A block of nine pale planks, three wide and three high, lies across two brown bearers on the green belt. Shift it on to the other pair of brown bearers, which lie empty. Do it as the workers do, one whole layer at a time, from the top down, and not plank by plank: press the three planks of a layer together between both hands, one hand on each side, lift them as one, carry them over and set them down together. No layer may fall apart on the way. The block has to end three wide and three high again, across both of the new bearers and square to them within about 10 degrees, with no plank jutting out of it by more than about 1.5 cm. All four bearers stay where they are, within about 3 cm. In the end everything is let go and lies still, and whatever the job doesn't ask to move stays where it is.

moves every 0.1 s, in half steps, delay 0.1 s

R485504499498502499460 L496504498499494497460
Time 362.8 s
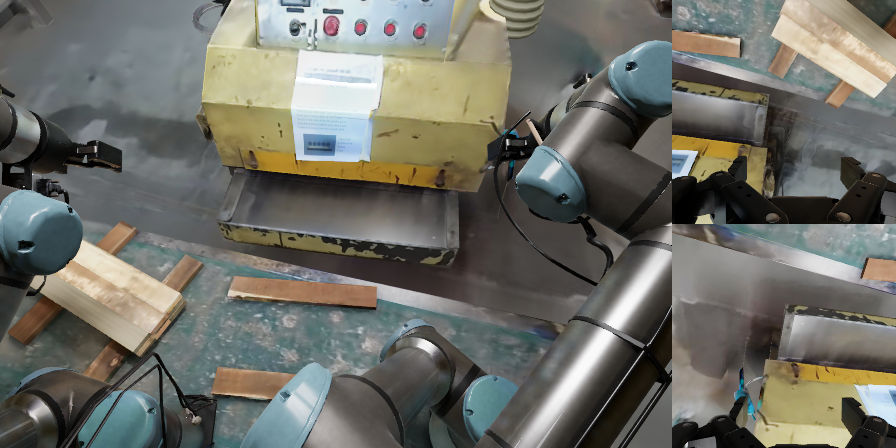C556 R579637373500588547400500500088 L395635368499588548400501497087

R470508501497502501460 L492508494500490496460
R431516499493504501460 L482516487497476492460
R397524500490506502490 L474524480497462487490
R361532500487510503460 L464532473496450482460
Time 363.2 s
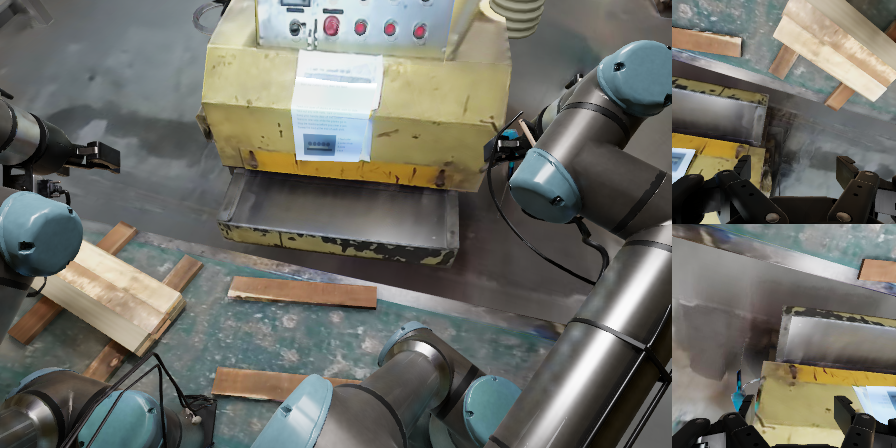C556 R575638373501589546400500501069 L394635368499588548400502493074

R335540500485512504460 L457538469495440479460
R317544499484512505460 L453542465494434477460
R306546499482514504460 L449544463495430475460
R301546499482514504460 L449546463493428474460
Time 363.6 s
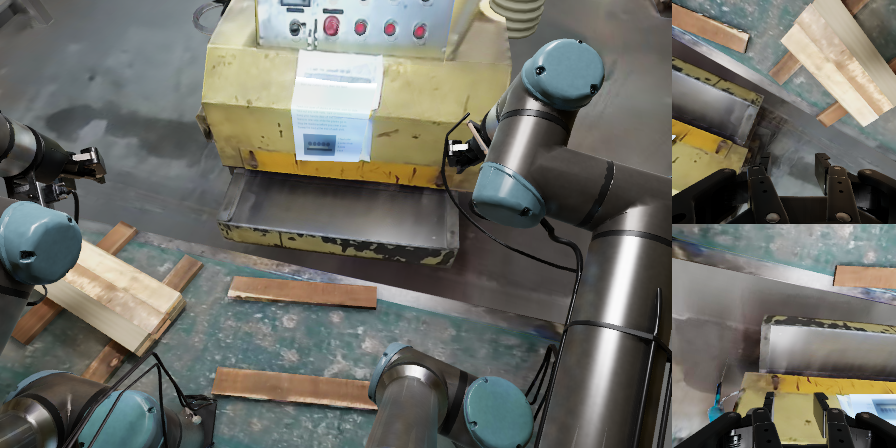C556 R556642373501592540400499505034 L390640364495589545405510470040

R299546499482514504473 L447546462493426474464
R297544498482514504487 L447548462493426474478
R297544498482514504493 L448548460493426474490
R295544498482514504500 L450548461495426475493
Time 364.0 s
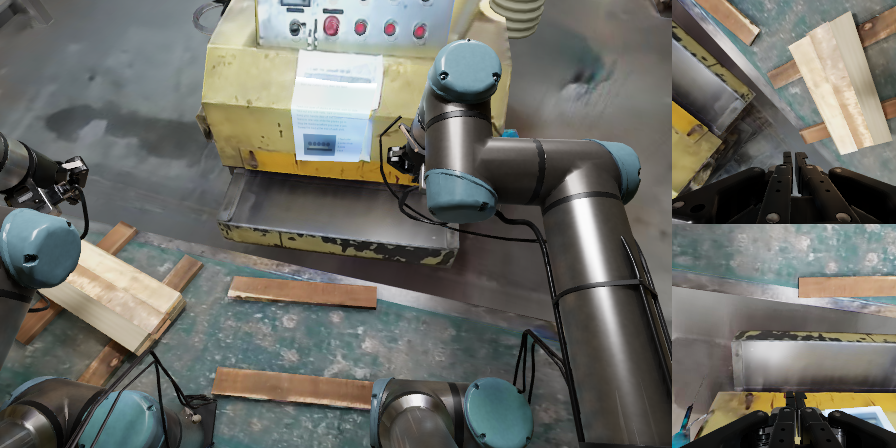C556 R533648373501595533401497511002 L383645360492591541420518443005

R295546498482514504500 L450548461495426475500
R295546498482514504500 L450548461495428475500
R295546498482514504500 L450546461493428474500
R295546498480514504500 L450546461493428474500
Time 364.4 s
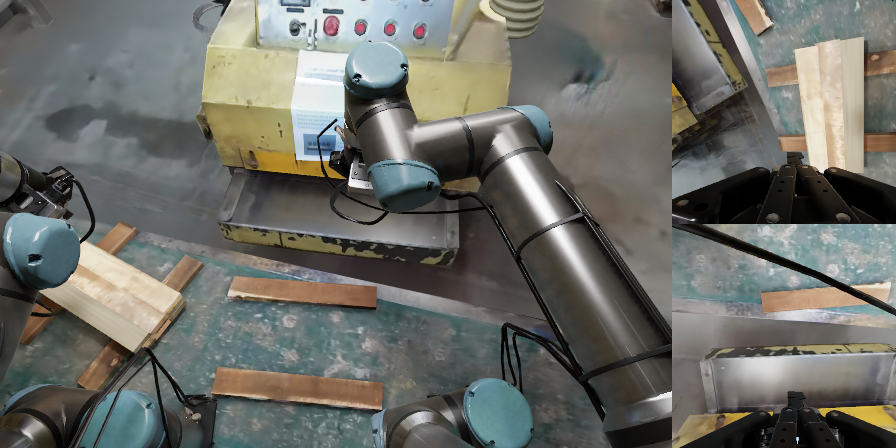C556 R508653373501597525402496517000 L377651355490593536444524421000

R295546498480514504500 L450548461493426474500
R295548498480512504500 L450548461493426474500
R296548496482512504500 L450548461493426474500
R294548495482512504500 L450548461493426474500
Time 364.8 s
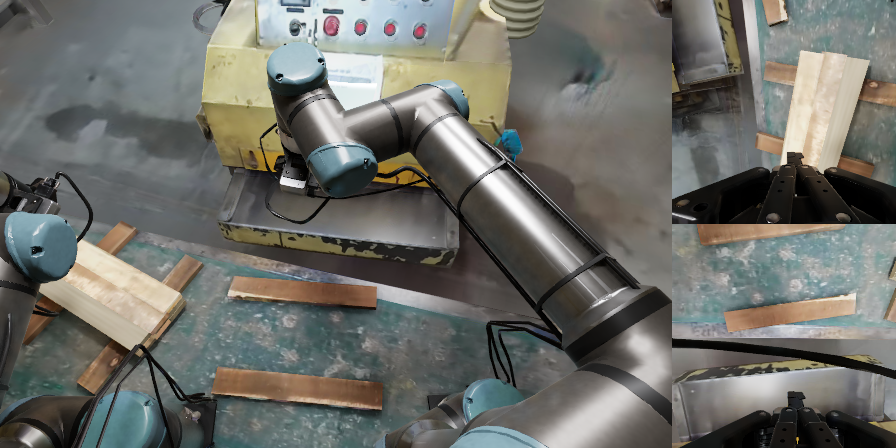C556 R484659373500599517403496523000 L371656351490595530473526407000

R294548495482514504500 L450548461494426472500
R293548497482514504500 L449548463494426472500
R293548497480514504500 L449548463496426473500
R295548498480514504500 L451548464495428475500
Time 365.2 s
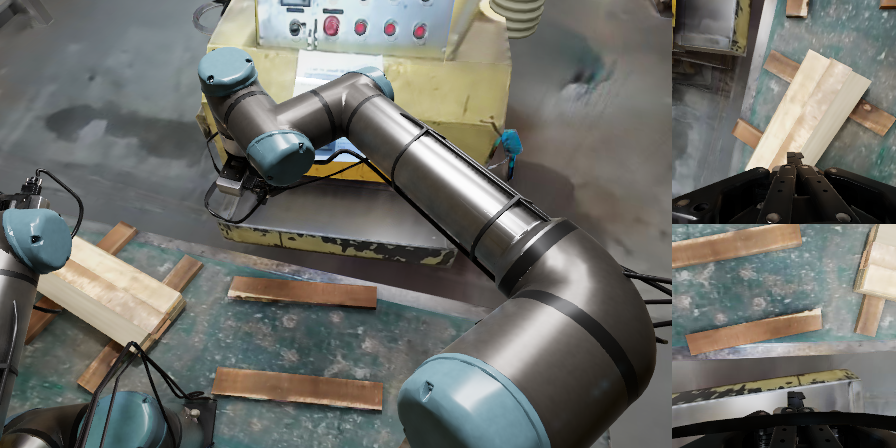C556 R459665373499600510404496529000 L365662346492597524505525403000

R295548498480514504500 L451548464493428474500
R295548498480514504500 L451548464493428474500
R296548496481514506500 L451548464493426474500
R296550496481514506500 L451548464493426474500
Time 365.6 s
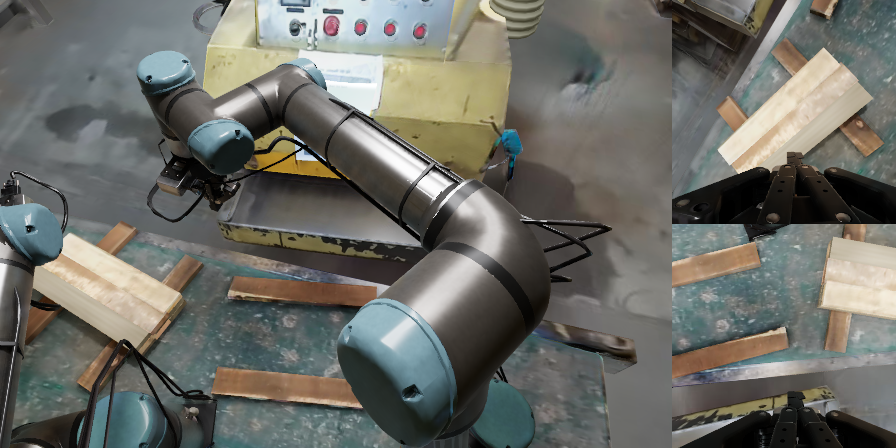C556 R435670373498600502406497535000 L359668342496598520537520409000

R296550496481514506500 L450548461493426474500
R296550496480514504500 L450548461493426474500
R296550496480514504500 L450548461495426475500
R305548496482512504500 L453544465495430475500
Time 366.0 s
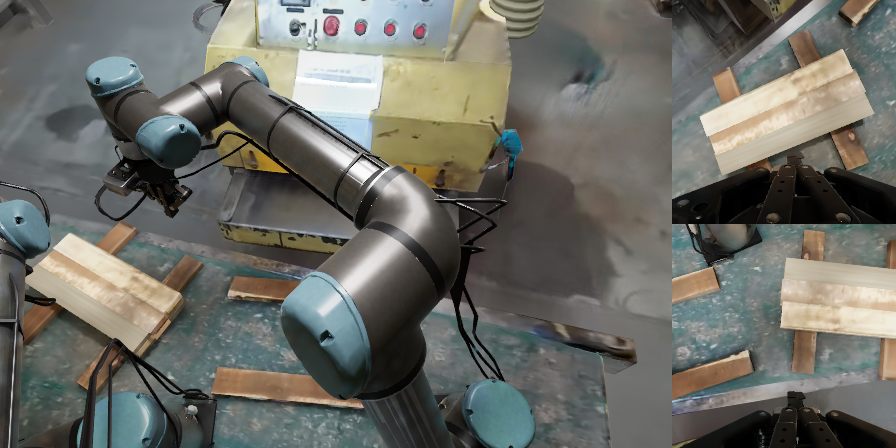C556 R410676373495600494408498540000 L353673337501599516564512424000

R314546496482512504500 L456542467496434476500
R348538495485510504500 L464534473496446480500
R379530495487508503500 L471528478496456485500
R421522496492506503500 L480520486496472489500
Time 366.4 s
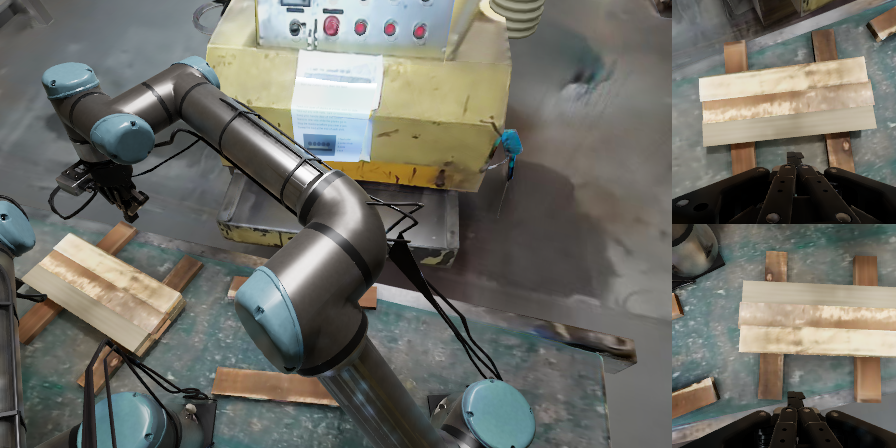C556 R388681373493599487411500545000 L348678333506599516583503445000

R453514496 L488512492499482493500
R474508498 L493508496499490497500
R487506498 L496504498
R492504498
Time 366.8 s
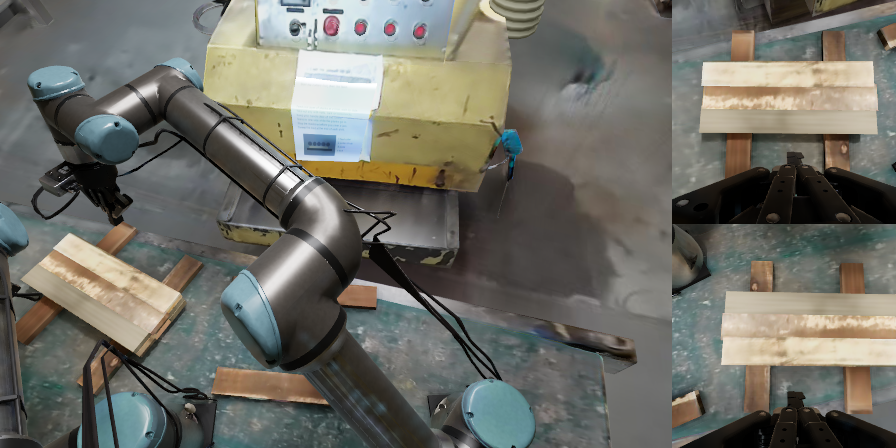C556 R381683373492598485412500547000 L346680332508598515588500453000

R496502498
hold
hold
hold
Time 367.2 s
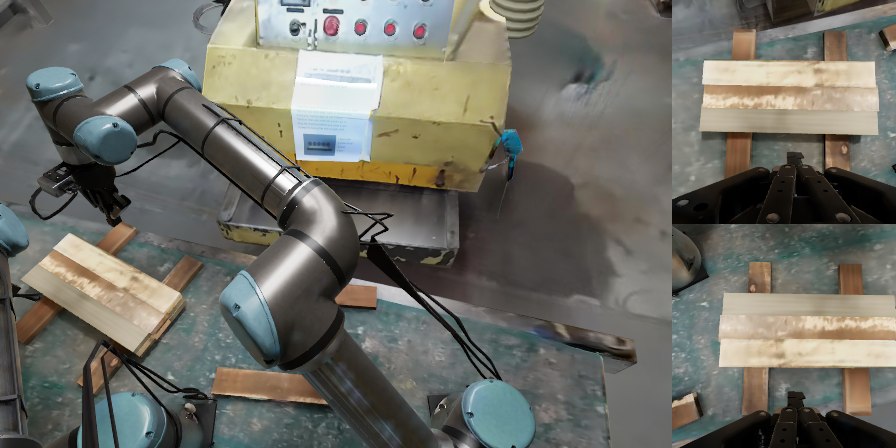C556 R380683373492598484412500547000 L346680332508599515589500454000

hold
R499510502 L500510500
R494522504 L502522501
R482548509 L502552501
R474572512 L500580500
R463602515 L500610500
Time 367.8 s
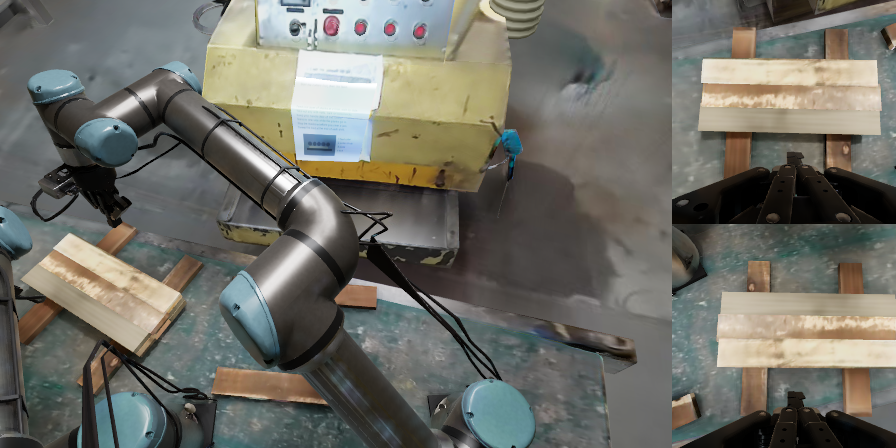C556 R379685373492598484412500547000 L346683332508599515589500454000

R457622519 L500630500
R455628518 L500638500
R455628518 L500638500501502498500
R463608515 L501616498
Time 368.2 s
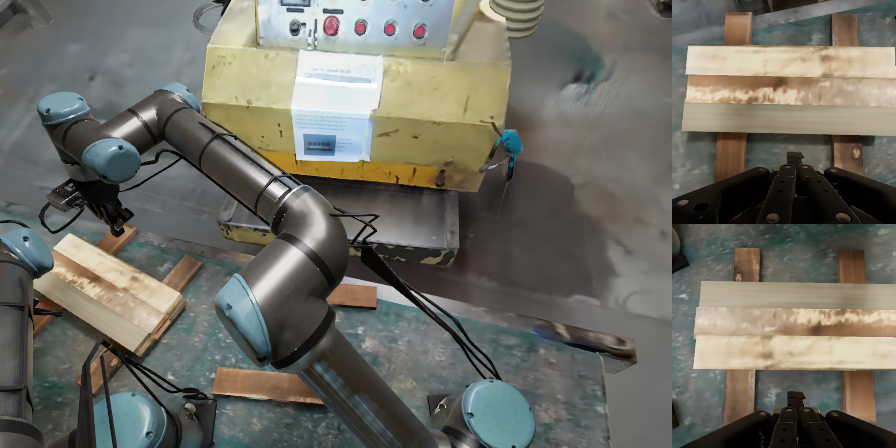C556 R375699375492598484412500547000 L346698332508599515589500454000

R469586513 L503594499
R479558510 L503562499
R486534506 L503536499
R491518504 L502520501
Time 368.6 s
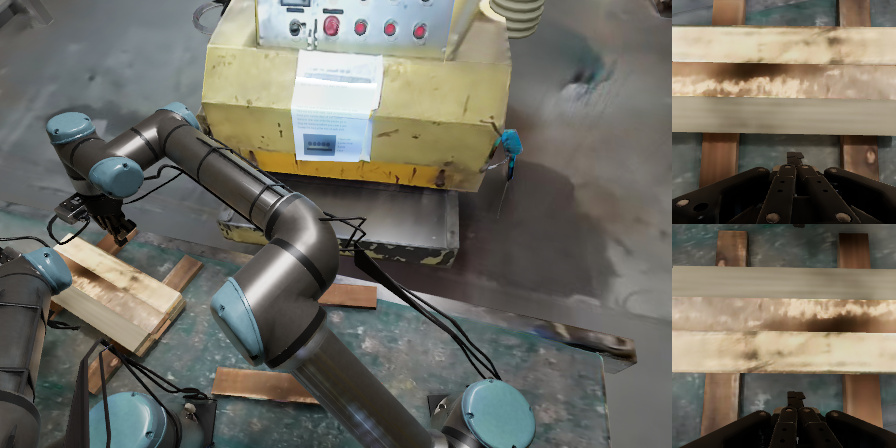C556 R371710376492598484412500547000 L346710332508598516588500453000

R496508503 L500508500
R496504503 L500504500
hold
hold
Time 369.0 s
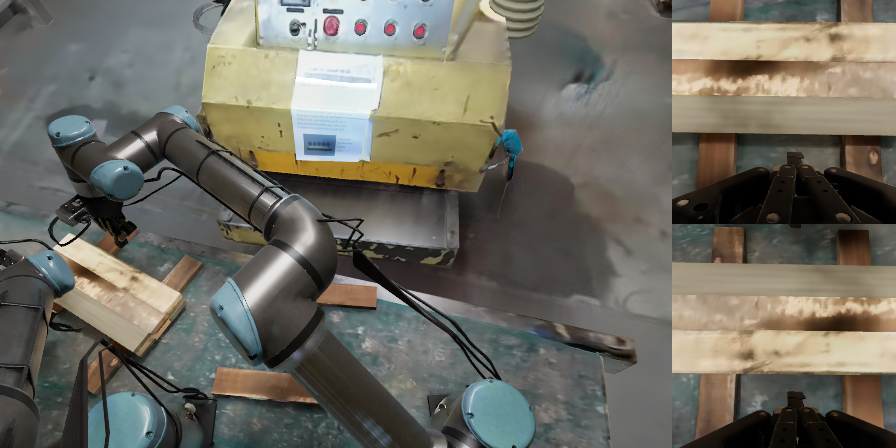C556 R370711377492598484412500547000 L346711332508598516588500453000

hold
hold
hold
hold
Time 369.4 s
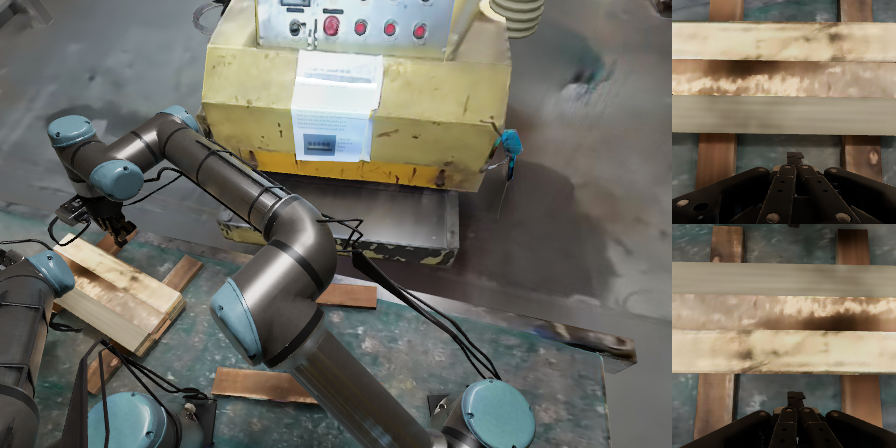C556 R370711377492598484412500547000 L346711332509598516588500453000

R503514499 L503512504
R504530497 L504524506
R504552497 L505544507
R500564496 L506562510
R499568493 L506570510
R496568491 L506574510
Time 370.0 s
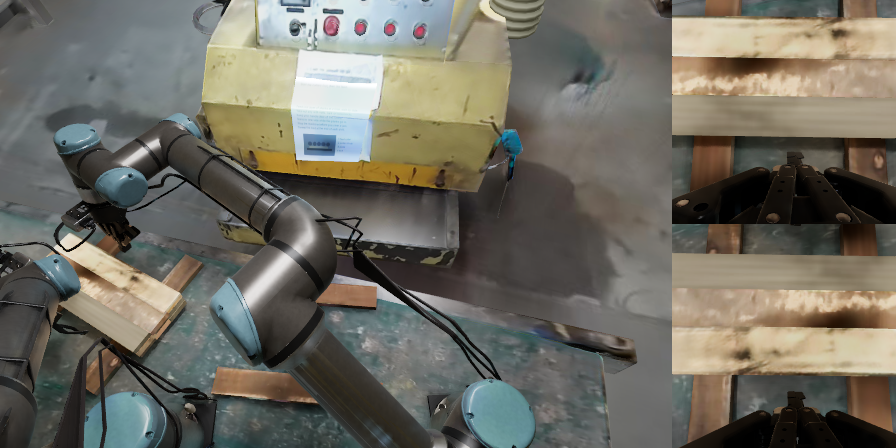C556 R370717377492598484412500547000 L346716333509598516588500453000

R495558488 L507564513
R492548485 L509552513
R493536483 L510536516
R492526480 L510522516
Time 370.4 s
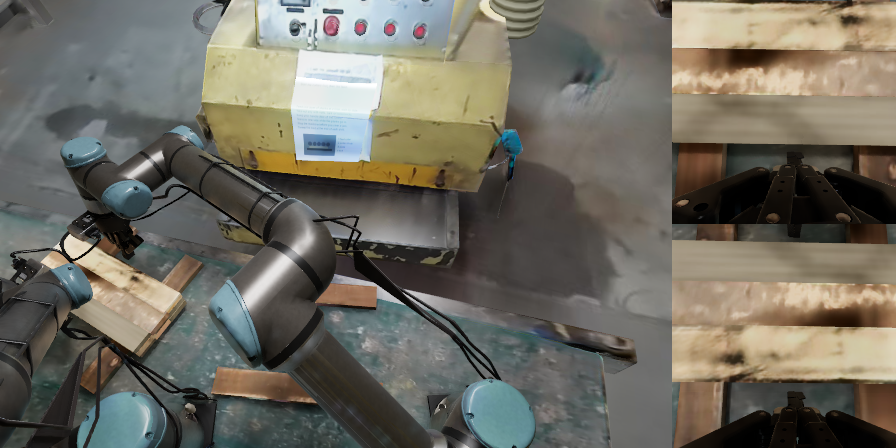C556 R369724375492598485412500547000 L347724334509598516588500453000

R493514483 L508510515
R492504485 L508502515
R494500486 L507498513
R494500486 L505496512
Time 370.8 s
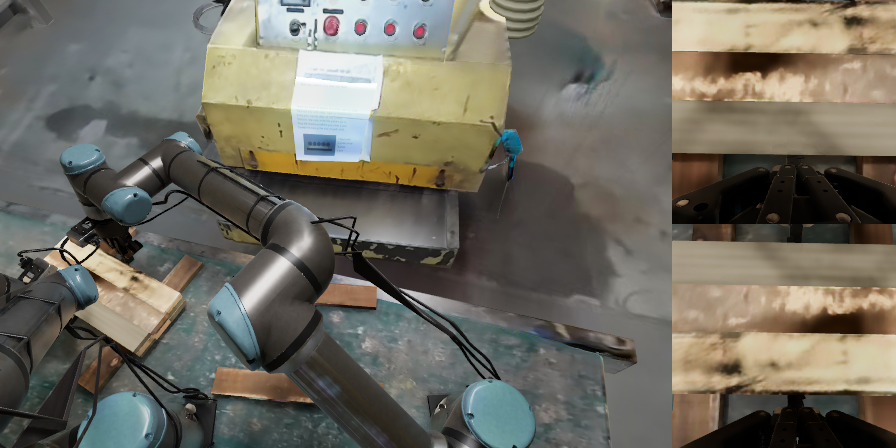C556 R368726373492598485412500547000 L348726336509598516588500453000

R496498489 L503496508
R496498494 L501496507
R498498495 L500496504
R498498495 L500496504
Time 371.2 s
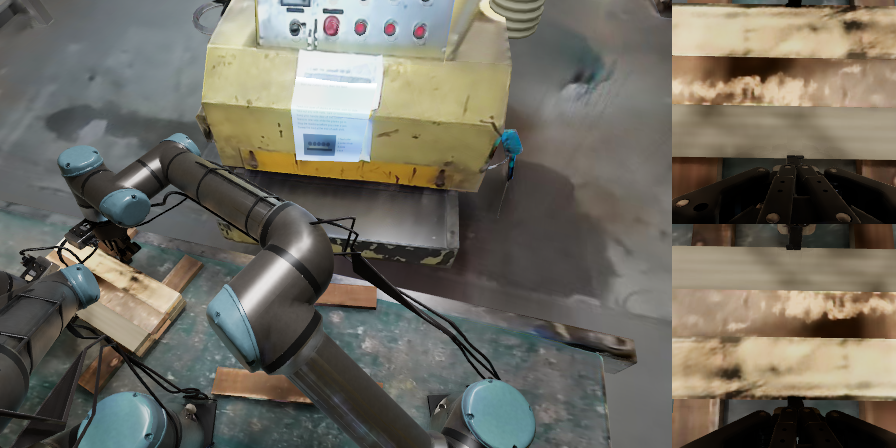C556 R368726373492598485412500547000 L349726336509598515588499453000

R499498497 L500496504
R499498497 L500496504
R499498497 L500496504
R499498497 L500496504
R496498494 L501496507
R496496491 L502494510
R496492491 L502488510
R496486491 L500484509
R495478488 L500474509
R495468488 L501466507
R495460488 L501458507
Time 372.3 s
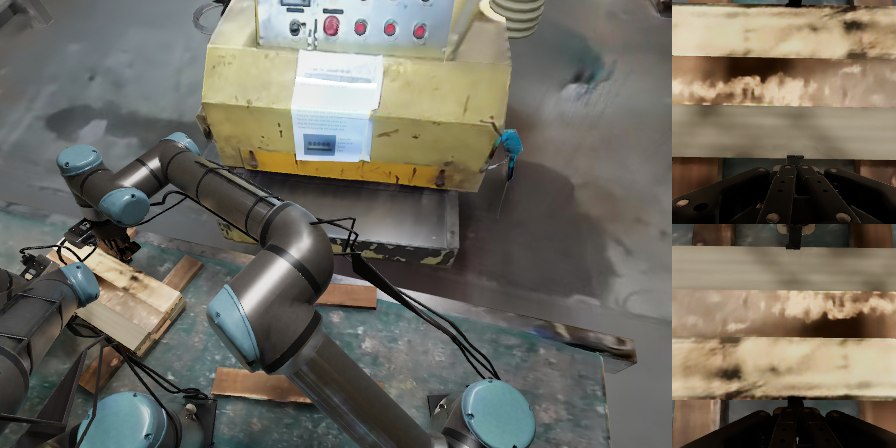C556 R368725373492599485412500547000 L349724337509599515588499453000

R494452490 L501454507
R494454490 L501456507
R494456490 L500462509
R494466490 L501472507
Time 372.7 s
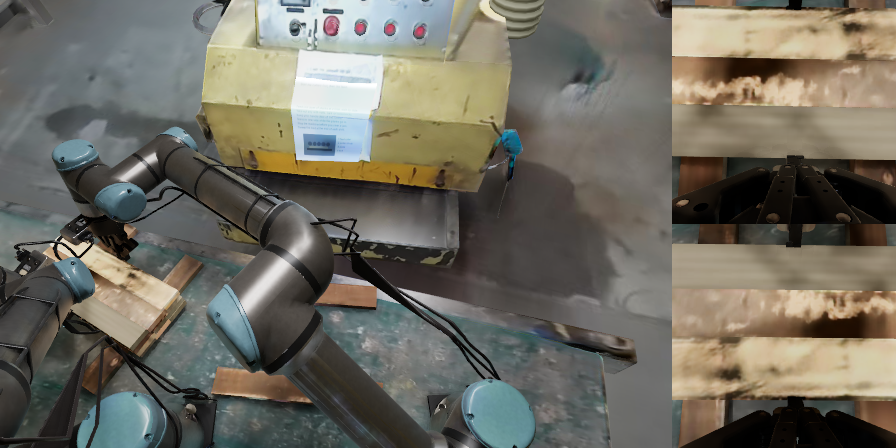C556 R368722373493599485412501547000 L349720337509599515588499453000

R494476490 L500480509
R494482490 L501486507
R494486490 L501490507
R494488490 L501492507
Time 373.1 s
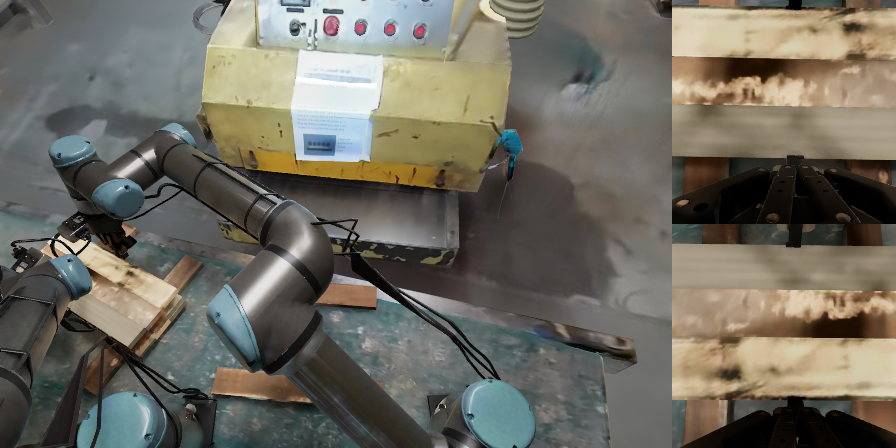C556 R368720373493599485412501547000 L349718337509599515588499453000

R494488490 L501492507
R494488490 L501494507
R495490488 L501494507
R495490488 L501494507
R495490488 L501494507
R503490490499502502500 L505494512504504500500
R510490494 L512494515504506500500
R532492498497508501500 L529494523504510500500
R552492504497512501500 L545494531503516499500
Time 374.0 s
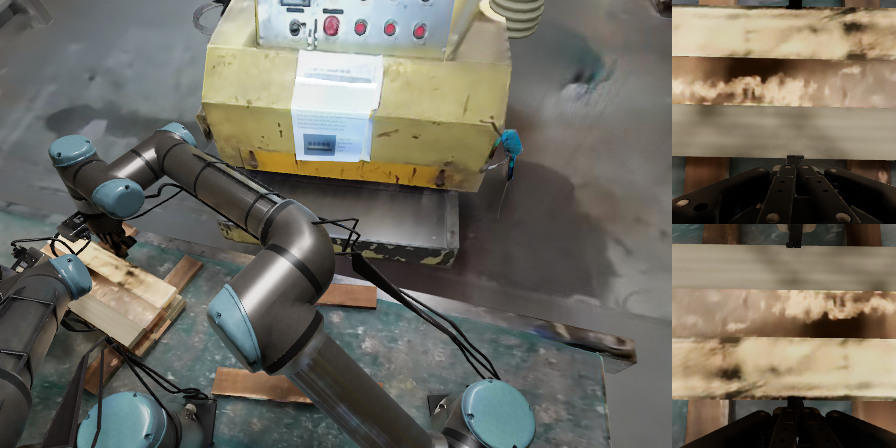C556 R369719373492599485412501548000 L349718337509599515588499453000

R581492507496520503500 L566494542503522499500
R605492510498526504500 L583494549503526499500
R631492510498532504500 L604496555503532499500
R652490509499536502500 L621496557503536499500
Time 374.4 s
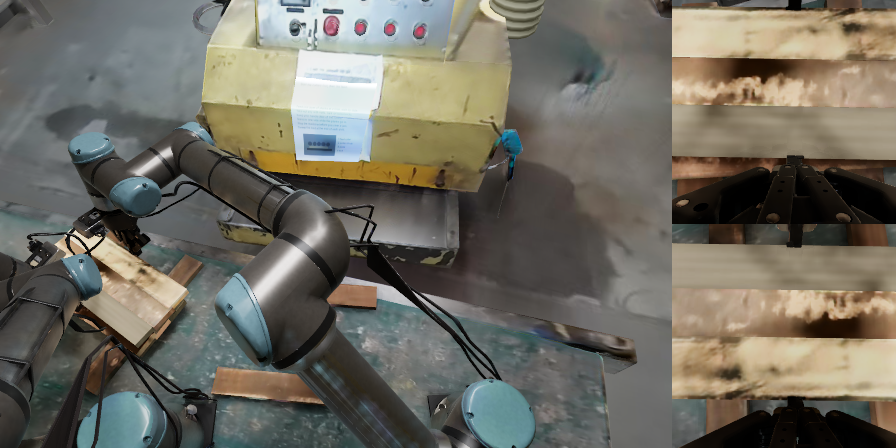C556 R378719375491599485416501554000 L356718341510598514584500446000

R672492506499540502500 L637496558503542499500
R684492499499542502500 L648496557503544499500
R693492490499544502500 L658494551503548499500
R700492482498546504500 L664494544503548499500
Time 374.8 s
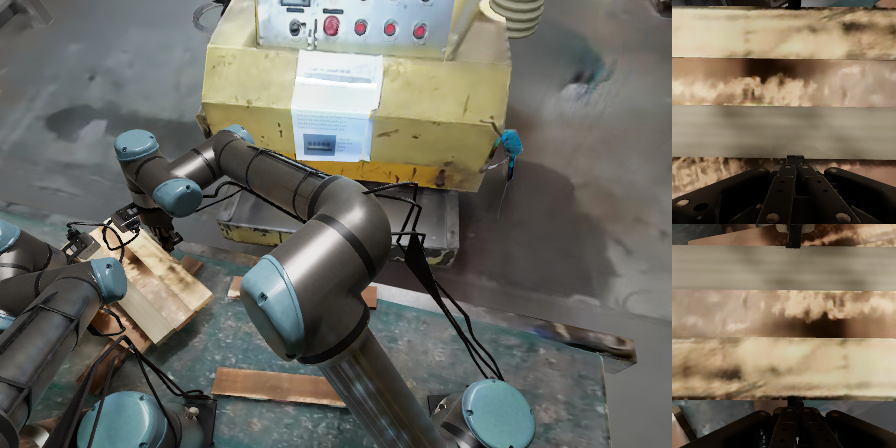C556 R398719377489599487426501567000 L371718347512598513574500433000

R701492469498548504500 L668494535503550499500
R701494460500548504500 L673494526501550498500
R700494446500548504500 L672496515501550498500
R698494436501548503500 L673496507501548498500
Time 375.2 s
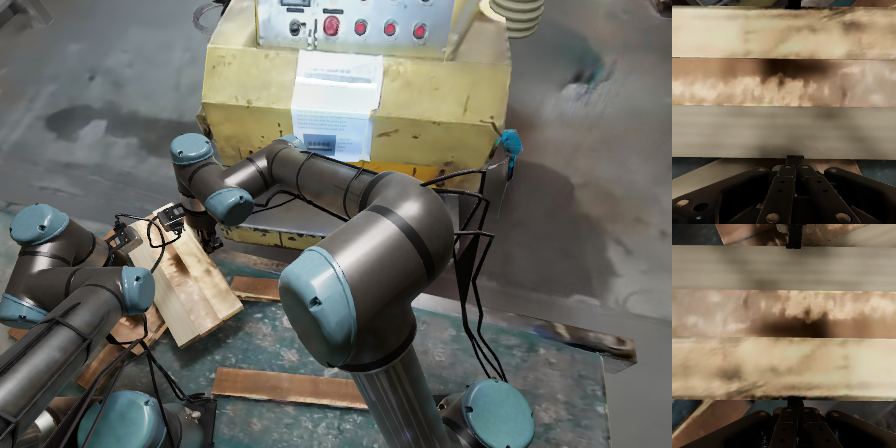C556 R423719375487599489441501581000 L390718351514598510559500419000

R693494425501548503500 L674496493501548498500
R689494414499548502500 L674494484503548499500
R684496402499548502500 L670494474503550499500
R679496393500548504500 L670494465501550498500
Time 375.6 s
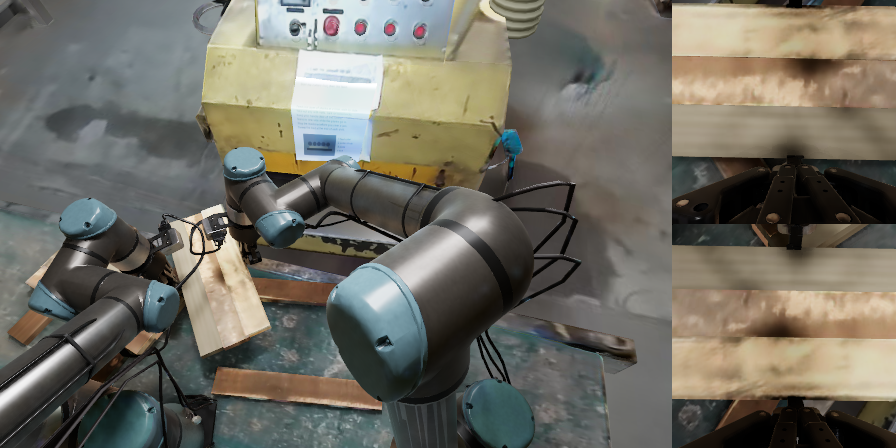C556 R448718368485599493459501591000 L411718351516599507542500409000

R673496383500548504500 L667494454501550498500
R666496375501548503500 L664494446502550496500
R655498370501546503500 L656494440502548496500
R644498369501546503500 L650496434502546496500
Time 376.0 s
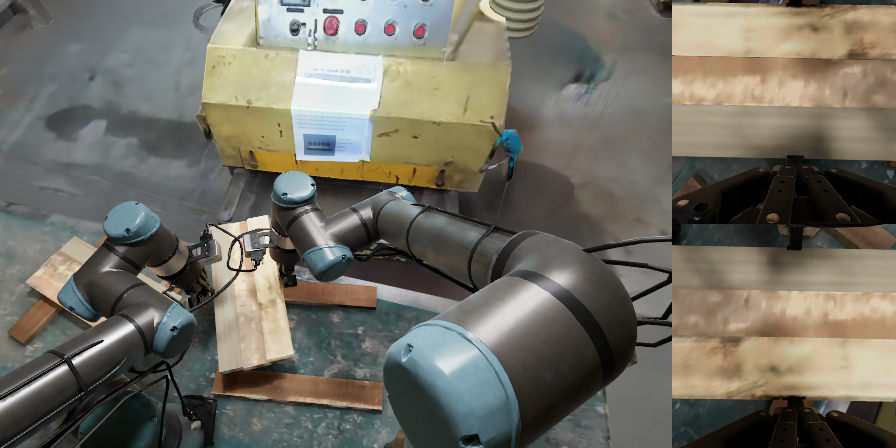C556 R470718354484599496478501598000 L430718346517599503522500402000

R629506372501542503500 L637502432502542496500
R616514377501540503500 L625510433501540498500
R595528391501534503500 L608522438501534498500
R580538404501530503500 L595532445502530496500
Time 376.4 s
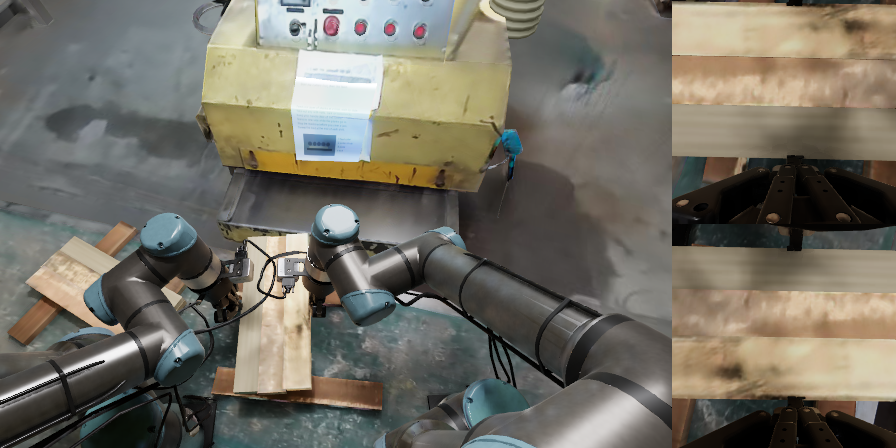C556 R487719339483599499496501600000 L446719338517599500504500400000

R558548424501522503500 L573542456502524496500
R542552443501518503500 L557548466502518496500
R525554463501510503500 L539552480502512496500
R513554479501506503500 L526552488501508498500
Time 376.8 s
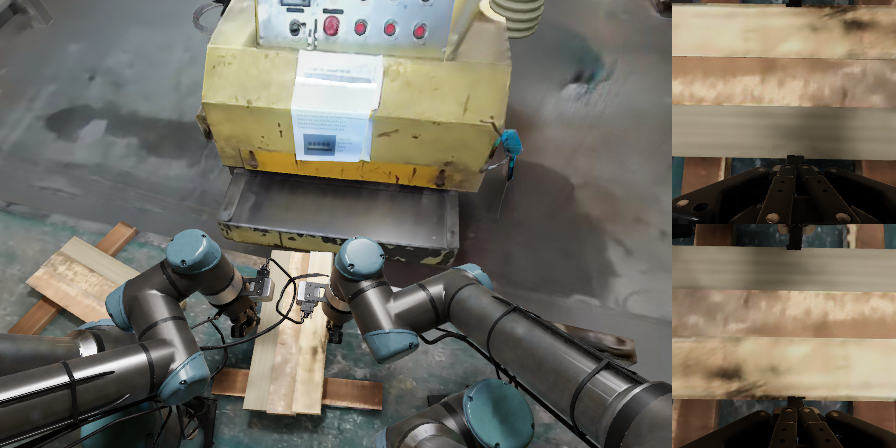C556 R495724329483599500506501600000 L454724332517599499494500400000

R503550490 L518548496
R500546496 L513542497
R496536498 L509532500
R498526499 L506524501
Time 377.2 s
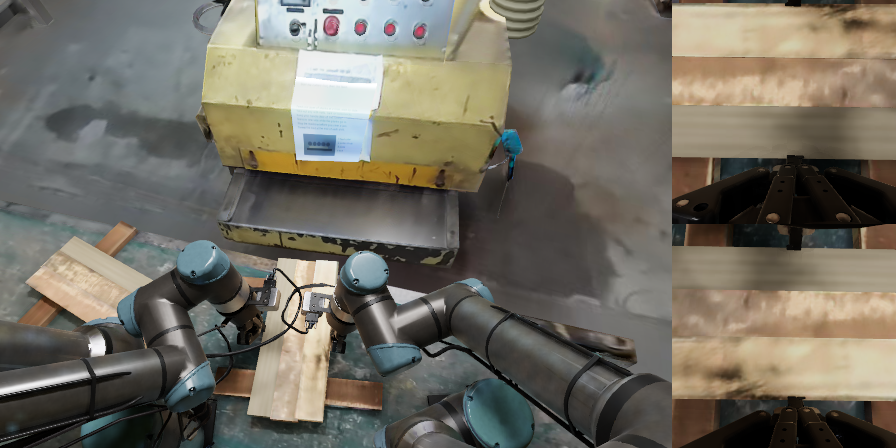C556 R497731327483599501508501600000 L456730331517599498491500400000

R498520499 L504518500
R501514498 L502514501
R503510499 L499510502
R505508498 L496506500500500500500
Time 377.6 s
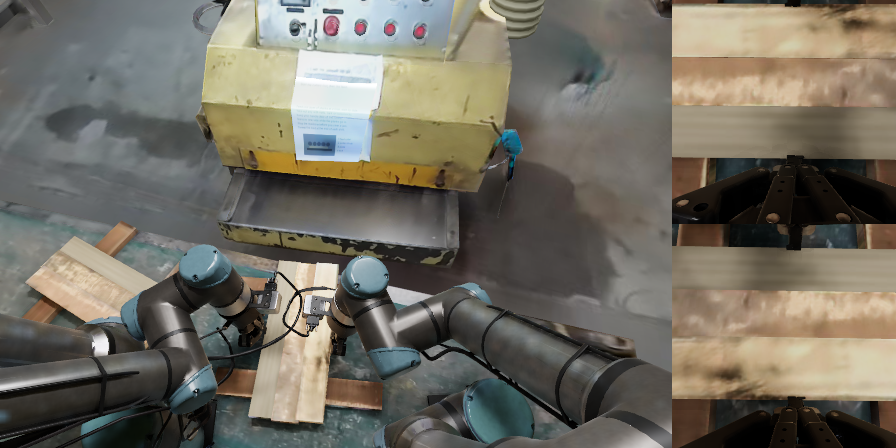C556 R497733327483599501508500600000 L456733331517599498491500400000

R513504497 L490502502
R517500497 L486498502
R515498496 L486498502
R513498497 L488498501
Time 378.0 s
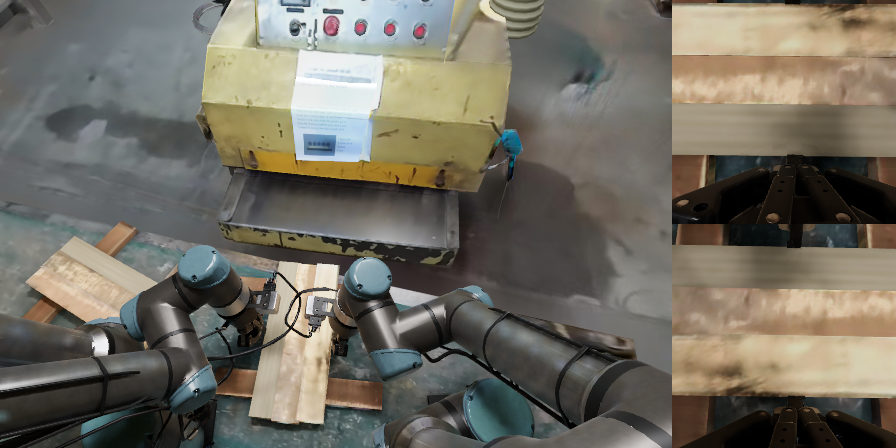C556 R498734327482598501508500600000 L455734331517598498491500400000

R507500499 L493498501
R504500497 L496500500
hold
hold
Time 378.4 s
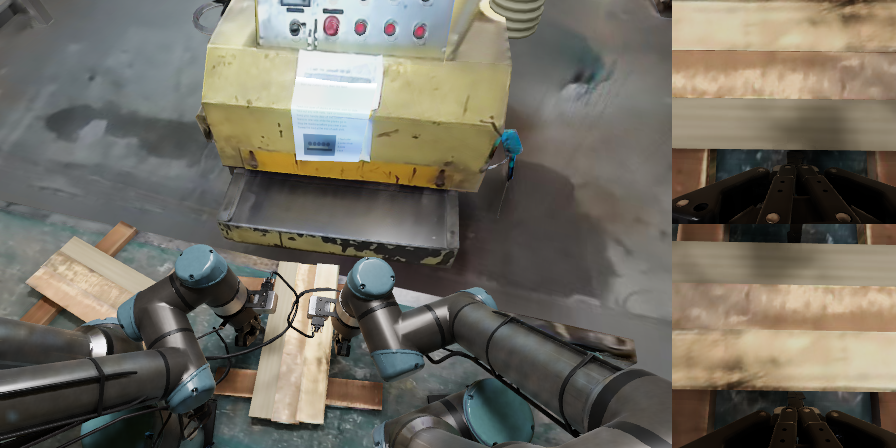C556 R499734327482598501508500600000 L454733331517599498491500400000

hold
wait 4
R504486502 L500486500
R506472501 L496472500
R511444501 L490444502
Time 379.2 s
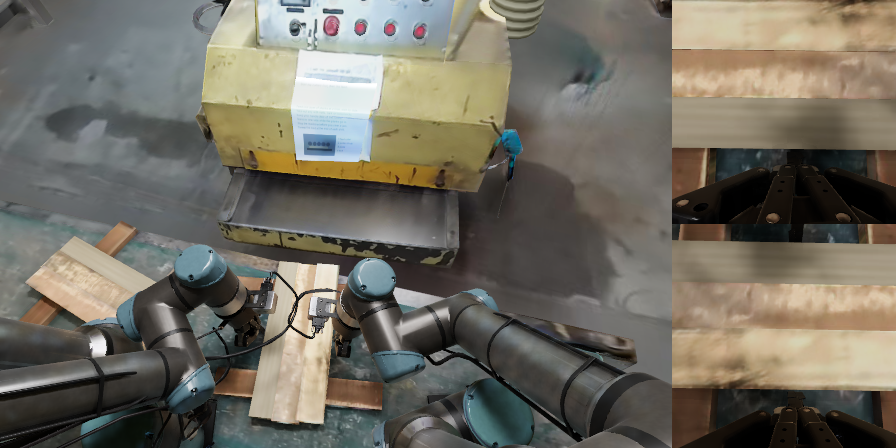C556 R499734326482598501508500600000 L454733331517599498491500400000

R514420503 L487418503
R507406513501498498500 L476404508500496500500
R497398523501494498500 L466396514500492500500
R471414553501486498500 L445414528500484500500
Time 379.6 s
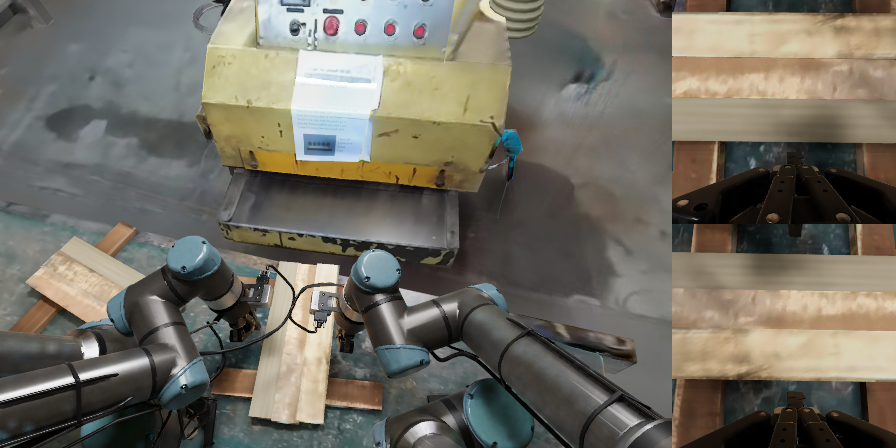C556 R500726327482598501508501600000 L452725331517599498491500400000

R446432580501478498500 L428432540501478498500
R409456613500468500500 L401456555501468498500
R380476636500460500500 L380474565501460498500
R348488654500452500500 L357486571500452500500
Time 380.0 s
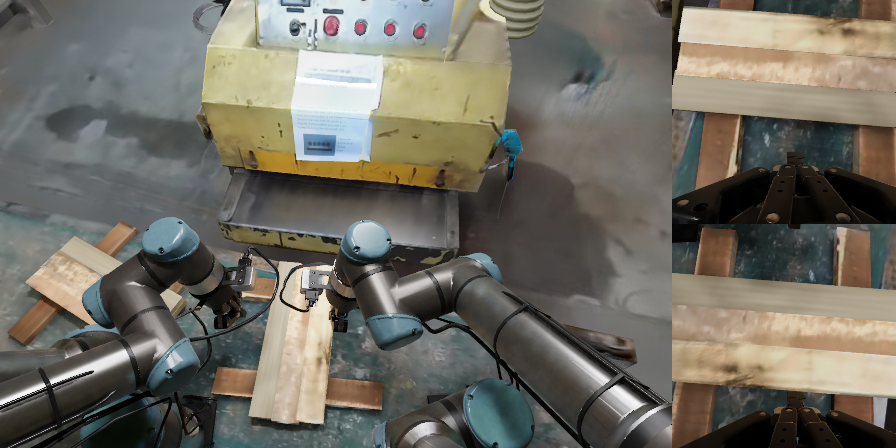C556 R495717335483599500500500600000 L444717336517599500500500400000

R325496665500446500500 L341492572500448500500
R306502662500444500500 L326496565500444500500
R291504657500442500500 L319496557500442500500
R279506642500442500500 L312498544500442500500
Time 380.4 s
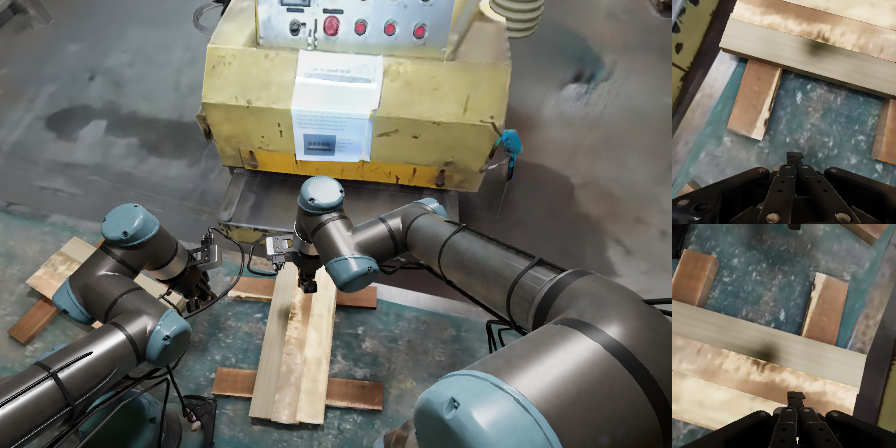C556 R476715354483599496479500598000 L426716344517599503521500402000

R270506628500442500500 L308498533500442500500
R261506610500442500500 L305498518500442500500
R255506596500442500500 L304498507500442500500
R248506577500442500500 L303498490500442500500
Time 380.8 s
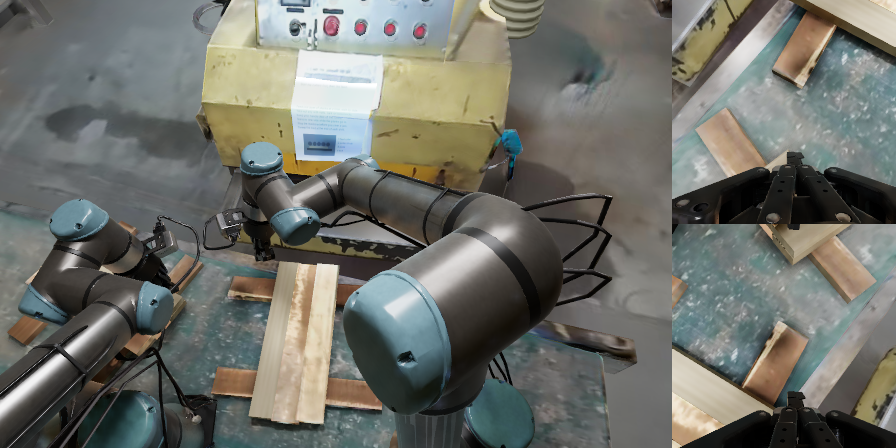C556 R449715371485599492456500590000 L403716349516599507544500410000

R244506559500440500500 L305498478500442500500
R240506539500440500500 L307498461500442500500
R238506522500440500500 L308500450500442500500
R244506505500442500500 L316500439500442500500
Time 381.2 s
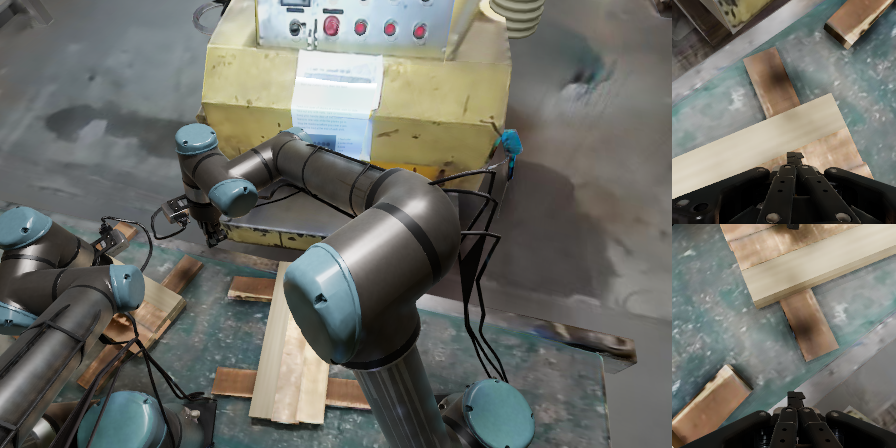C556 R419715380487598489436500577000 L380716347513599511565500424000

R250508493500444500500 L324500431502444501500
R275508481500450500500 L343500430502450501500
R296508473500454500500 L361500430502454501500
R342508472500464500500 L393500442500464500500
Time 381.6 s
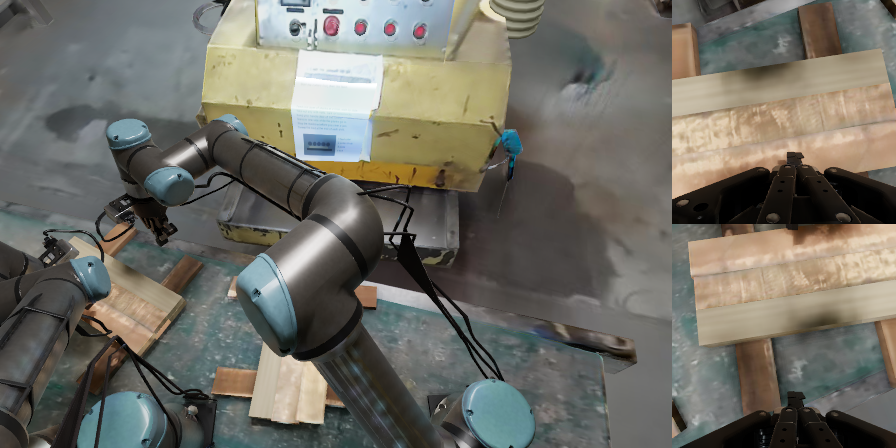C556 R389716380490598486420500560000 L359716339510599514580500441000

R378508475500472500500 L418500454500472500500
R422506481500482500500 L446500469500482500500
R454506486500488500500 L469500482500490500500
R475506492500494500500 L482498491
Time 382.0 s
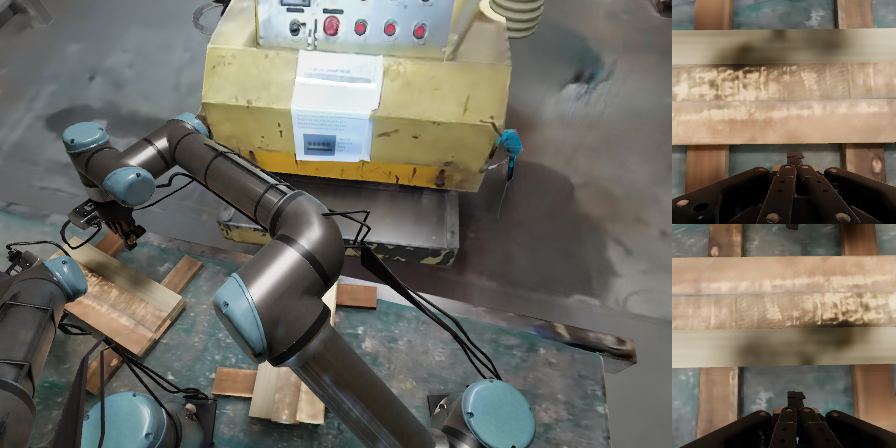C556 R373716378492598485413500549000 L348716333509599515587500451000

R487504494 L490498497
R493504496 L494498499
R495504497 L496498500
R497504496
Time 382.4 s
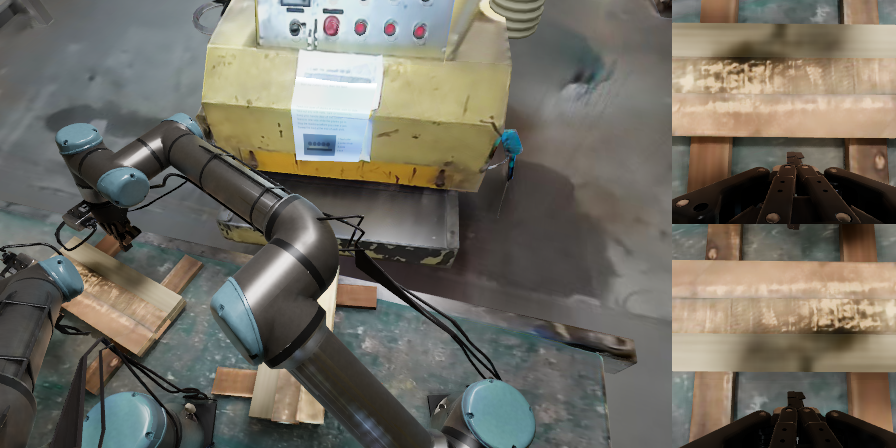C556 R371716377492598484412500547000 L347716332508599515588500453000

R499504497
R498502499
hold
hold
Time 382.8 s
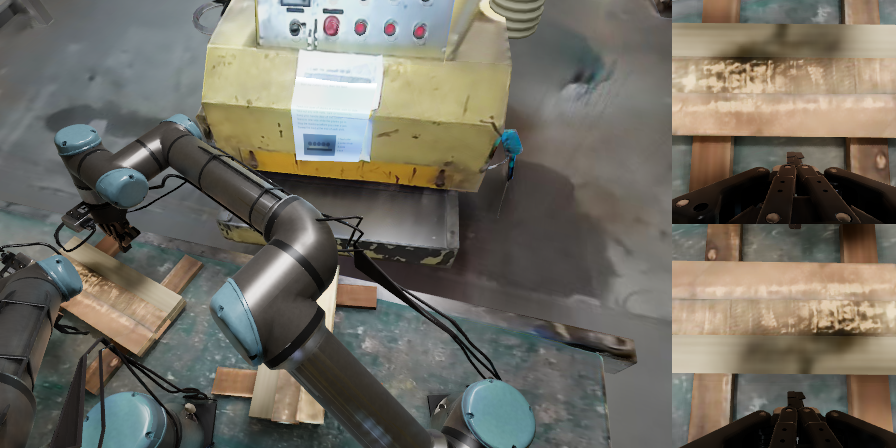C556 R370717377492598484412500547000 L346716333508599515588500453000

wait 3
R500512500 L500514500
R500526500 L499526502
R499546497 L498546504
R497564496 L500562504
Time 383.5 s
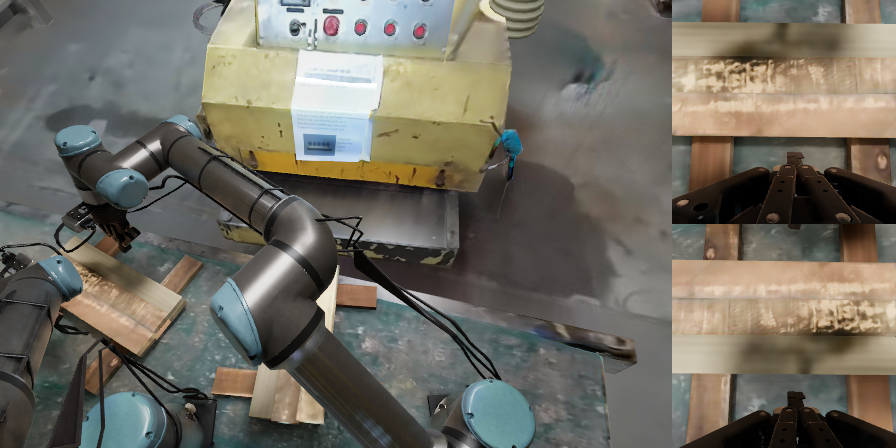C556 R370718377492598485412500547000 L346717333508599515588500453000

R496570494 L504570506
R496574491 L505574507
R494564486 L508562511
R493552483 L509552513
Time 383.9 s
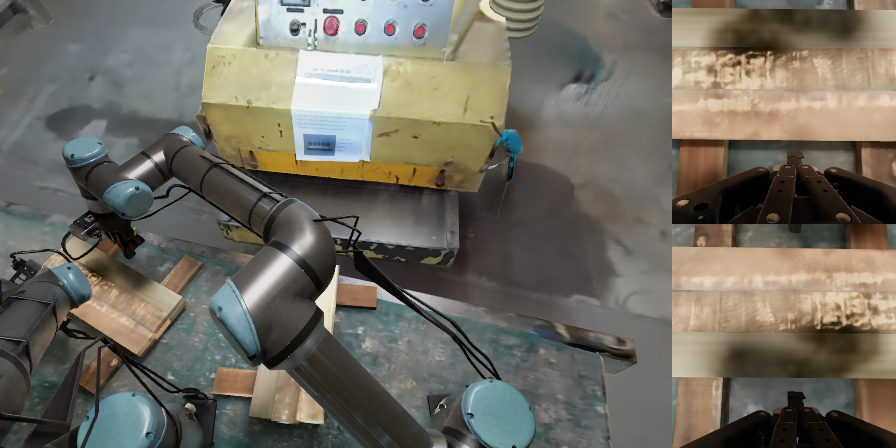C556 R370725376492598485412500547000 L346725333508599515588500453000

R491536482 L510536516
R491524482 L510522516
R491512482 L508512515
R493504483 L507504513
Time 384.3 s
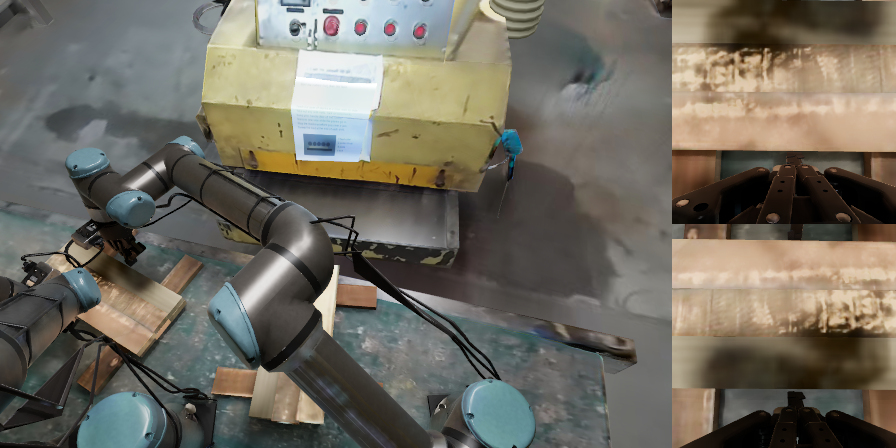C556 R369730374492598485412500547000 L347729335508599515588500453000

R494502486 L506500510
R494500486 L504496509503500499500
R495500488 L504496506
R497498492 L502496505
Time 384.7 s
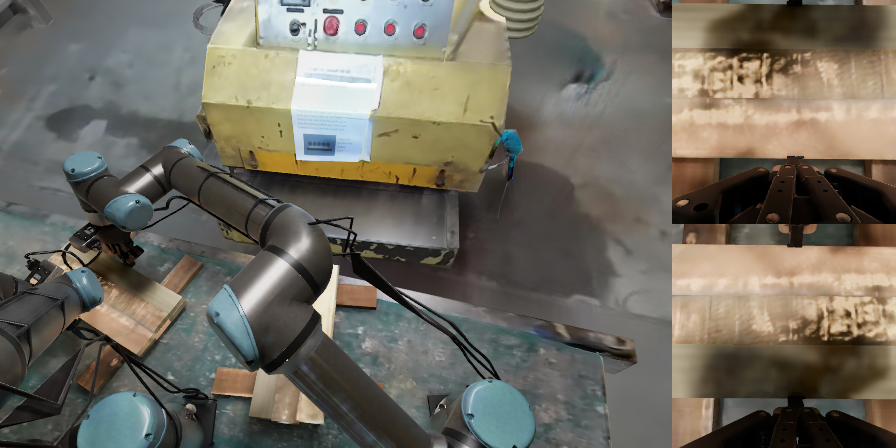C556 R368730373492598485412500547000 L348730337509599515588500453000

R498500495 L502498505
R498498495 L502498505
R498498495 L500498504
R498498495 L501498503
R498498495 L501498503
R498498495 L501498503
R496498491 L502496505
R495496488 L503494508
R495492488 L503490508
R495486488 L503484508
R495476488 L501476507
R493466487 L501468507
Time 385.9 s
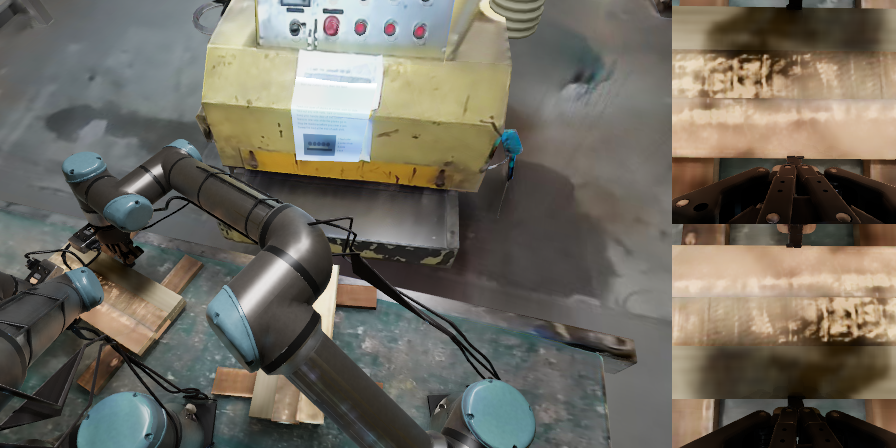C556 R368730373492599485412501548000 L349729337509598515588499453000

R492458489 L501460507
R492450489 L501454507
R492452489 L501458507
R492456489 L501462507
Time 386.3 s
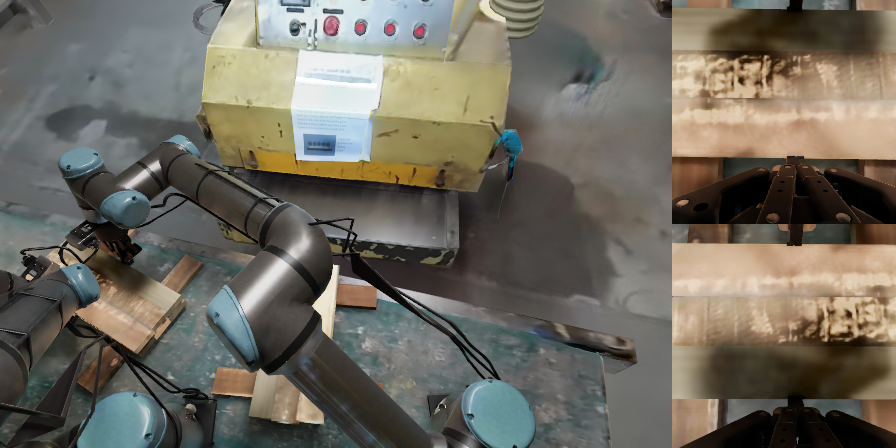C556 R368727373493599485412501548000 L349725337509598515588499453000

R492466489 L501472507
R493476487 L501480507
R493482487 L501488507
R493486487 L501492507
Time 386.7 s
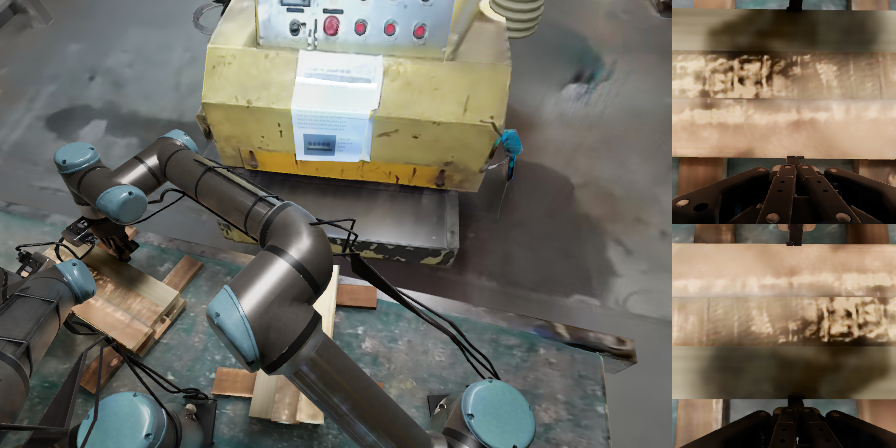C556 R368724373493599485412501548000 L349722337509598515588499453000

R493488487 L501494507
R493488487 L501494507
R493490487 L501494507
R493490487 L501494507
R501490489498500504500 L506494510502504501500
R509490491498502504500 L512494513
R530490497498508504500 L528496521503510499500
R550490503497512501500 L543496531503514499500
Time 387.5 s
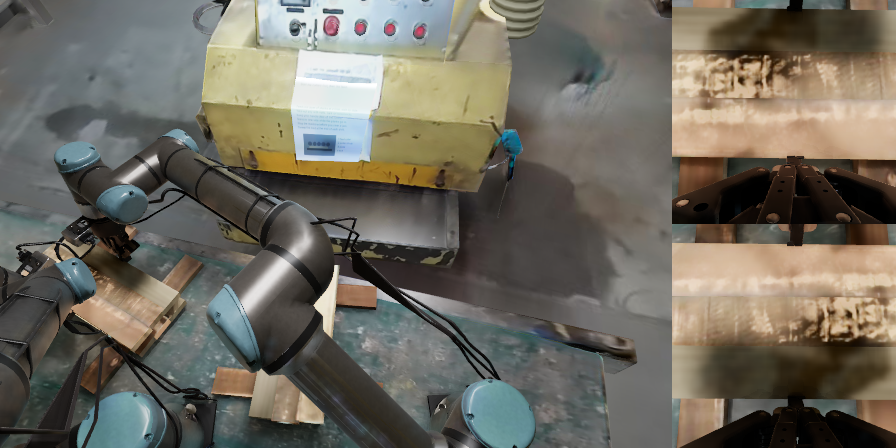C556 R369724373492599485412501548000 L349722337509599515588500452000

R580490506497520501500 L566496538503522499500
R605490510499526502500 L584496547503526499500
R631492510499532502500 L605496553503532499500
R652492509498536504500 L621496557503538499500
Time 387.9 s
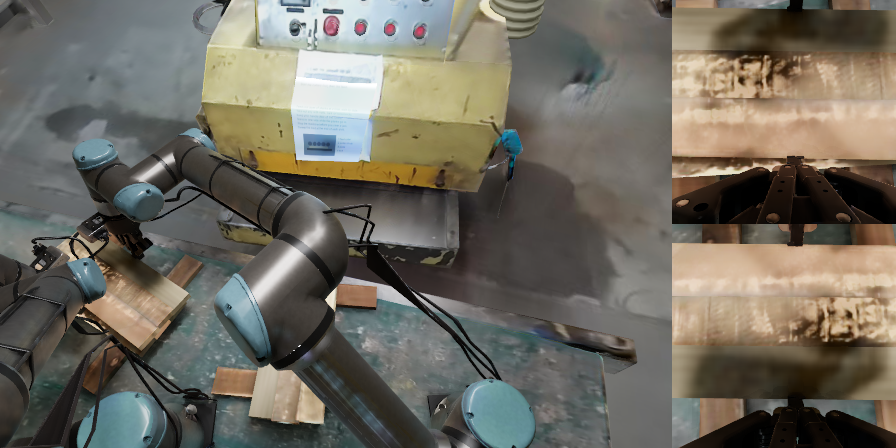C556 R378723375491599485416501555000 L355722341510598514584500446000

R672492506498540504500 L638496556503542499500
R684492499498542504500 L649498555503544499500
R693492490498544504500 L659498549503546499500
R698492481499546502500 L664498543501548498500
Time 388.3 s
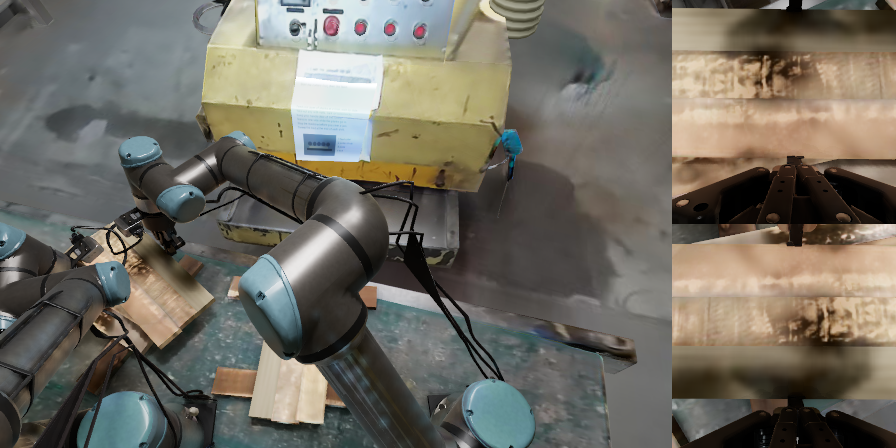C556 R398723377489599487426501568000 L371722347512598513574500433000

R701492469499546502500 L669496534501548498500
R701492460499548502500 L671496526501550498500
R699494448501548503500 L674496514501550498500
R697494438501548503500 L674496505503550499500
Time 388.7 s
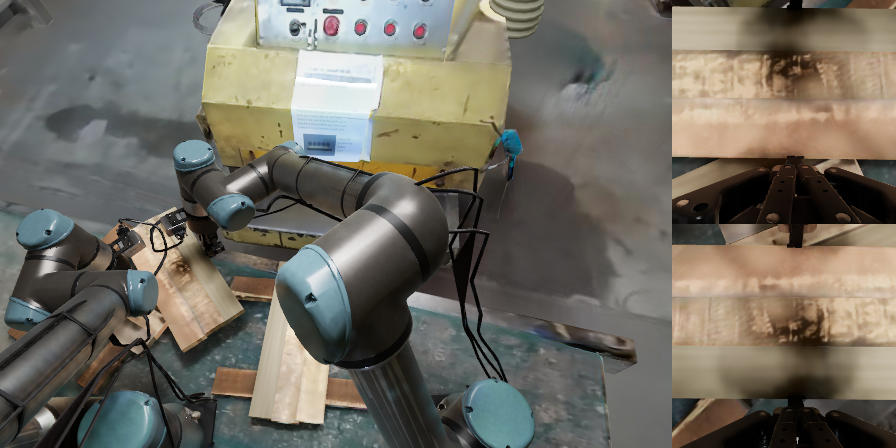C556 R423723375487599489441501581000 L390722351514598510559499419000

R693494425501548503500 L674496493503548499500
R689494414500548504500 L674496484503548499500
R684494402500548504500 L671496472501548498500
R679496393500548504500 L668496464502550496500
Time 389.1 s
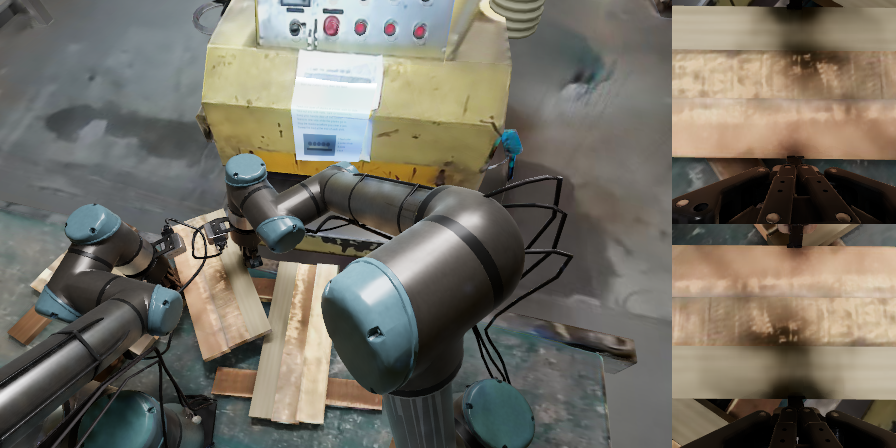C556 R448723368485599492459501591000 L410722351516599507541500409000

R671496382500548504500 L665496453502550496500
R666496375501548503500 L662496445502550496500
R654496372501546503500 L655496437501548498500
R644496369501544503500 L649496432501546498500
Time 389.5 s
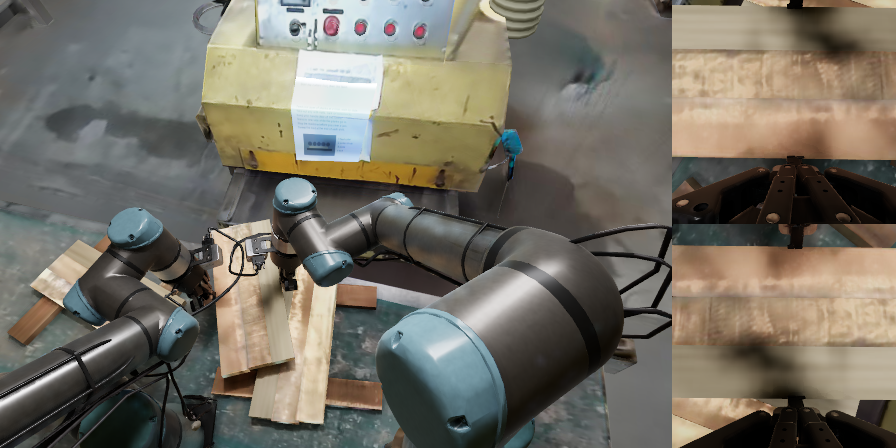C556 R470722354483599496478501598000 L430722346517598504522500402000

R629498372501542503500 L635496432501542498500
R616500377501540503500 L626496432501540498500
R595504391501534503500 L608500438501534498500
R581510402501530503500 L593504444502530496500
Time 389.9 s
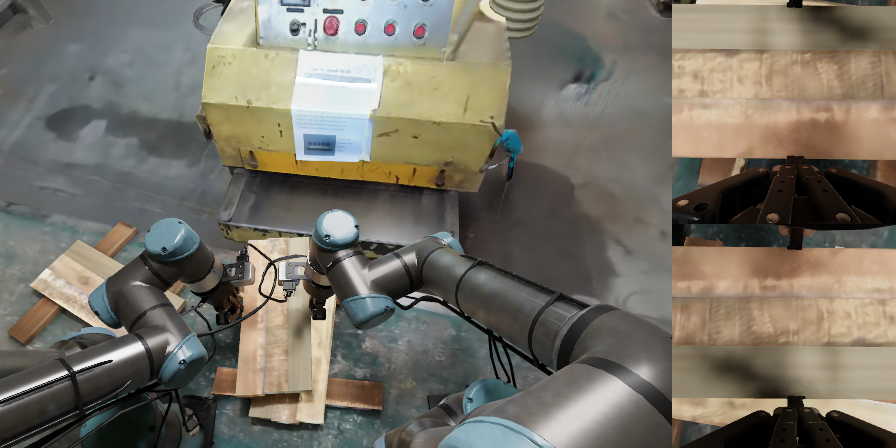C556 R487722339483599499496500600000 L446722338517599500504500400000

R558516424501522503500 L572512455500524496500
R542520443501516503500 L557516466500518496500
R525524463501510503500 L539522480500512496500
R513526479501506503500 L527524487499506497500
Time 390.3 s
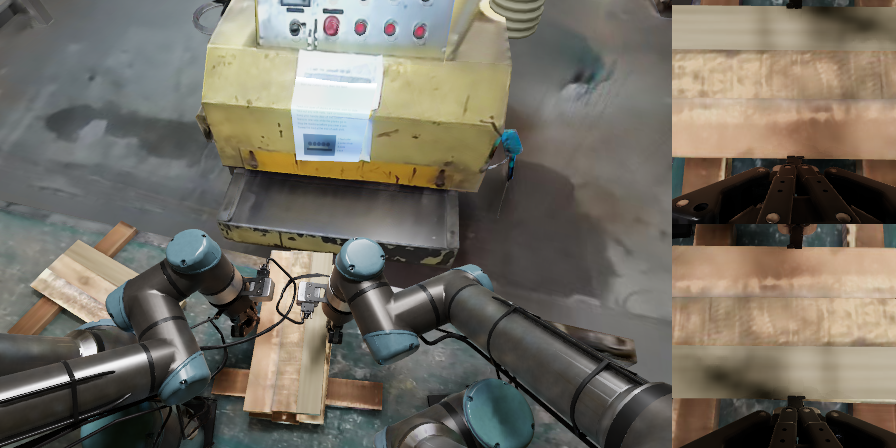C556 R495724329483599501506500600000 L454723332517598499493500400000

R504524488 L517524493
R500522496 L511522496
R496520498 L508520497
R498518499 L505516498
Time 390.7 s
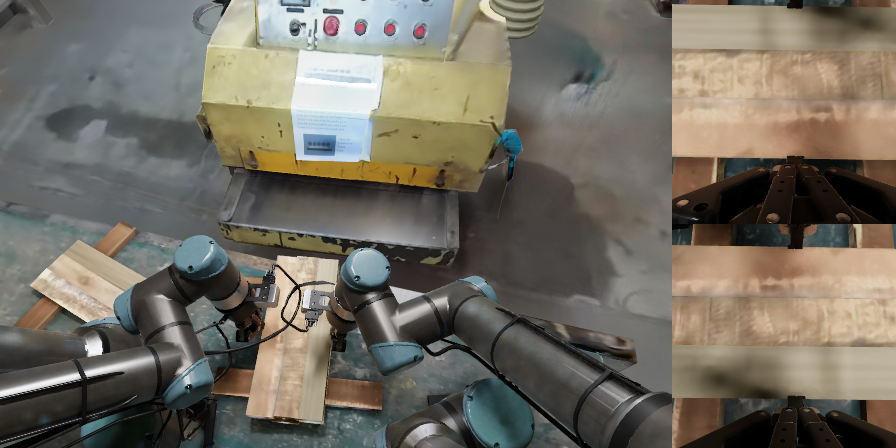C556 R497727327483599501508500600000 L456727331517599498492499400000

R498514499 L503514499
R500512500500500500500 L502512501500500500500
R503510499 L497510501
R505508498 L495506502
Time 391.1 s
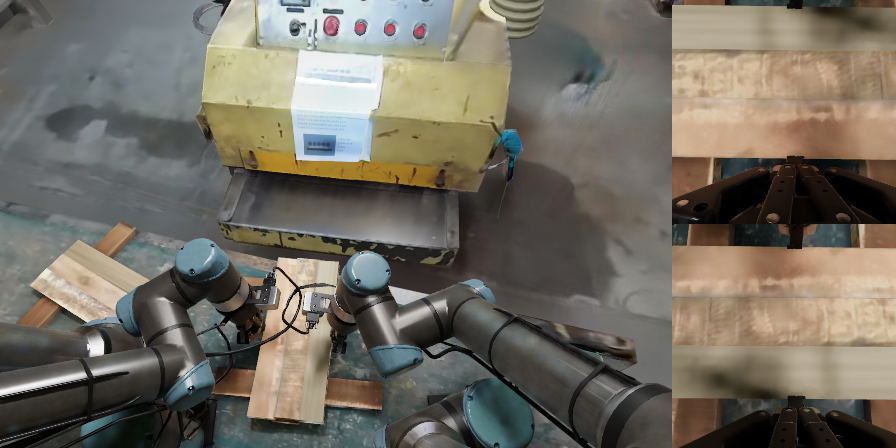C556 R497729327483598501509500600000 L456729331517598498492499400000

R512504499 L488502501
R516500499 L483500503
R514500498 L484500501
R513498497 L487500500
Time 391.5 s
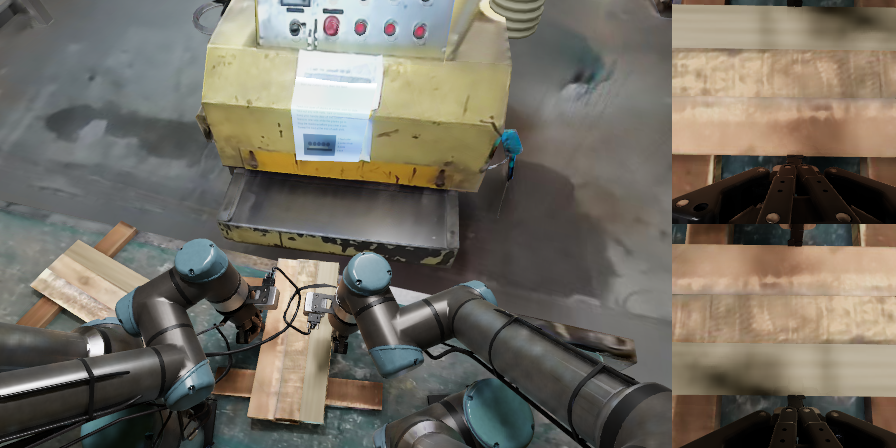C556 R498730327483599501508500600000 L455729331517598498492499400000

R508500497 L491500500
R504500497 L496500500
hold
hold
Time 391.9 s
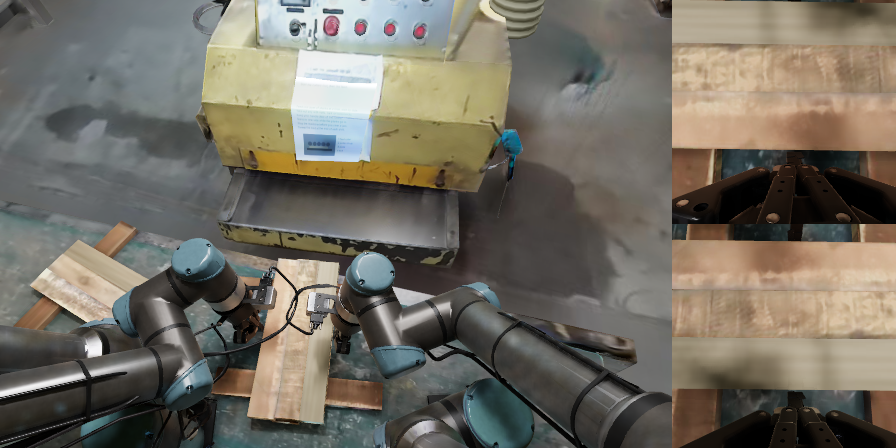C556 R499730327483599501508500600000 L454729331517598498492499400000

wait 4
R502488501 L498490499
R506478501 L496480500
R511456501 L489458499
R515438501 L487438503
R507426513500498500500 L478426509501498498500
R497422523500494500500 L468420515501494498500
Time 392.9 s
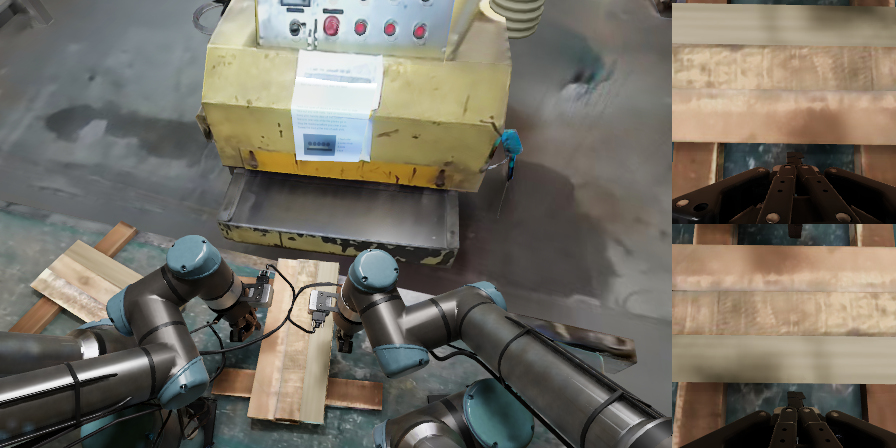C556 R500725326483599501508501600000 L453725331517599498492499400000

R469434554500486500500 L447434529501486498500
R443448581500478500500 L430448541500478500500
R408466612500468500500 L402466556500468500500
R379482638500460500500 L382480566500460500500
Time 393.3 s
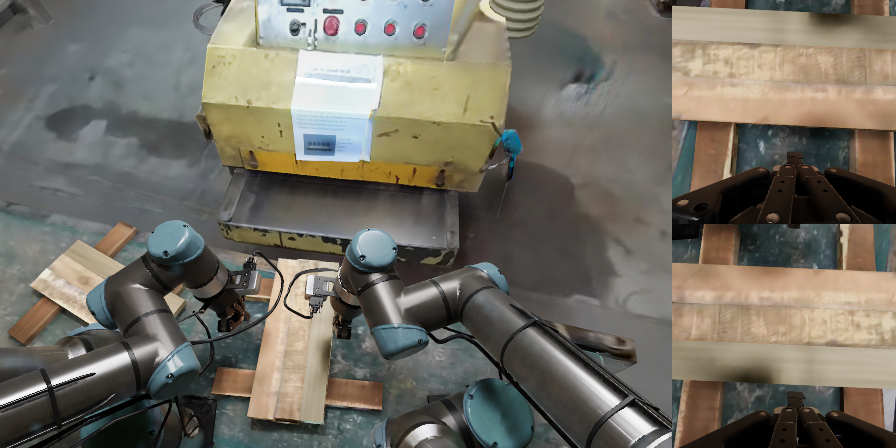C556 R498717332483599500504501600000 L447717334517598499497499400000

R348492654502452501500 L358488572502452501500
R327498666502448501500 L341494572502448501500
R306502662502444501500 L328496566500444500500
R291504657500442500500 L320496559500444500500
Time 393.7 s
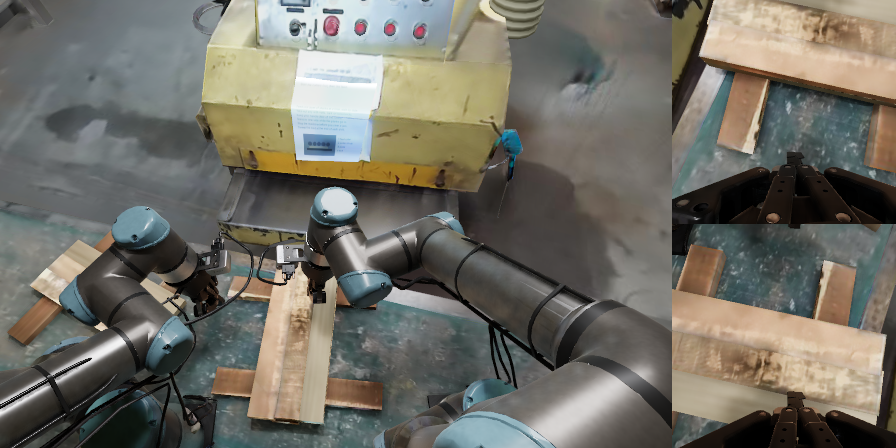C556 R482715349483599497485500599000 L431716342517599502515500401000

R278506643500442500500 L314498545500442500500
R269506630500442500500 L309498536500442500500
R261506610500442500500 L307498519500442500500
R255506596500442500500 L304498507500442500500
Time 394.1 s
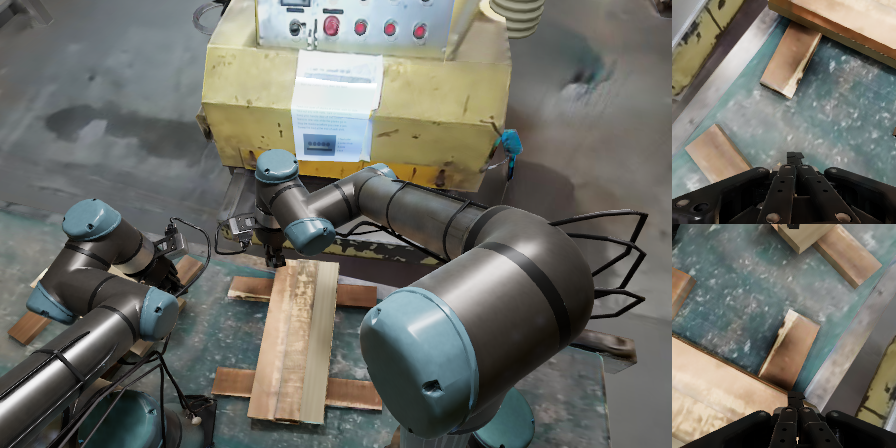C556 R456715367484598493462500592000 L409715348516599506539499408000

R248508574500442500500 L305500491502442501500
R244510559500442500500 L304502480502442501500
R240514539500440500500 L306508463502442501500
R237518524500440500500 L309512453500442500500
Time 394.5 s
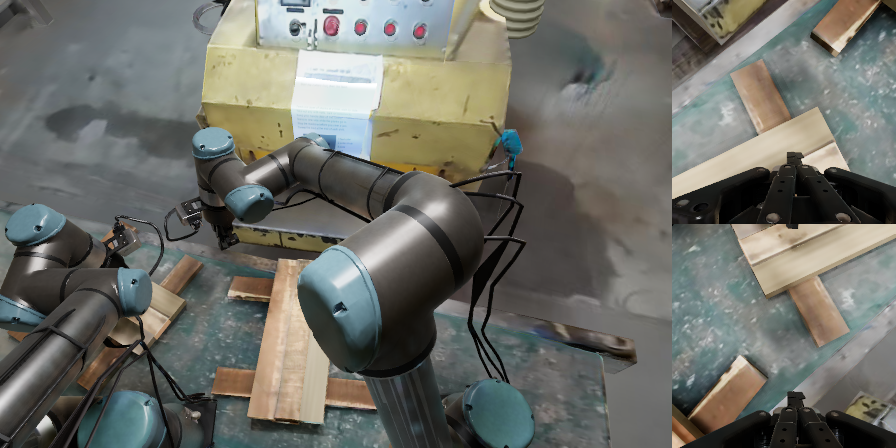C556 R426715378486598490441500581000 L385716348514599510560500420000

R243522507500442500500 L315516440501444498500
R249524492500444500500 L323518433501446498500
R273526480500450500500 L342520432500450500500
R296526473500454500500 L360520432502454501500
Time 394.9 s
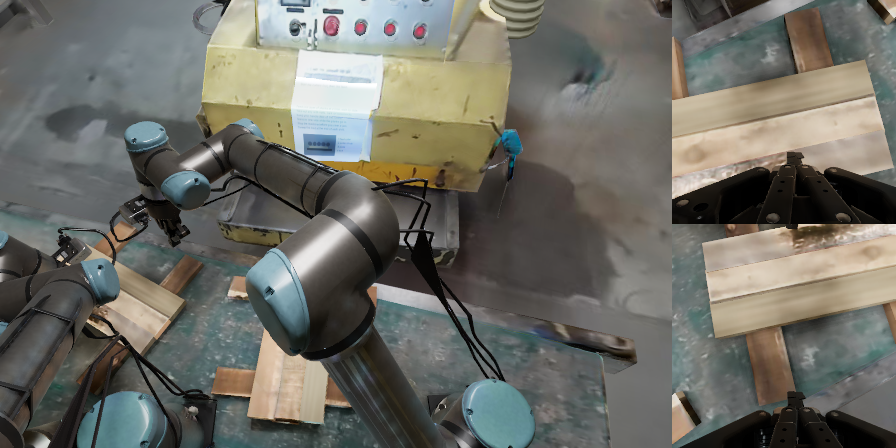C556 R395717381489598487423500564000 L363718341511599513577499436000

R339524473500464500500 L391516445502464501500
R378522475500472500500 L417514456502472501500
R422516481500482500500 L447508471500482500500
R454512486500488500500 L468504484500490500500
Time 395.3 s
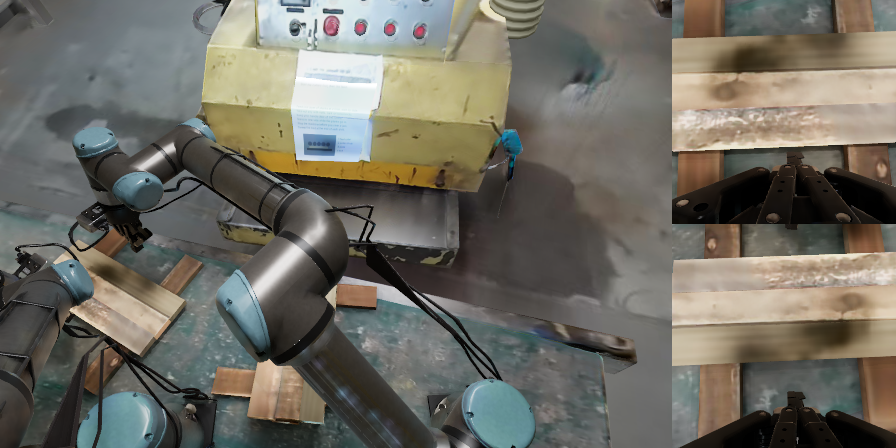C556 R374720378491598485414500551000 L349720334509598515586500450000

R475508492501494498500 L483502494
R487506494 L490500497
R493506496 L495500502
R495504497 L496498503
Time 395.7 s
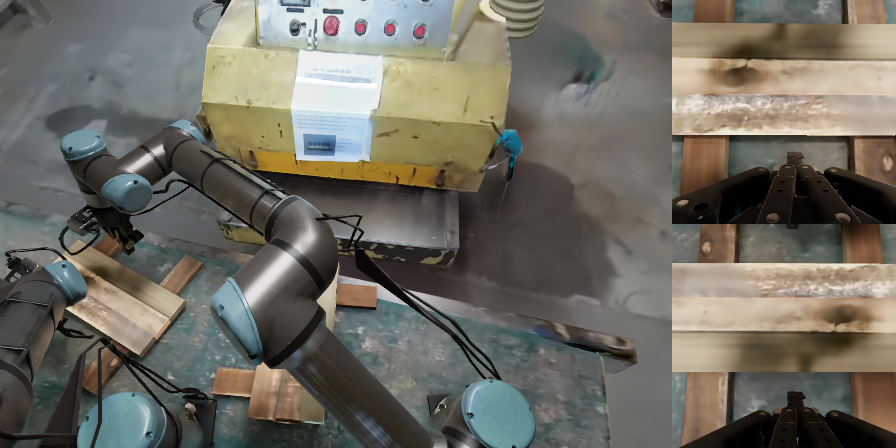C556 R370720377492598485412500548000 L346720332509599515588499452000

R496504498
hold
hold
hold
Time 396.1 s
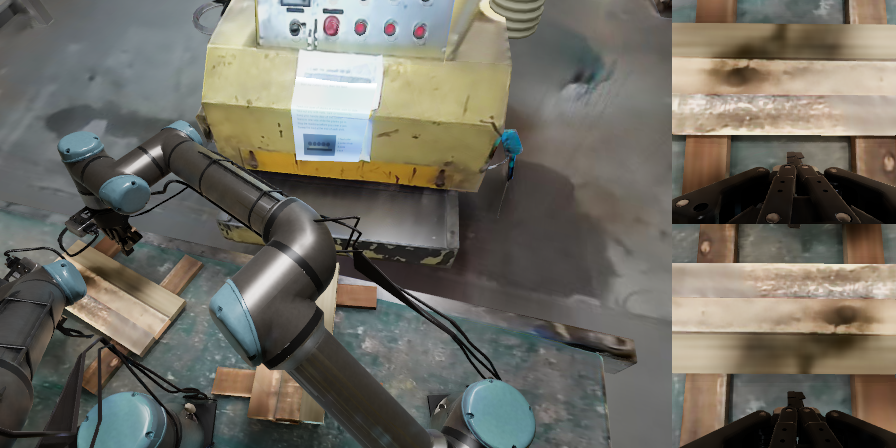C556 R370721377492599485412500547000 L346720333509598515588500452000

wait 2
R502512501 L502514501
R502526501 L502528501
R500546500 L503548504
R498560499 L505564503
R497570496 L506572505
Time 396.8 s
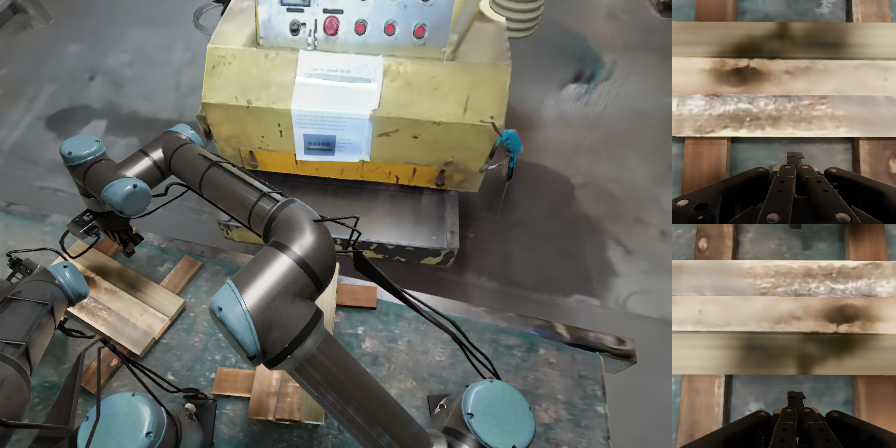C556 R370724377492599485412500548000 L346723333508598515588500452000

R496574491 L508574506
R493562487 L509564509
R492552485 L510552512
R491536482 L510536512
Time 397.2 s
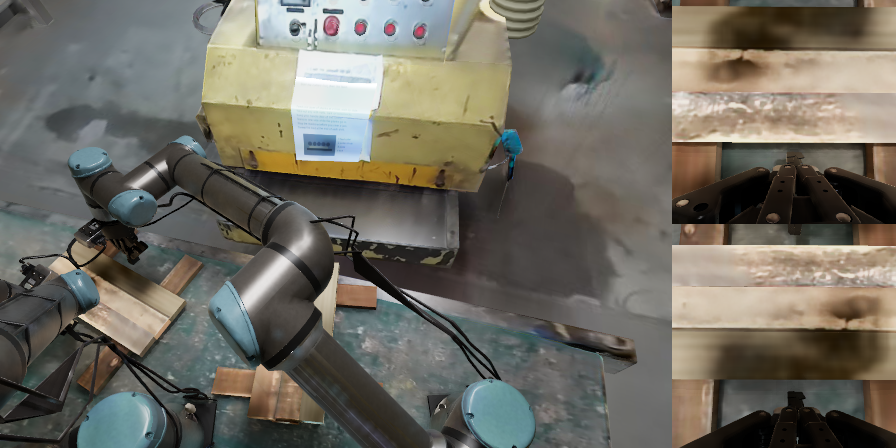C556 R369732376492599485412500548000 L347731334509598515588500452000

R491524482 L511524514
R491512482 L510512512
R492504485 L510504512
R494500486 L507500508
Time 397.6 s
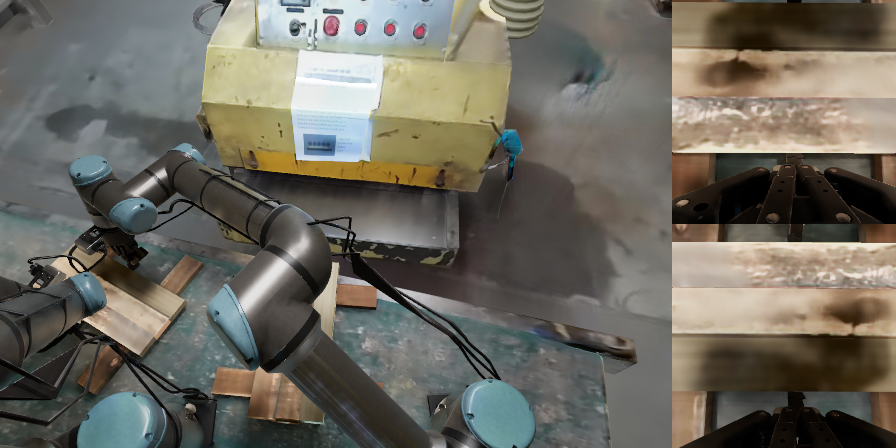C556 R368735374492599485412500548000 L348734336509598515588500452000

R494498486497498501500 L507498508
R496498489 L504498504
R497498492 L503498504
R498498495 L503498504
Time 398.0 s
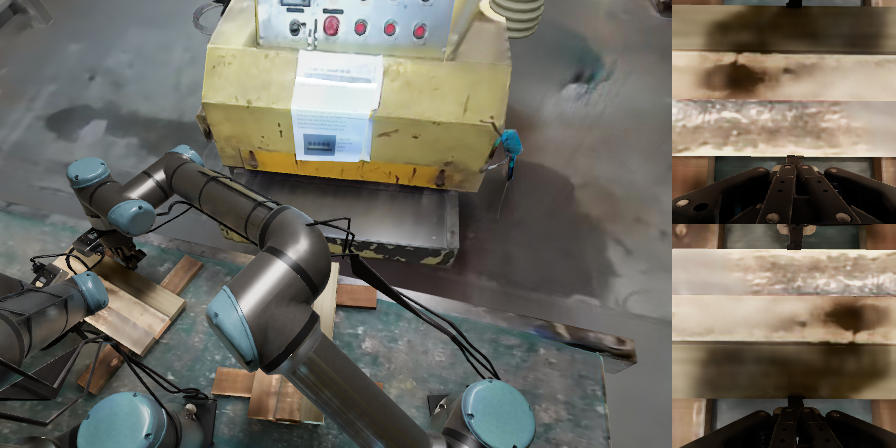C556 R368735373492599485412500548000 L348734337508599515588500452000

R498498495 L503498504
R496498494 L503498504
R496500494 L503498504
R496500494 L503498504
R496500494 L503498504
R496498491 L502496505
R494496490 L504494506503500499500
R494492490 L504490506
R494488490 L504484506
R494478490 L504476506
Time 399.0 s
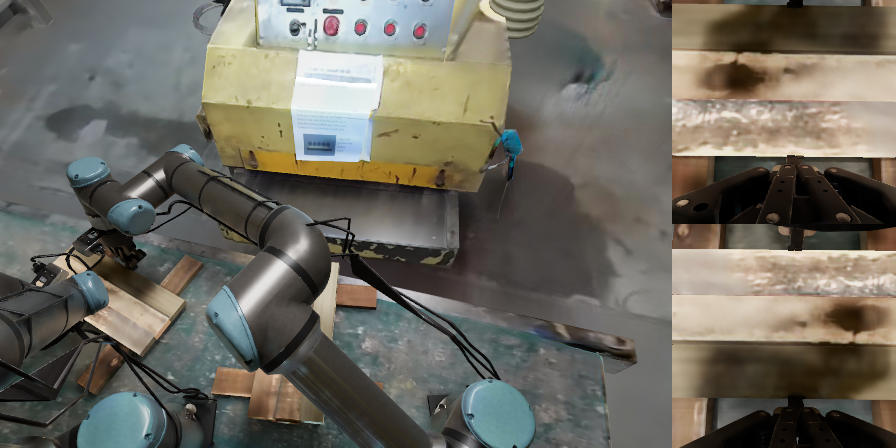C556 R368734373492598484412501547000 L348734337508599515588500453000

R494470490 L503468508
R494462490 L503460508
R494454490 L503454508
R494452490 L503458508
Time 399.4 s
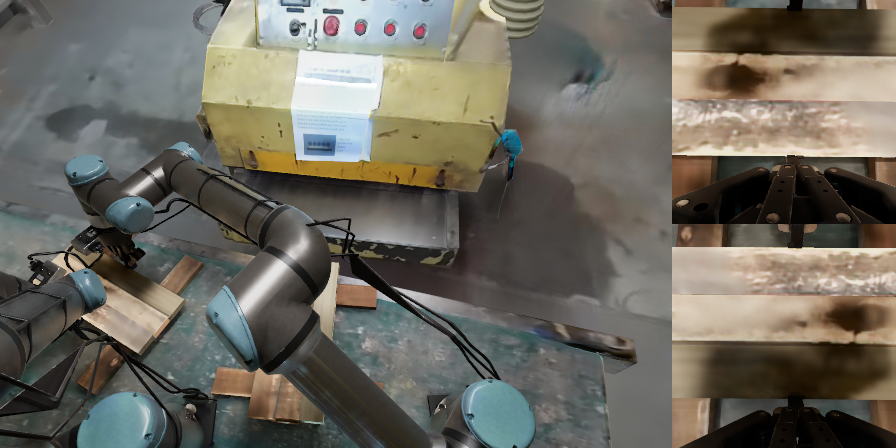C556 R368733373493598484412501547000 L348731337508599515588500453000

R494456490 L504462506
R494466490 L504472506
R494474490 L504482506
R492482489 L504488506
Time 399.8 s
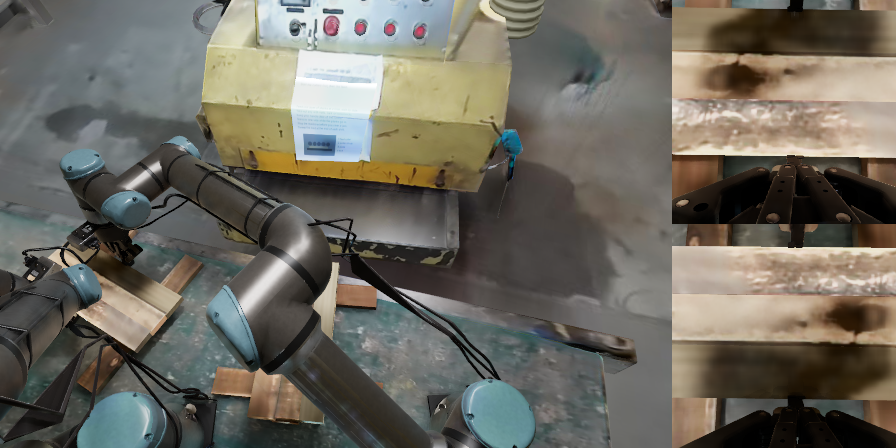C556 R368729373493598484412501547000 L348727337508599515588500453000

R492486489 L504492506
R492486489 L503494508
R492488489 L504494506
R494488490 L504494506
R494490490 L504496506
R494490490 L504496506
R500486491499502502500 L508492511503502499500
R508484493 L513490513503504499500
R530478497499508502500 L529484522503510499500
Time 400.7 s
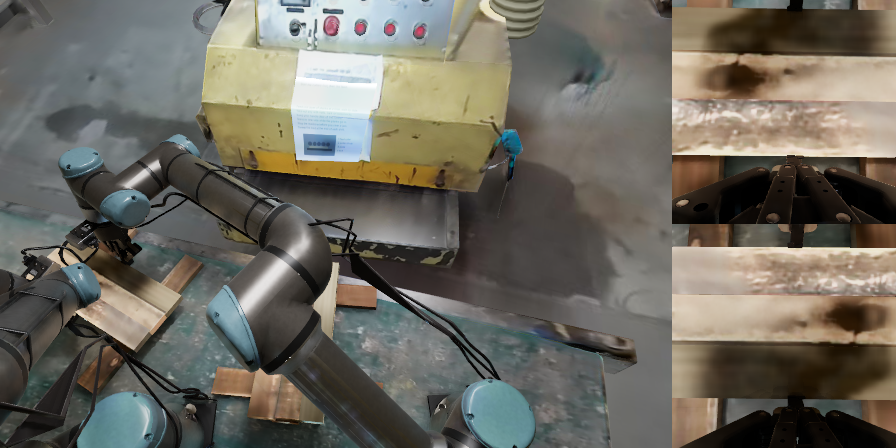C556 R368728373493598484412501548000 L348726337508599515588500453000

R552474504498512504500 L544478529503514499500
R581468507498520504500 L567472540503522499500
R604464512498524504500 L584468547503526499500
R631460512499532502500 L606466551503532499500
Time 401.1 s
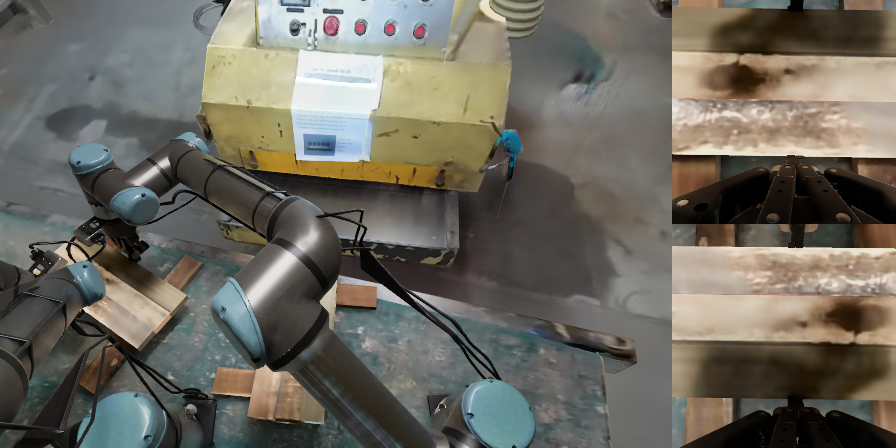C556 R374726374492599485415501552000 L353724340509599515585500448000

R652458509499536502500 L622464555503536499500
R671460503499540502500 L638466554501542498500
R684462499499542502500 L650468553501544498500
R693468490499544502500 L660472547501548498500
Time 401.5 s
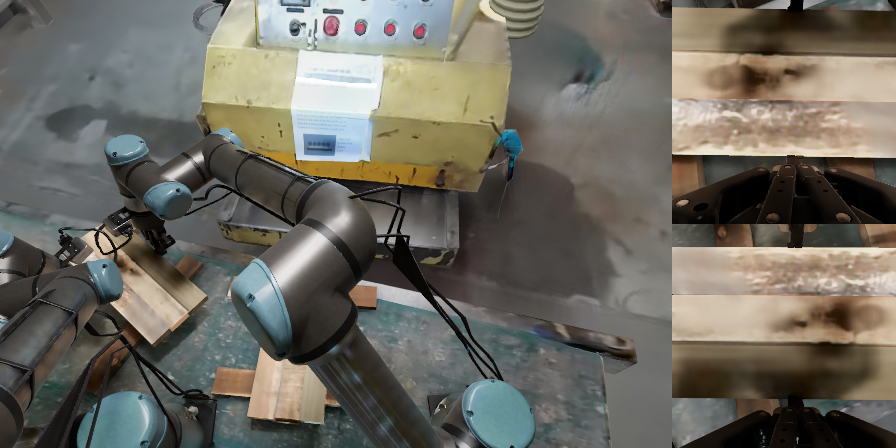C556 R392722377490599486423501564000 L366720346511598513577500436000

R700472482500546504500 L665478541501548498500
R701480469500548504500 L670484532501548498500
R701484460500548504500 L672490524501548498500
R699488448500548504500 L673494511501550498500
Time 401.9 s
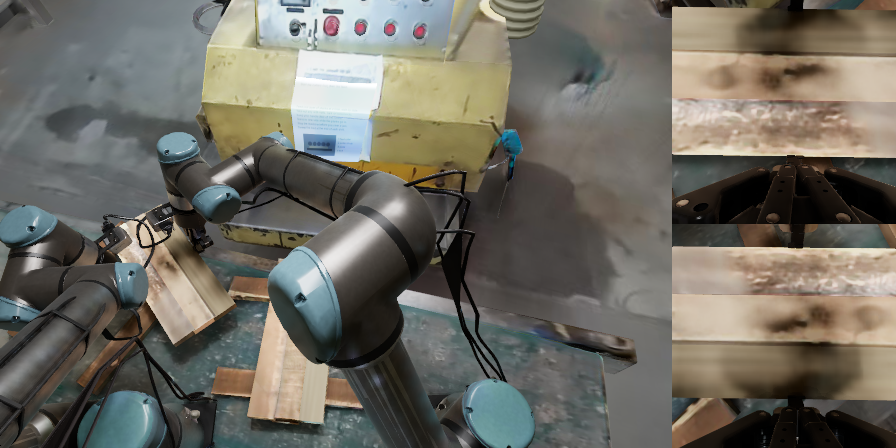C556 R417719376487599489437501578000 L385718351514598511563500422000

R695492437499548502500 L674496502501550498500
R693492425499548502500 L673496491501550498500
R688494416499548502500 L673496482501550498500
R684494402501548503500 L672496470501548498500
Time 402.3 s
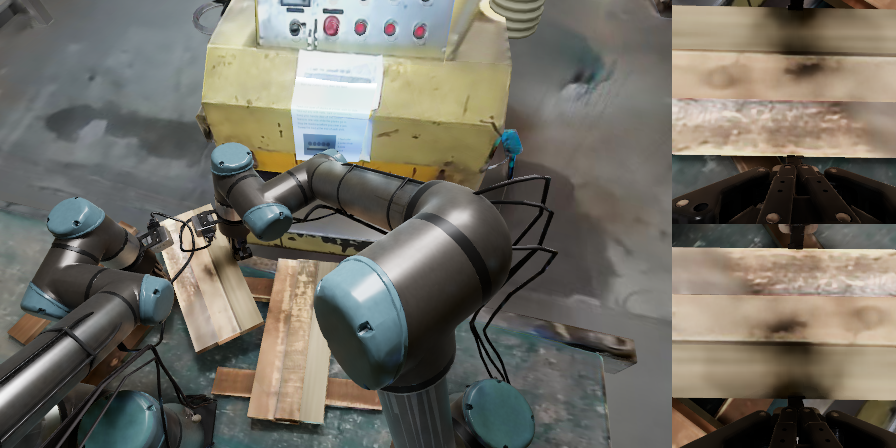C556 R442718370485599491454501589000 L405717352515599508546500411000

R678496395501548503500 L670496460501548498500
R671496382501548503500 L666496451501548498500
R665496377500548504500 L661496442502548496500
R654496372500546504500 L653496436502548496500
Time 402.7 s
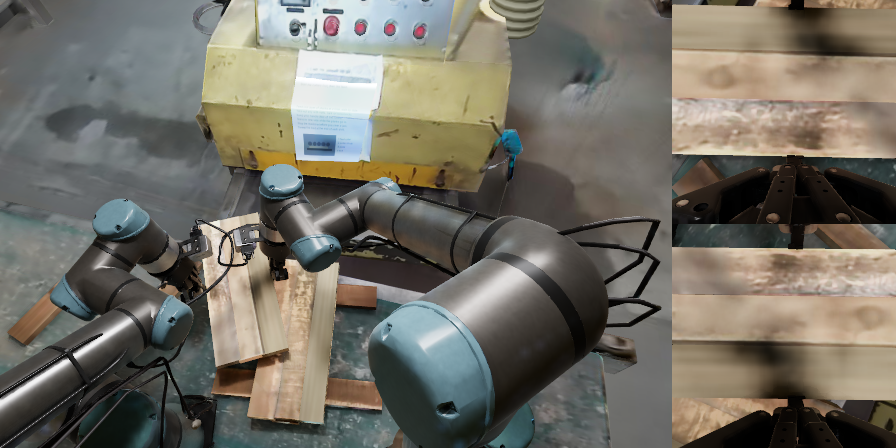C556 R465718358484599495473501596000 L425717348516599504527500404000

R644496369500544504500 L647496431502546496500
R627498372501542503500 L634498429501544498500
R614498376501538503500 L623498430501540498500
R593504390501534503500 L607504435501536498500
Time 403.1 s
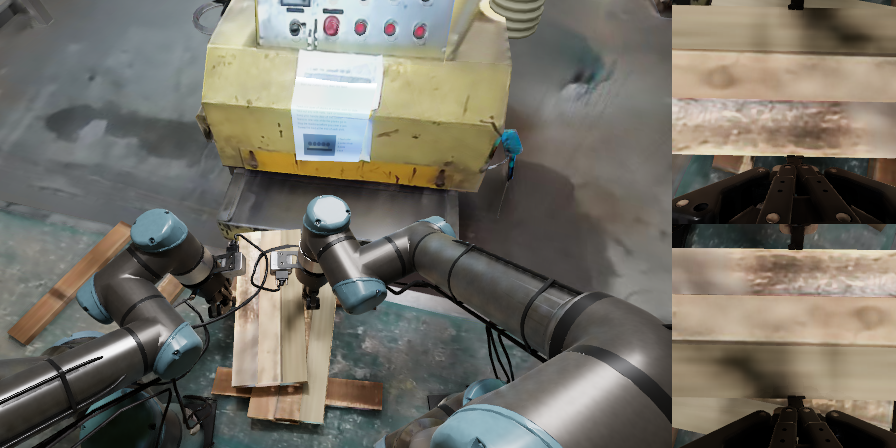C556 R483718343483599498492501600000 L442717340518598501508500400000

R580508404501530503500 L592506441501530498500
R558514424501522503500 L570514455499524497500
R542520443501516503500 L556518465499518497500
R525524463501510503500 L538522479499512497500
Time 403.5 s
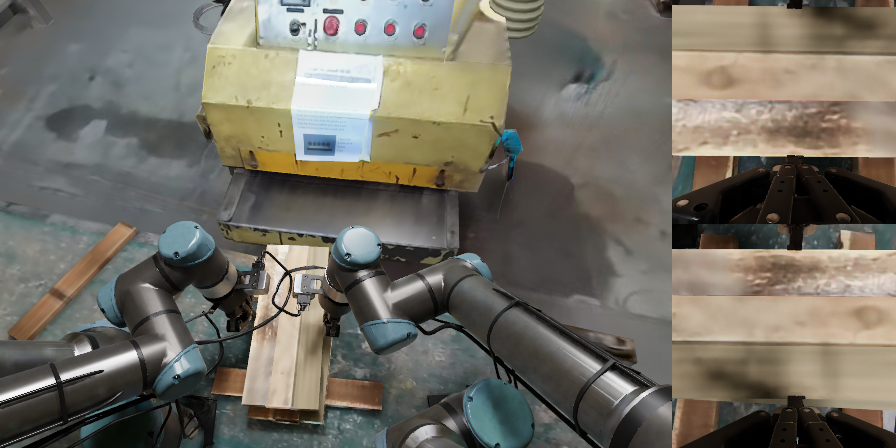C556 R494719331483599500505501600000 L453718333517599499495500400000

R513526479501506503500 L525526486499506497500
R504524491 L515524492
R499522497 L509524496
R498518499 L506520496
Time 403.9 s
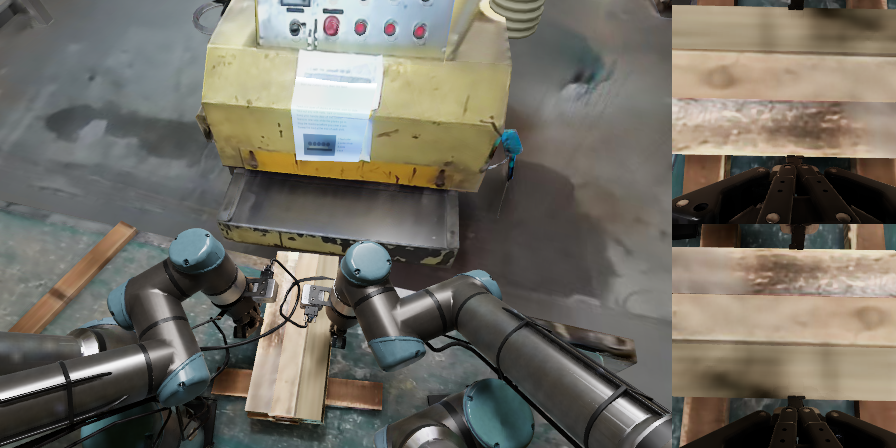C556 R497722327483599501508501600000 L456722331517598498492500400000

R497516501 L504518497
R497514501 L501516498500500500500
R498512499500500500500 L499514497
R502508501 L496510498
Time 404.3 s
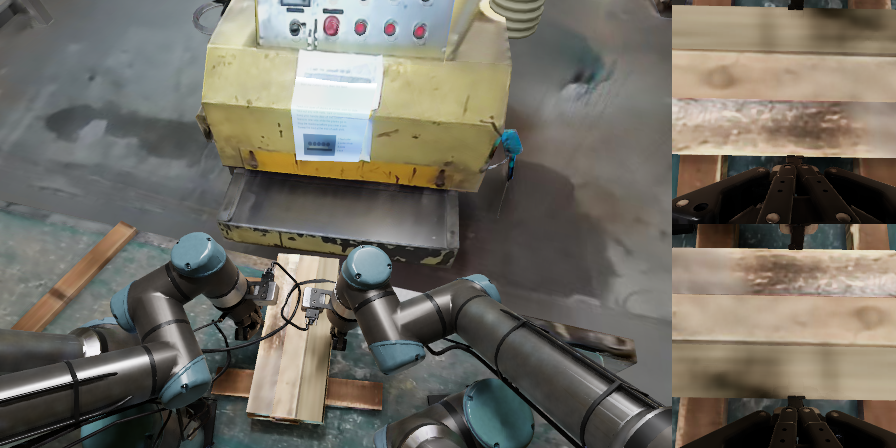C556 R497725327483598501509500600000 L456724331518598498492500400000

R504506500 L494508499
R512502499 L488504501
R516500499 L482502500
R514498498 L482502500
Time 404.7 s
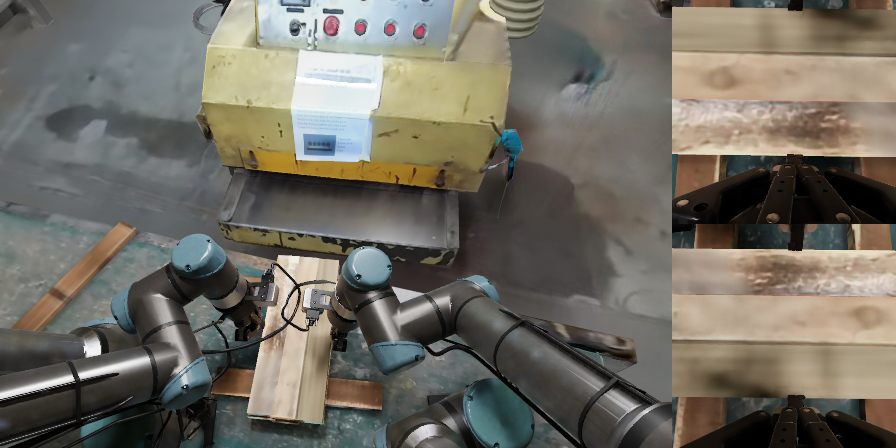C556 R497725327483599501509501600000 L456725331518598498492500400000

R512498499 L487502500
R507498499 L489502499
R504500500 L494502499
L495502497
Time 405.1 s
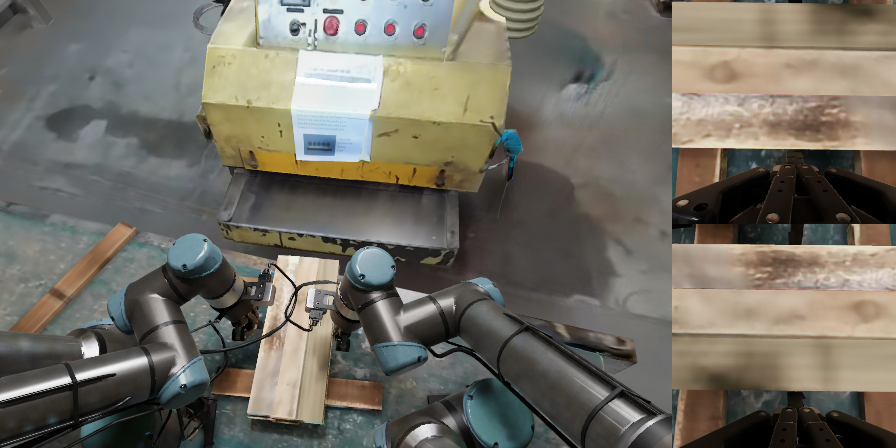C556 R499725327483599501509501600000 L455725331518598498492500400000

L496502498
L496502498
hold
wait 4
R501486498500500500540 L499486502500500500540
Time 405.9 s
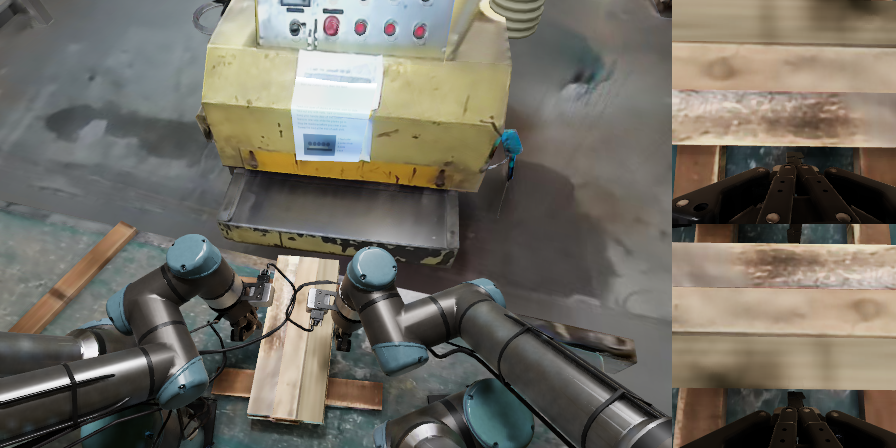C556 R499725327483598501509500600000 L454725331517598498492500400000

R503474499500500500540 L497472501500500500540
R507438499500500500540 L493438501500500500540
R511408501502500501540 L490408502500500500540
R515376501502500501540 L485376504500500500540
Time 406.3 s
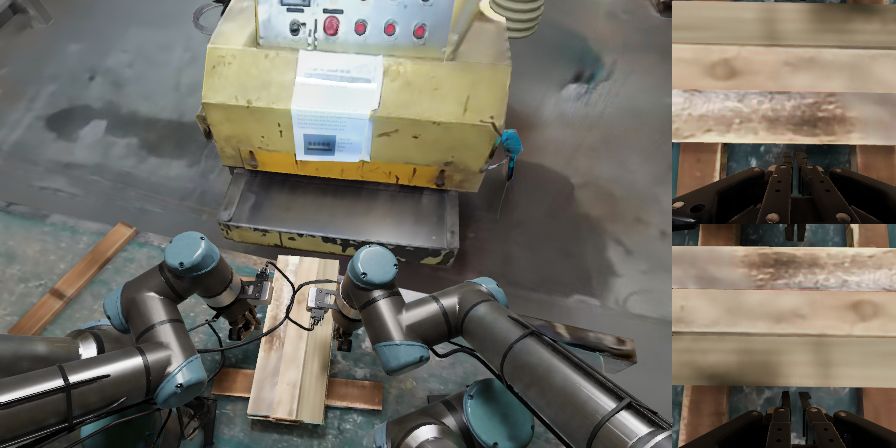C556 R500722326483599501509501600019 L453722331517598498492499400014

R521352499500500500540 L480352504500500500540
R523338498500500500540 L479336503500500500540
R524328496500500500540 L477328502500500500540
R524332496500500500540 L477330502501500498540
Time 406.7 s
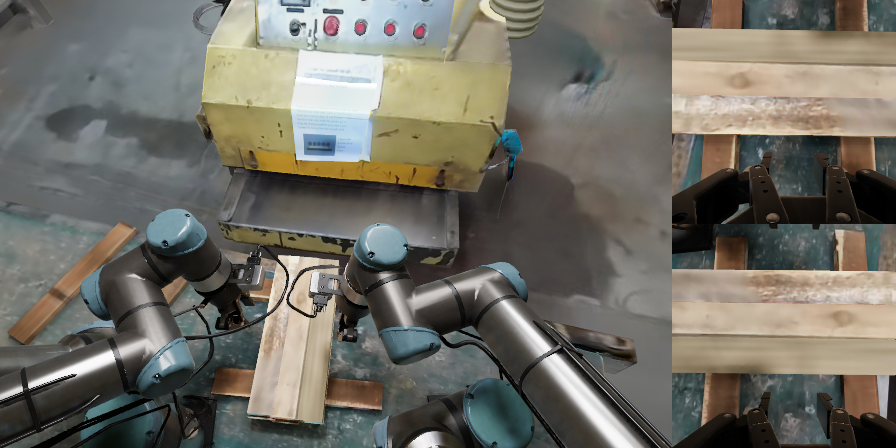C556 R502706326483598501509501600054 L451706331517599498492499400047

R522338496500500500527 L477338502501500498535
R520366496500500500512 L481366502501500498521
R514392498500500500507 L484392501500500500511
R510428498 L491426500500500500507
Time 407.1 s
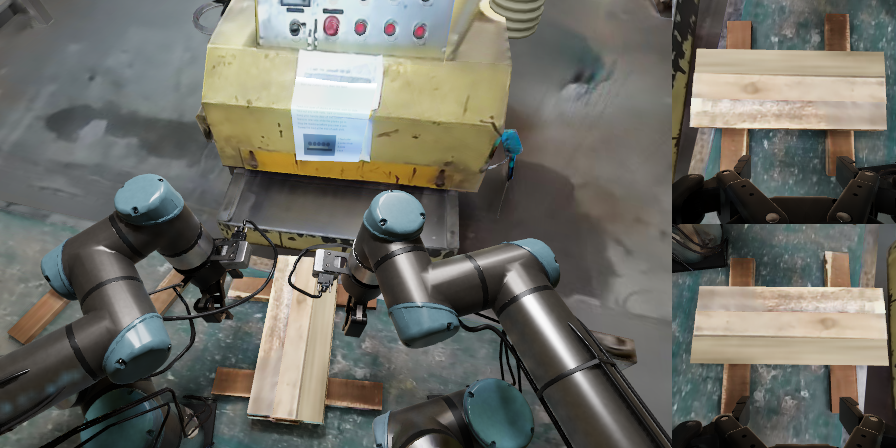C556 R504687326483599501509501600086 L449687332517598498492499400083

R504456500 L494454499
R503476499 L497474501
R502486501 L500486500
R502492501 L500492500
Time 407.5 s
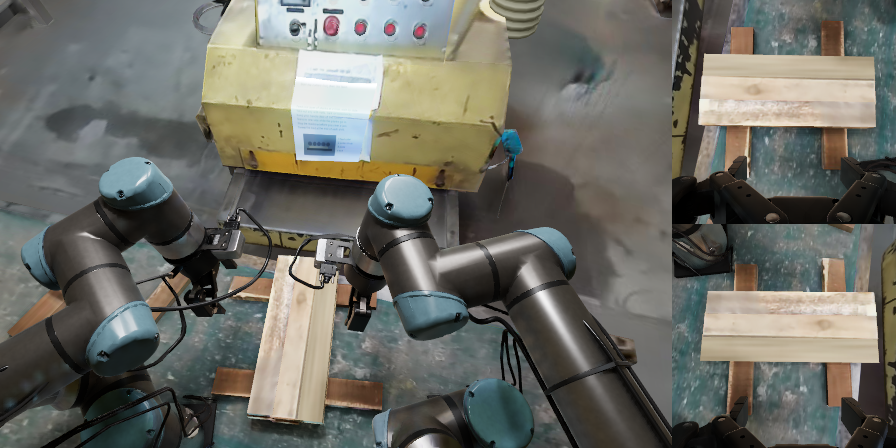C556 R505681326483599501509501600087 L448681331517599498492499400087

R501494503 L502494501
R499496502
hold
hold
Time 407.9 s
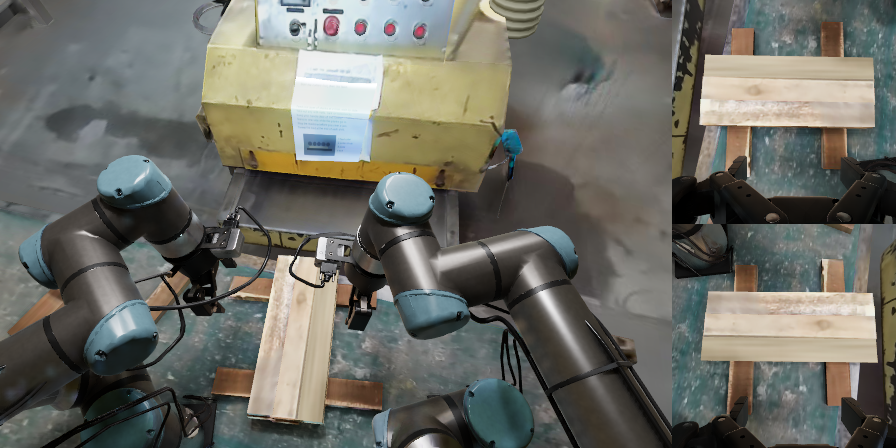C556 R505680326483598501509501600087 L448680332517598498492499400087

hold
hold
hold
hold
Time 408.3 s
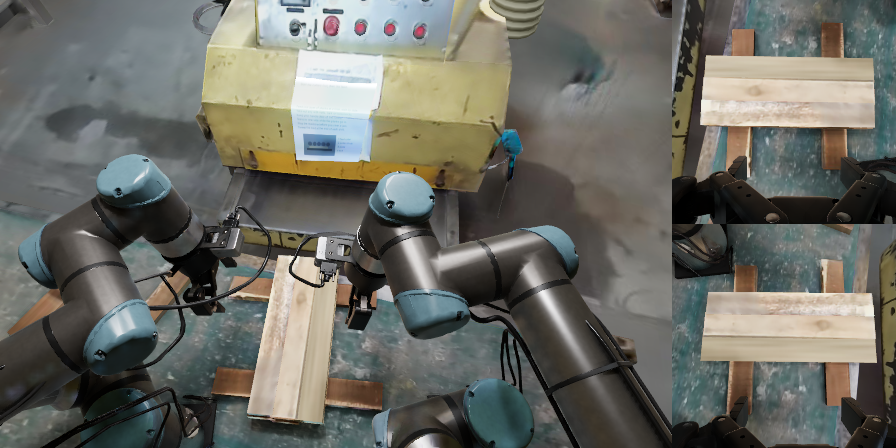C556 R505680326483598501509501600087 L448679332517598498492499400087

hold
hold
hold
hold
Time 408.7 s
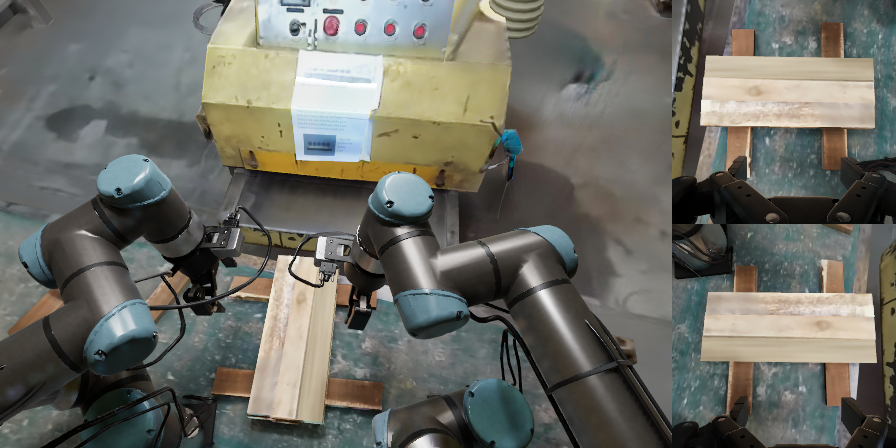C556 R505680326483598501509501600087 L448679332517598498492499400087

hold
hold
hold
hold
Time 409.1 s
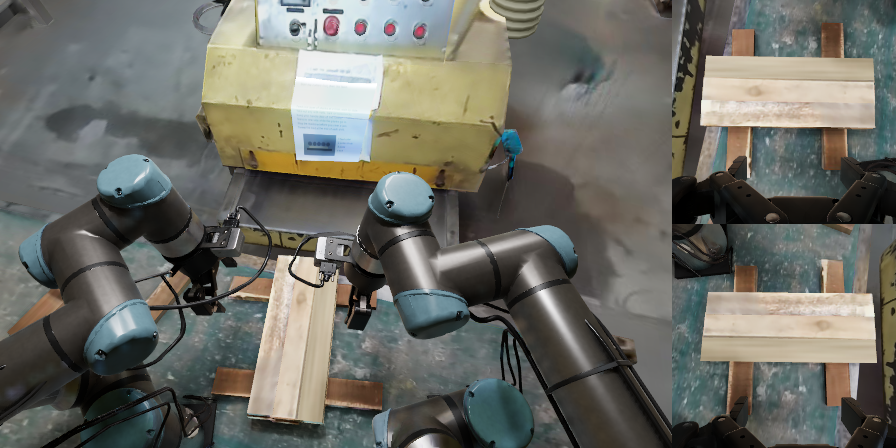C556 R505680326483598501509501600087 L448679332517598498492499400087

done
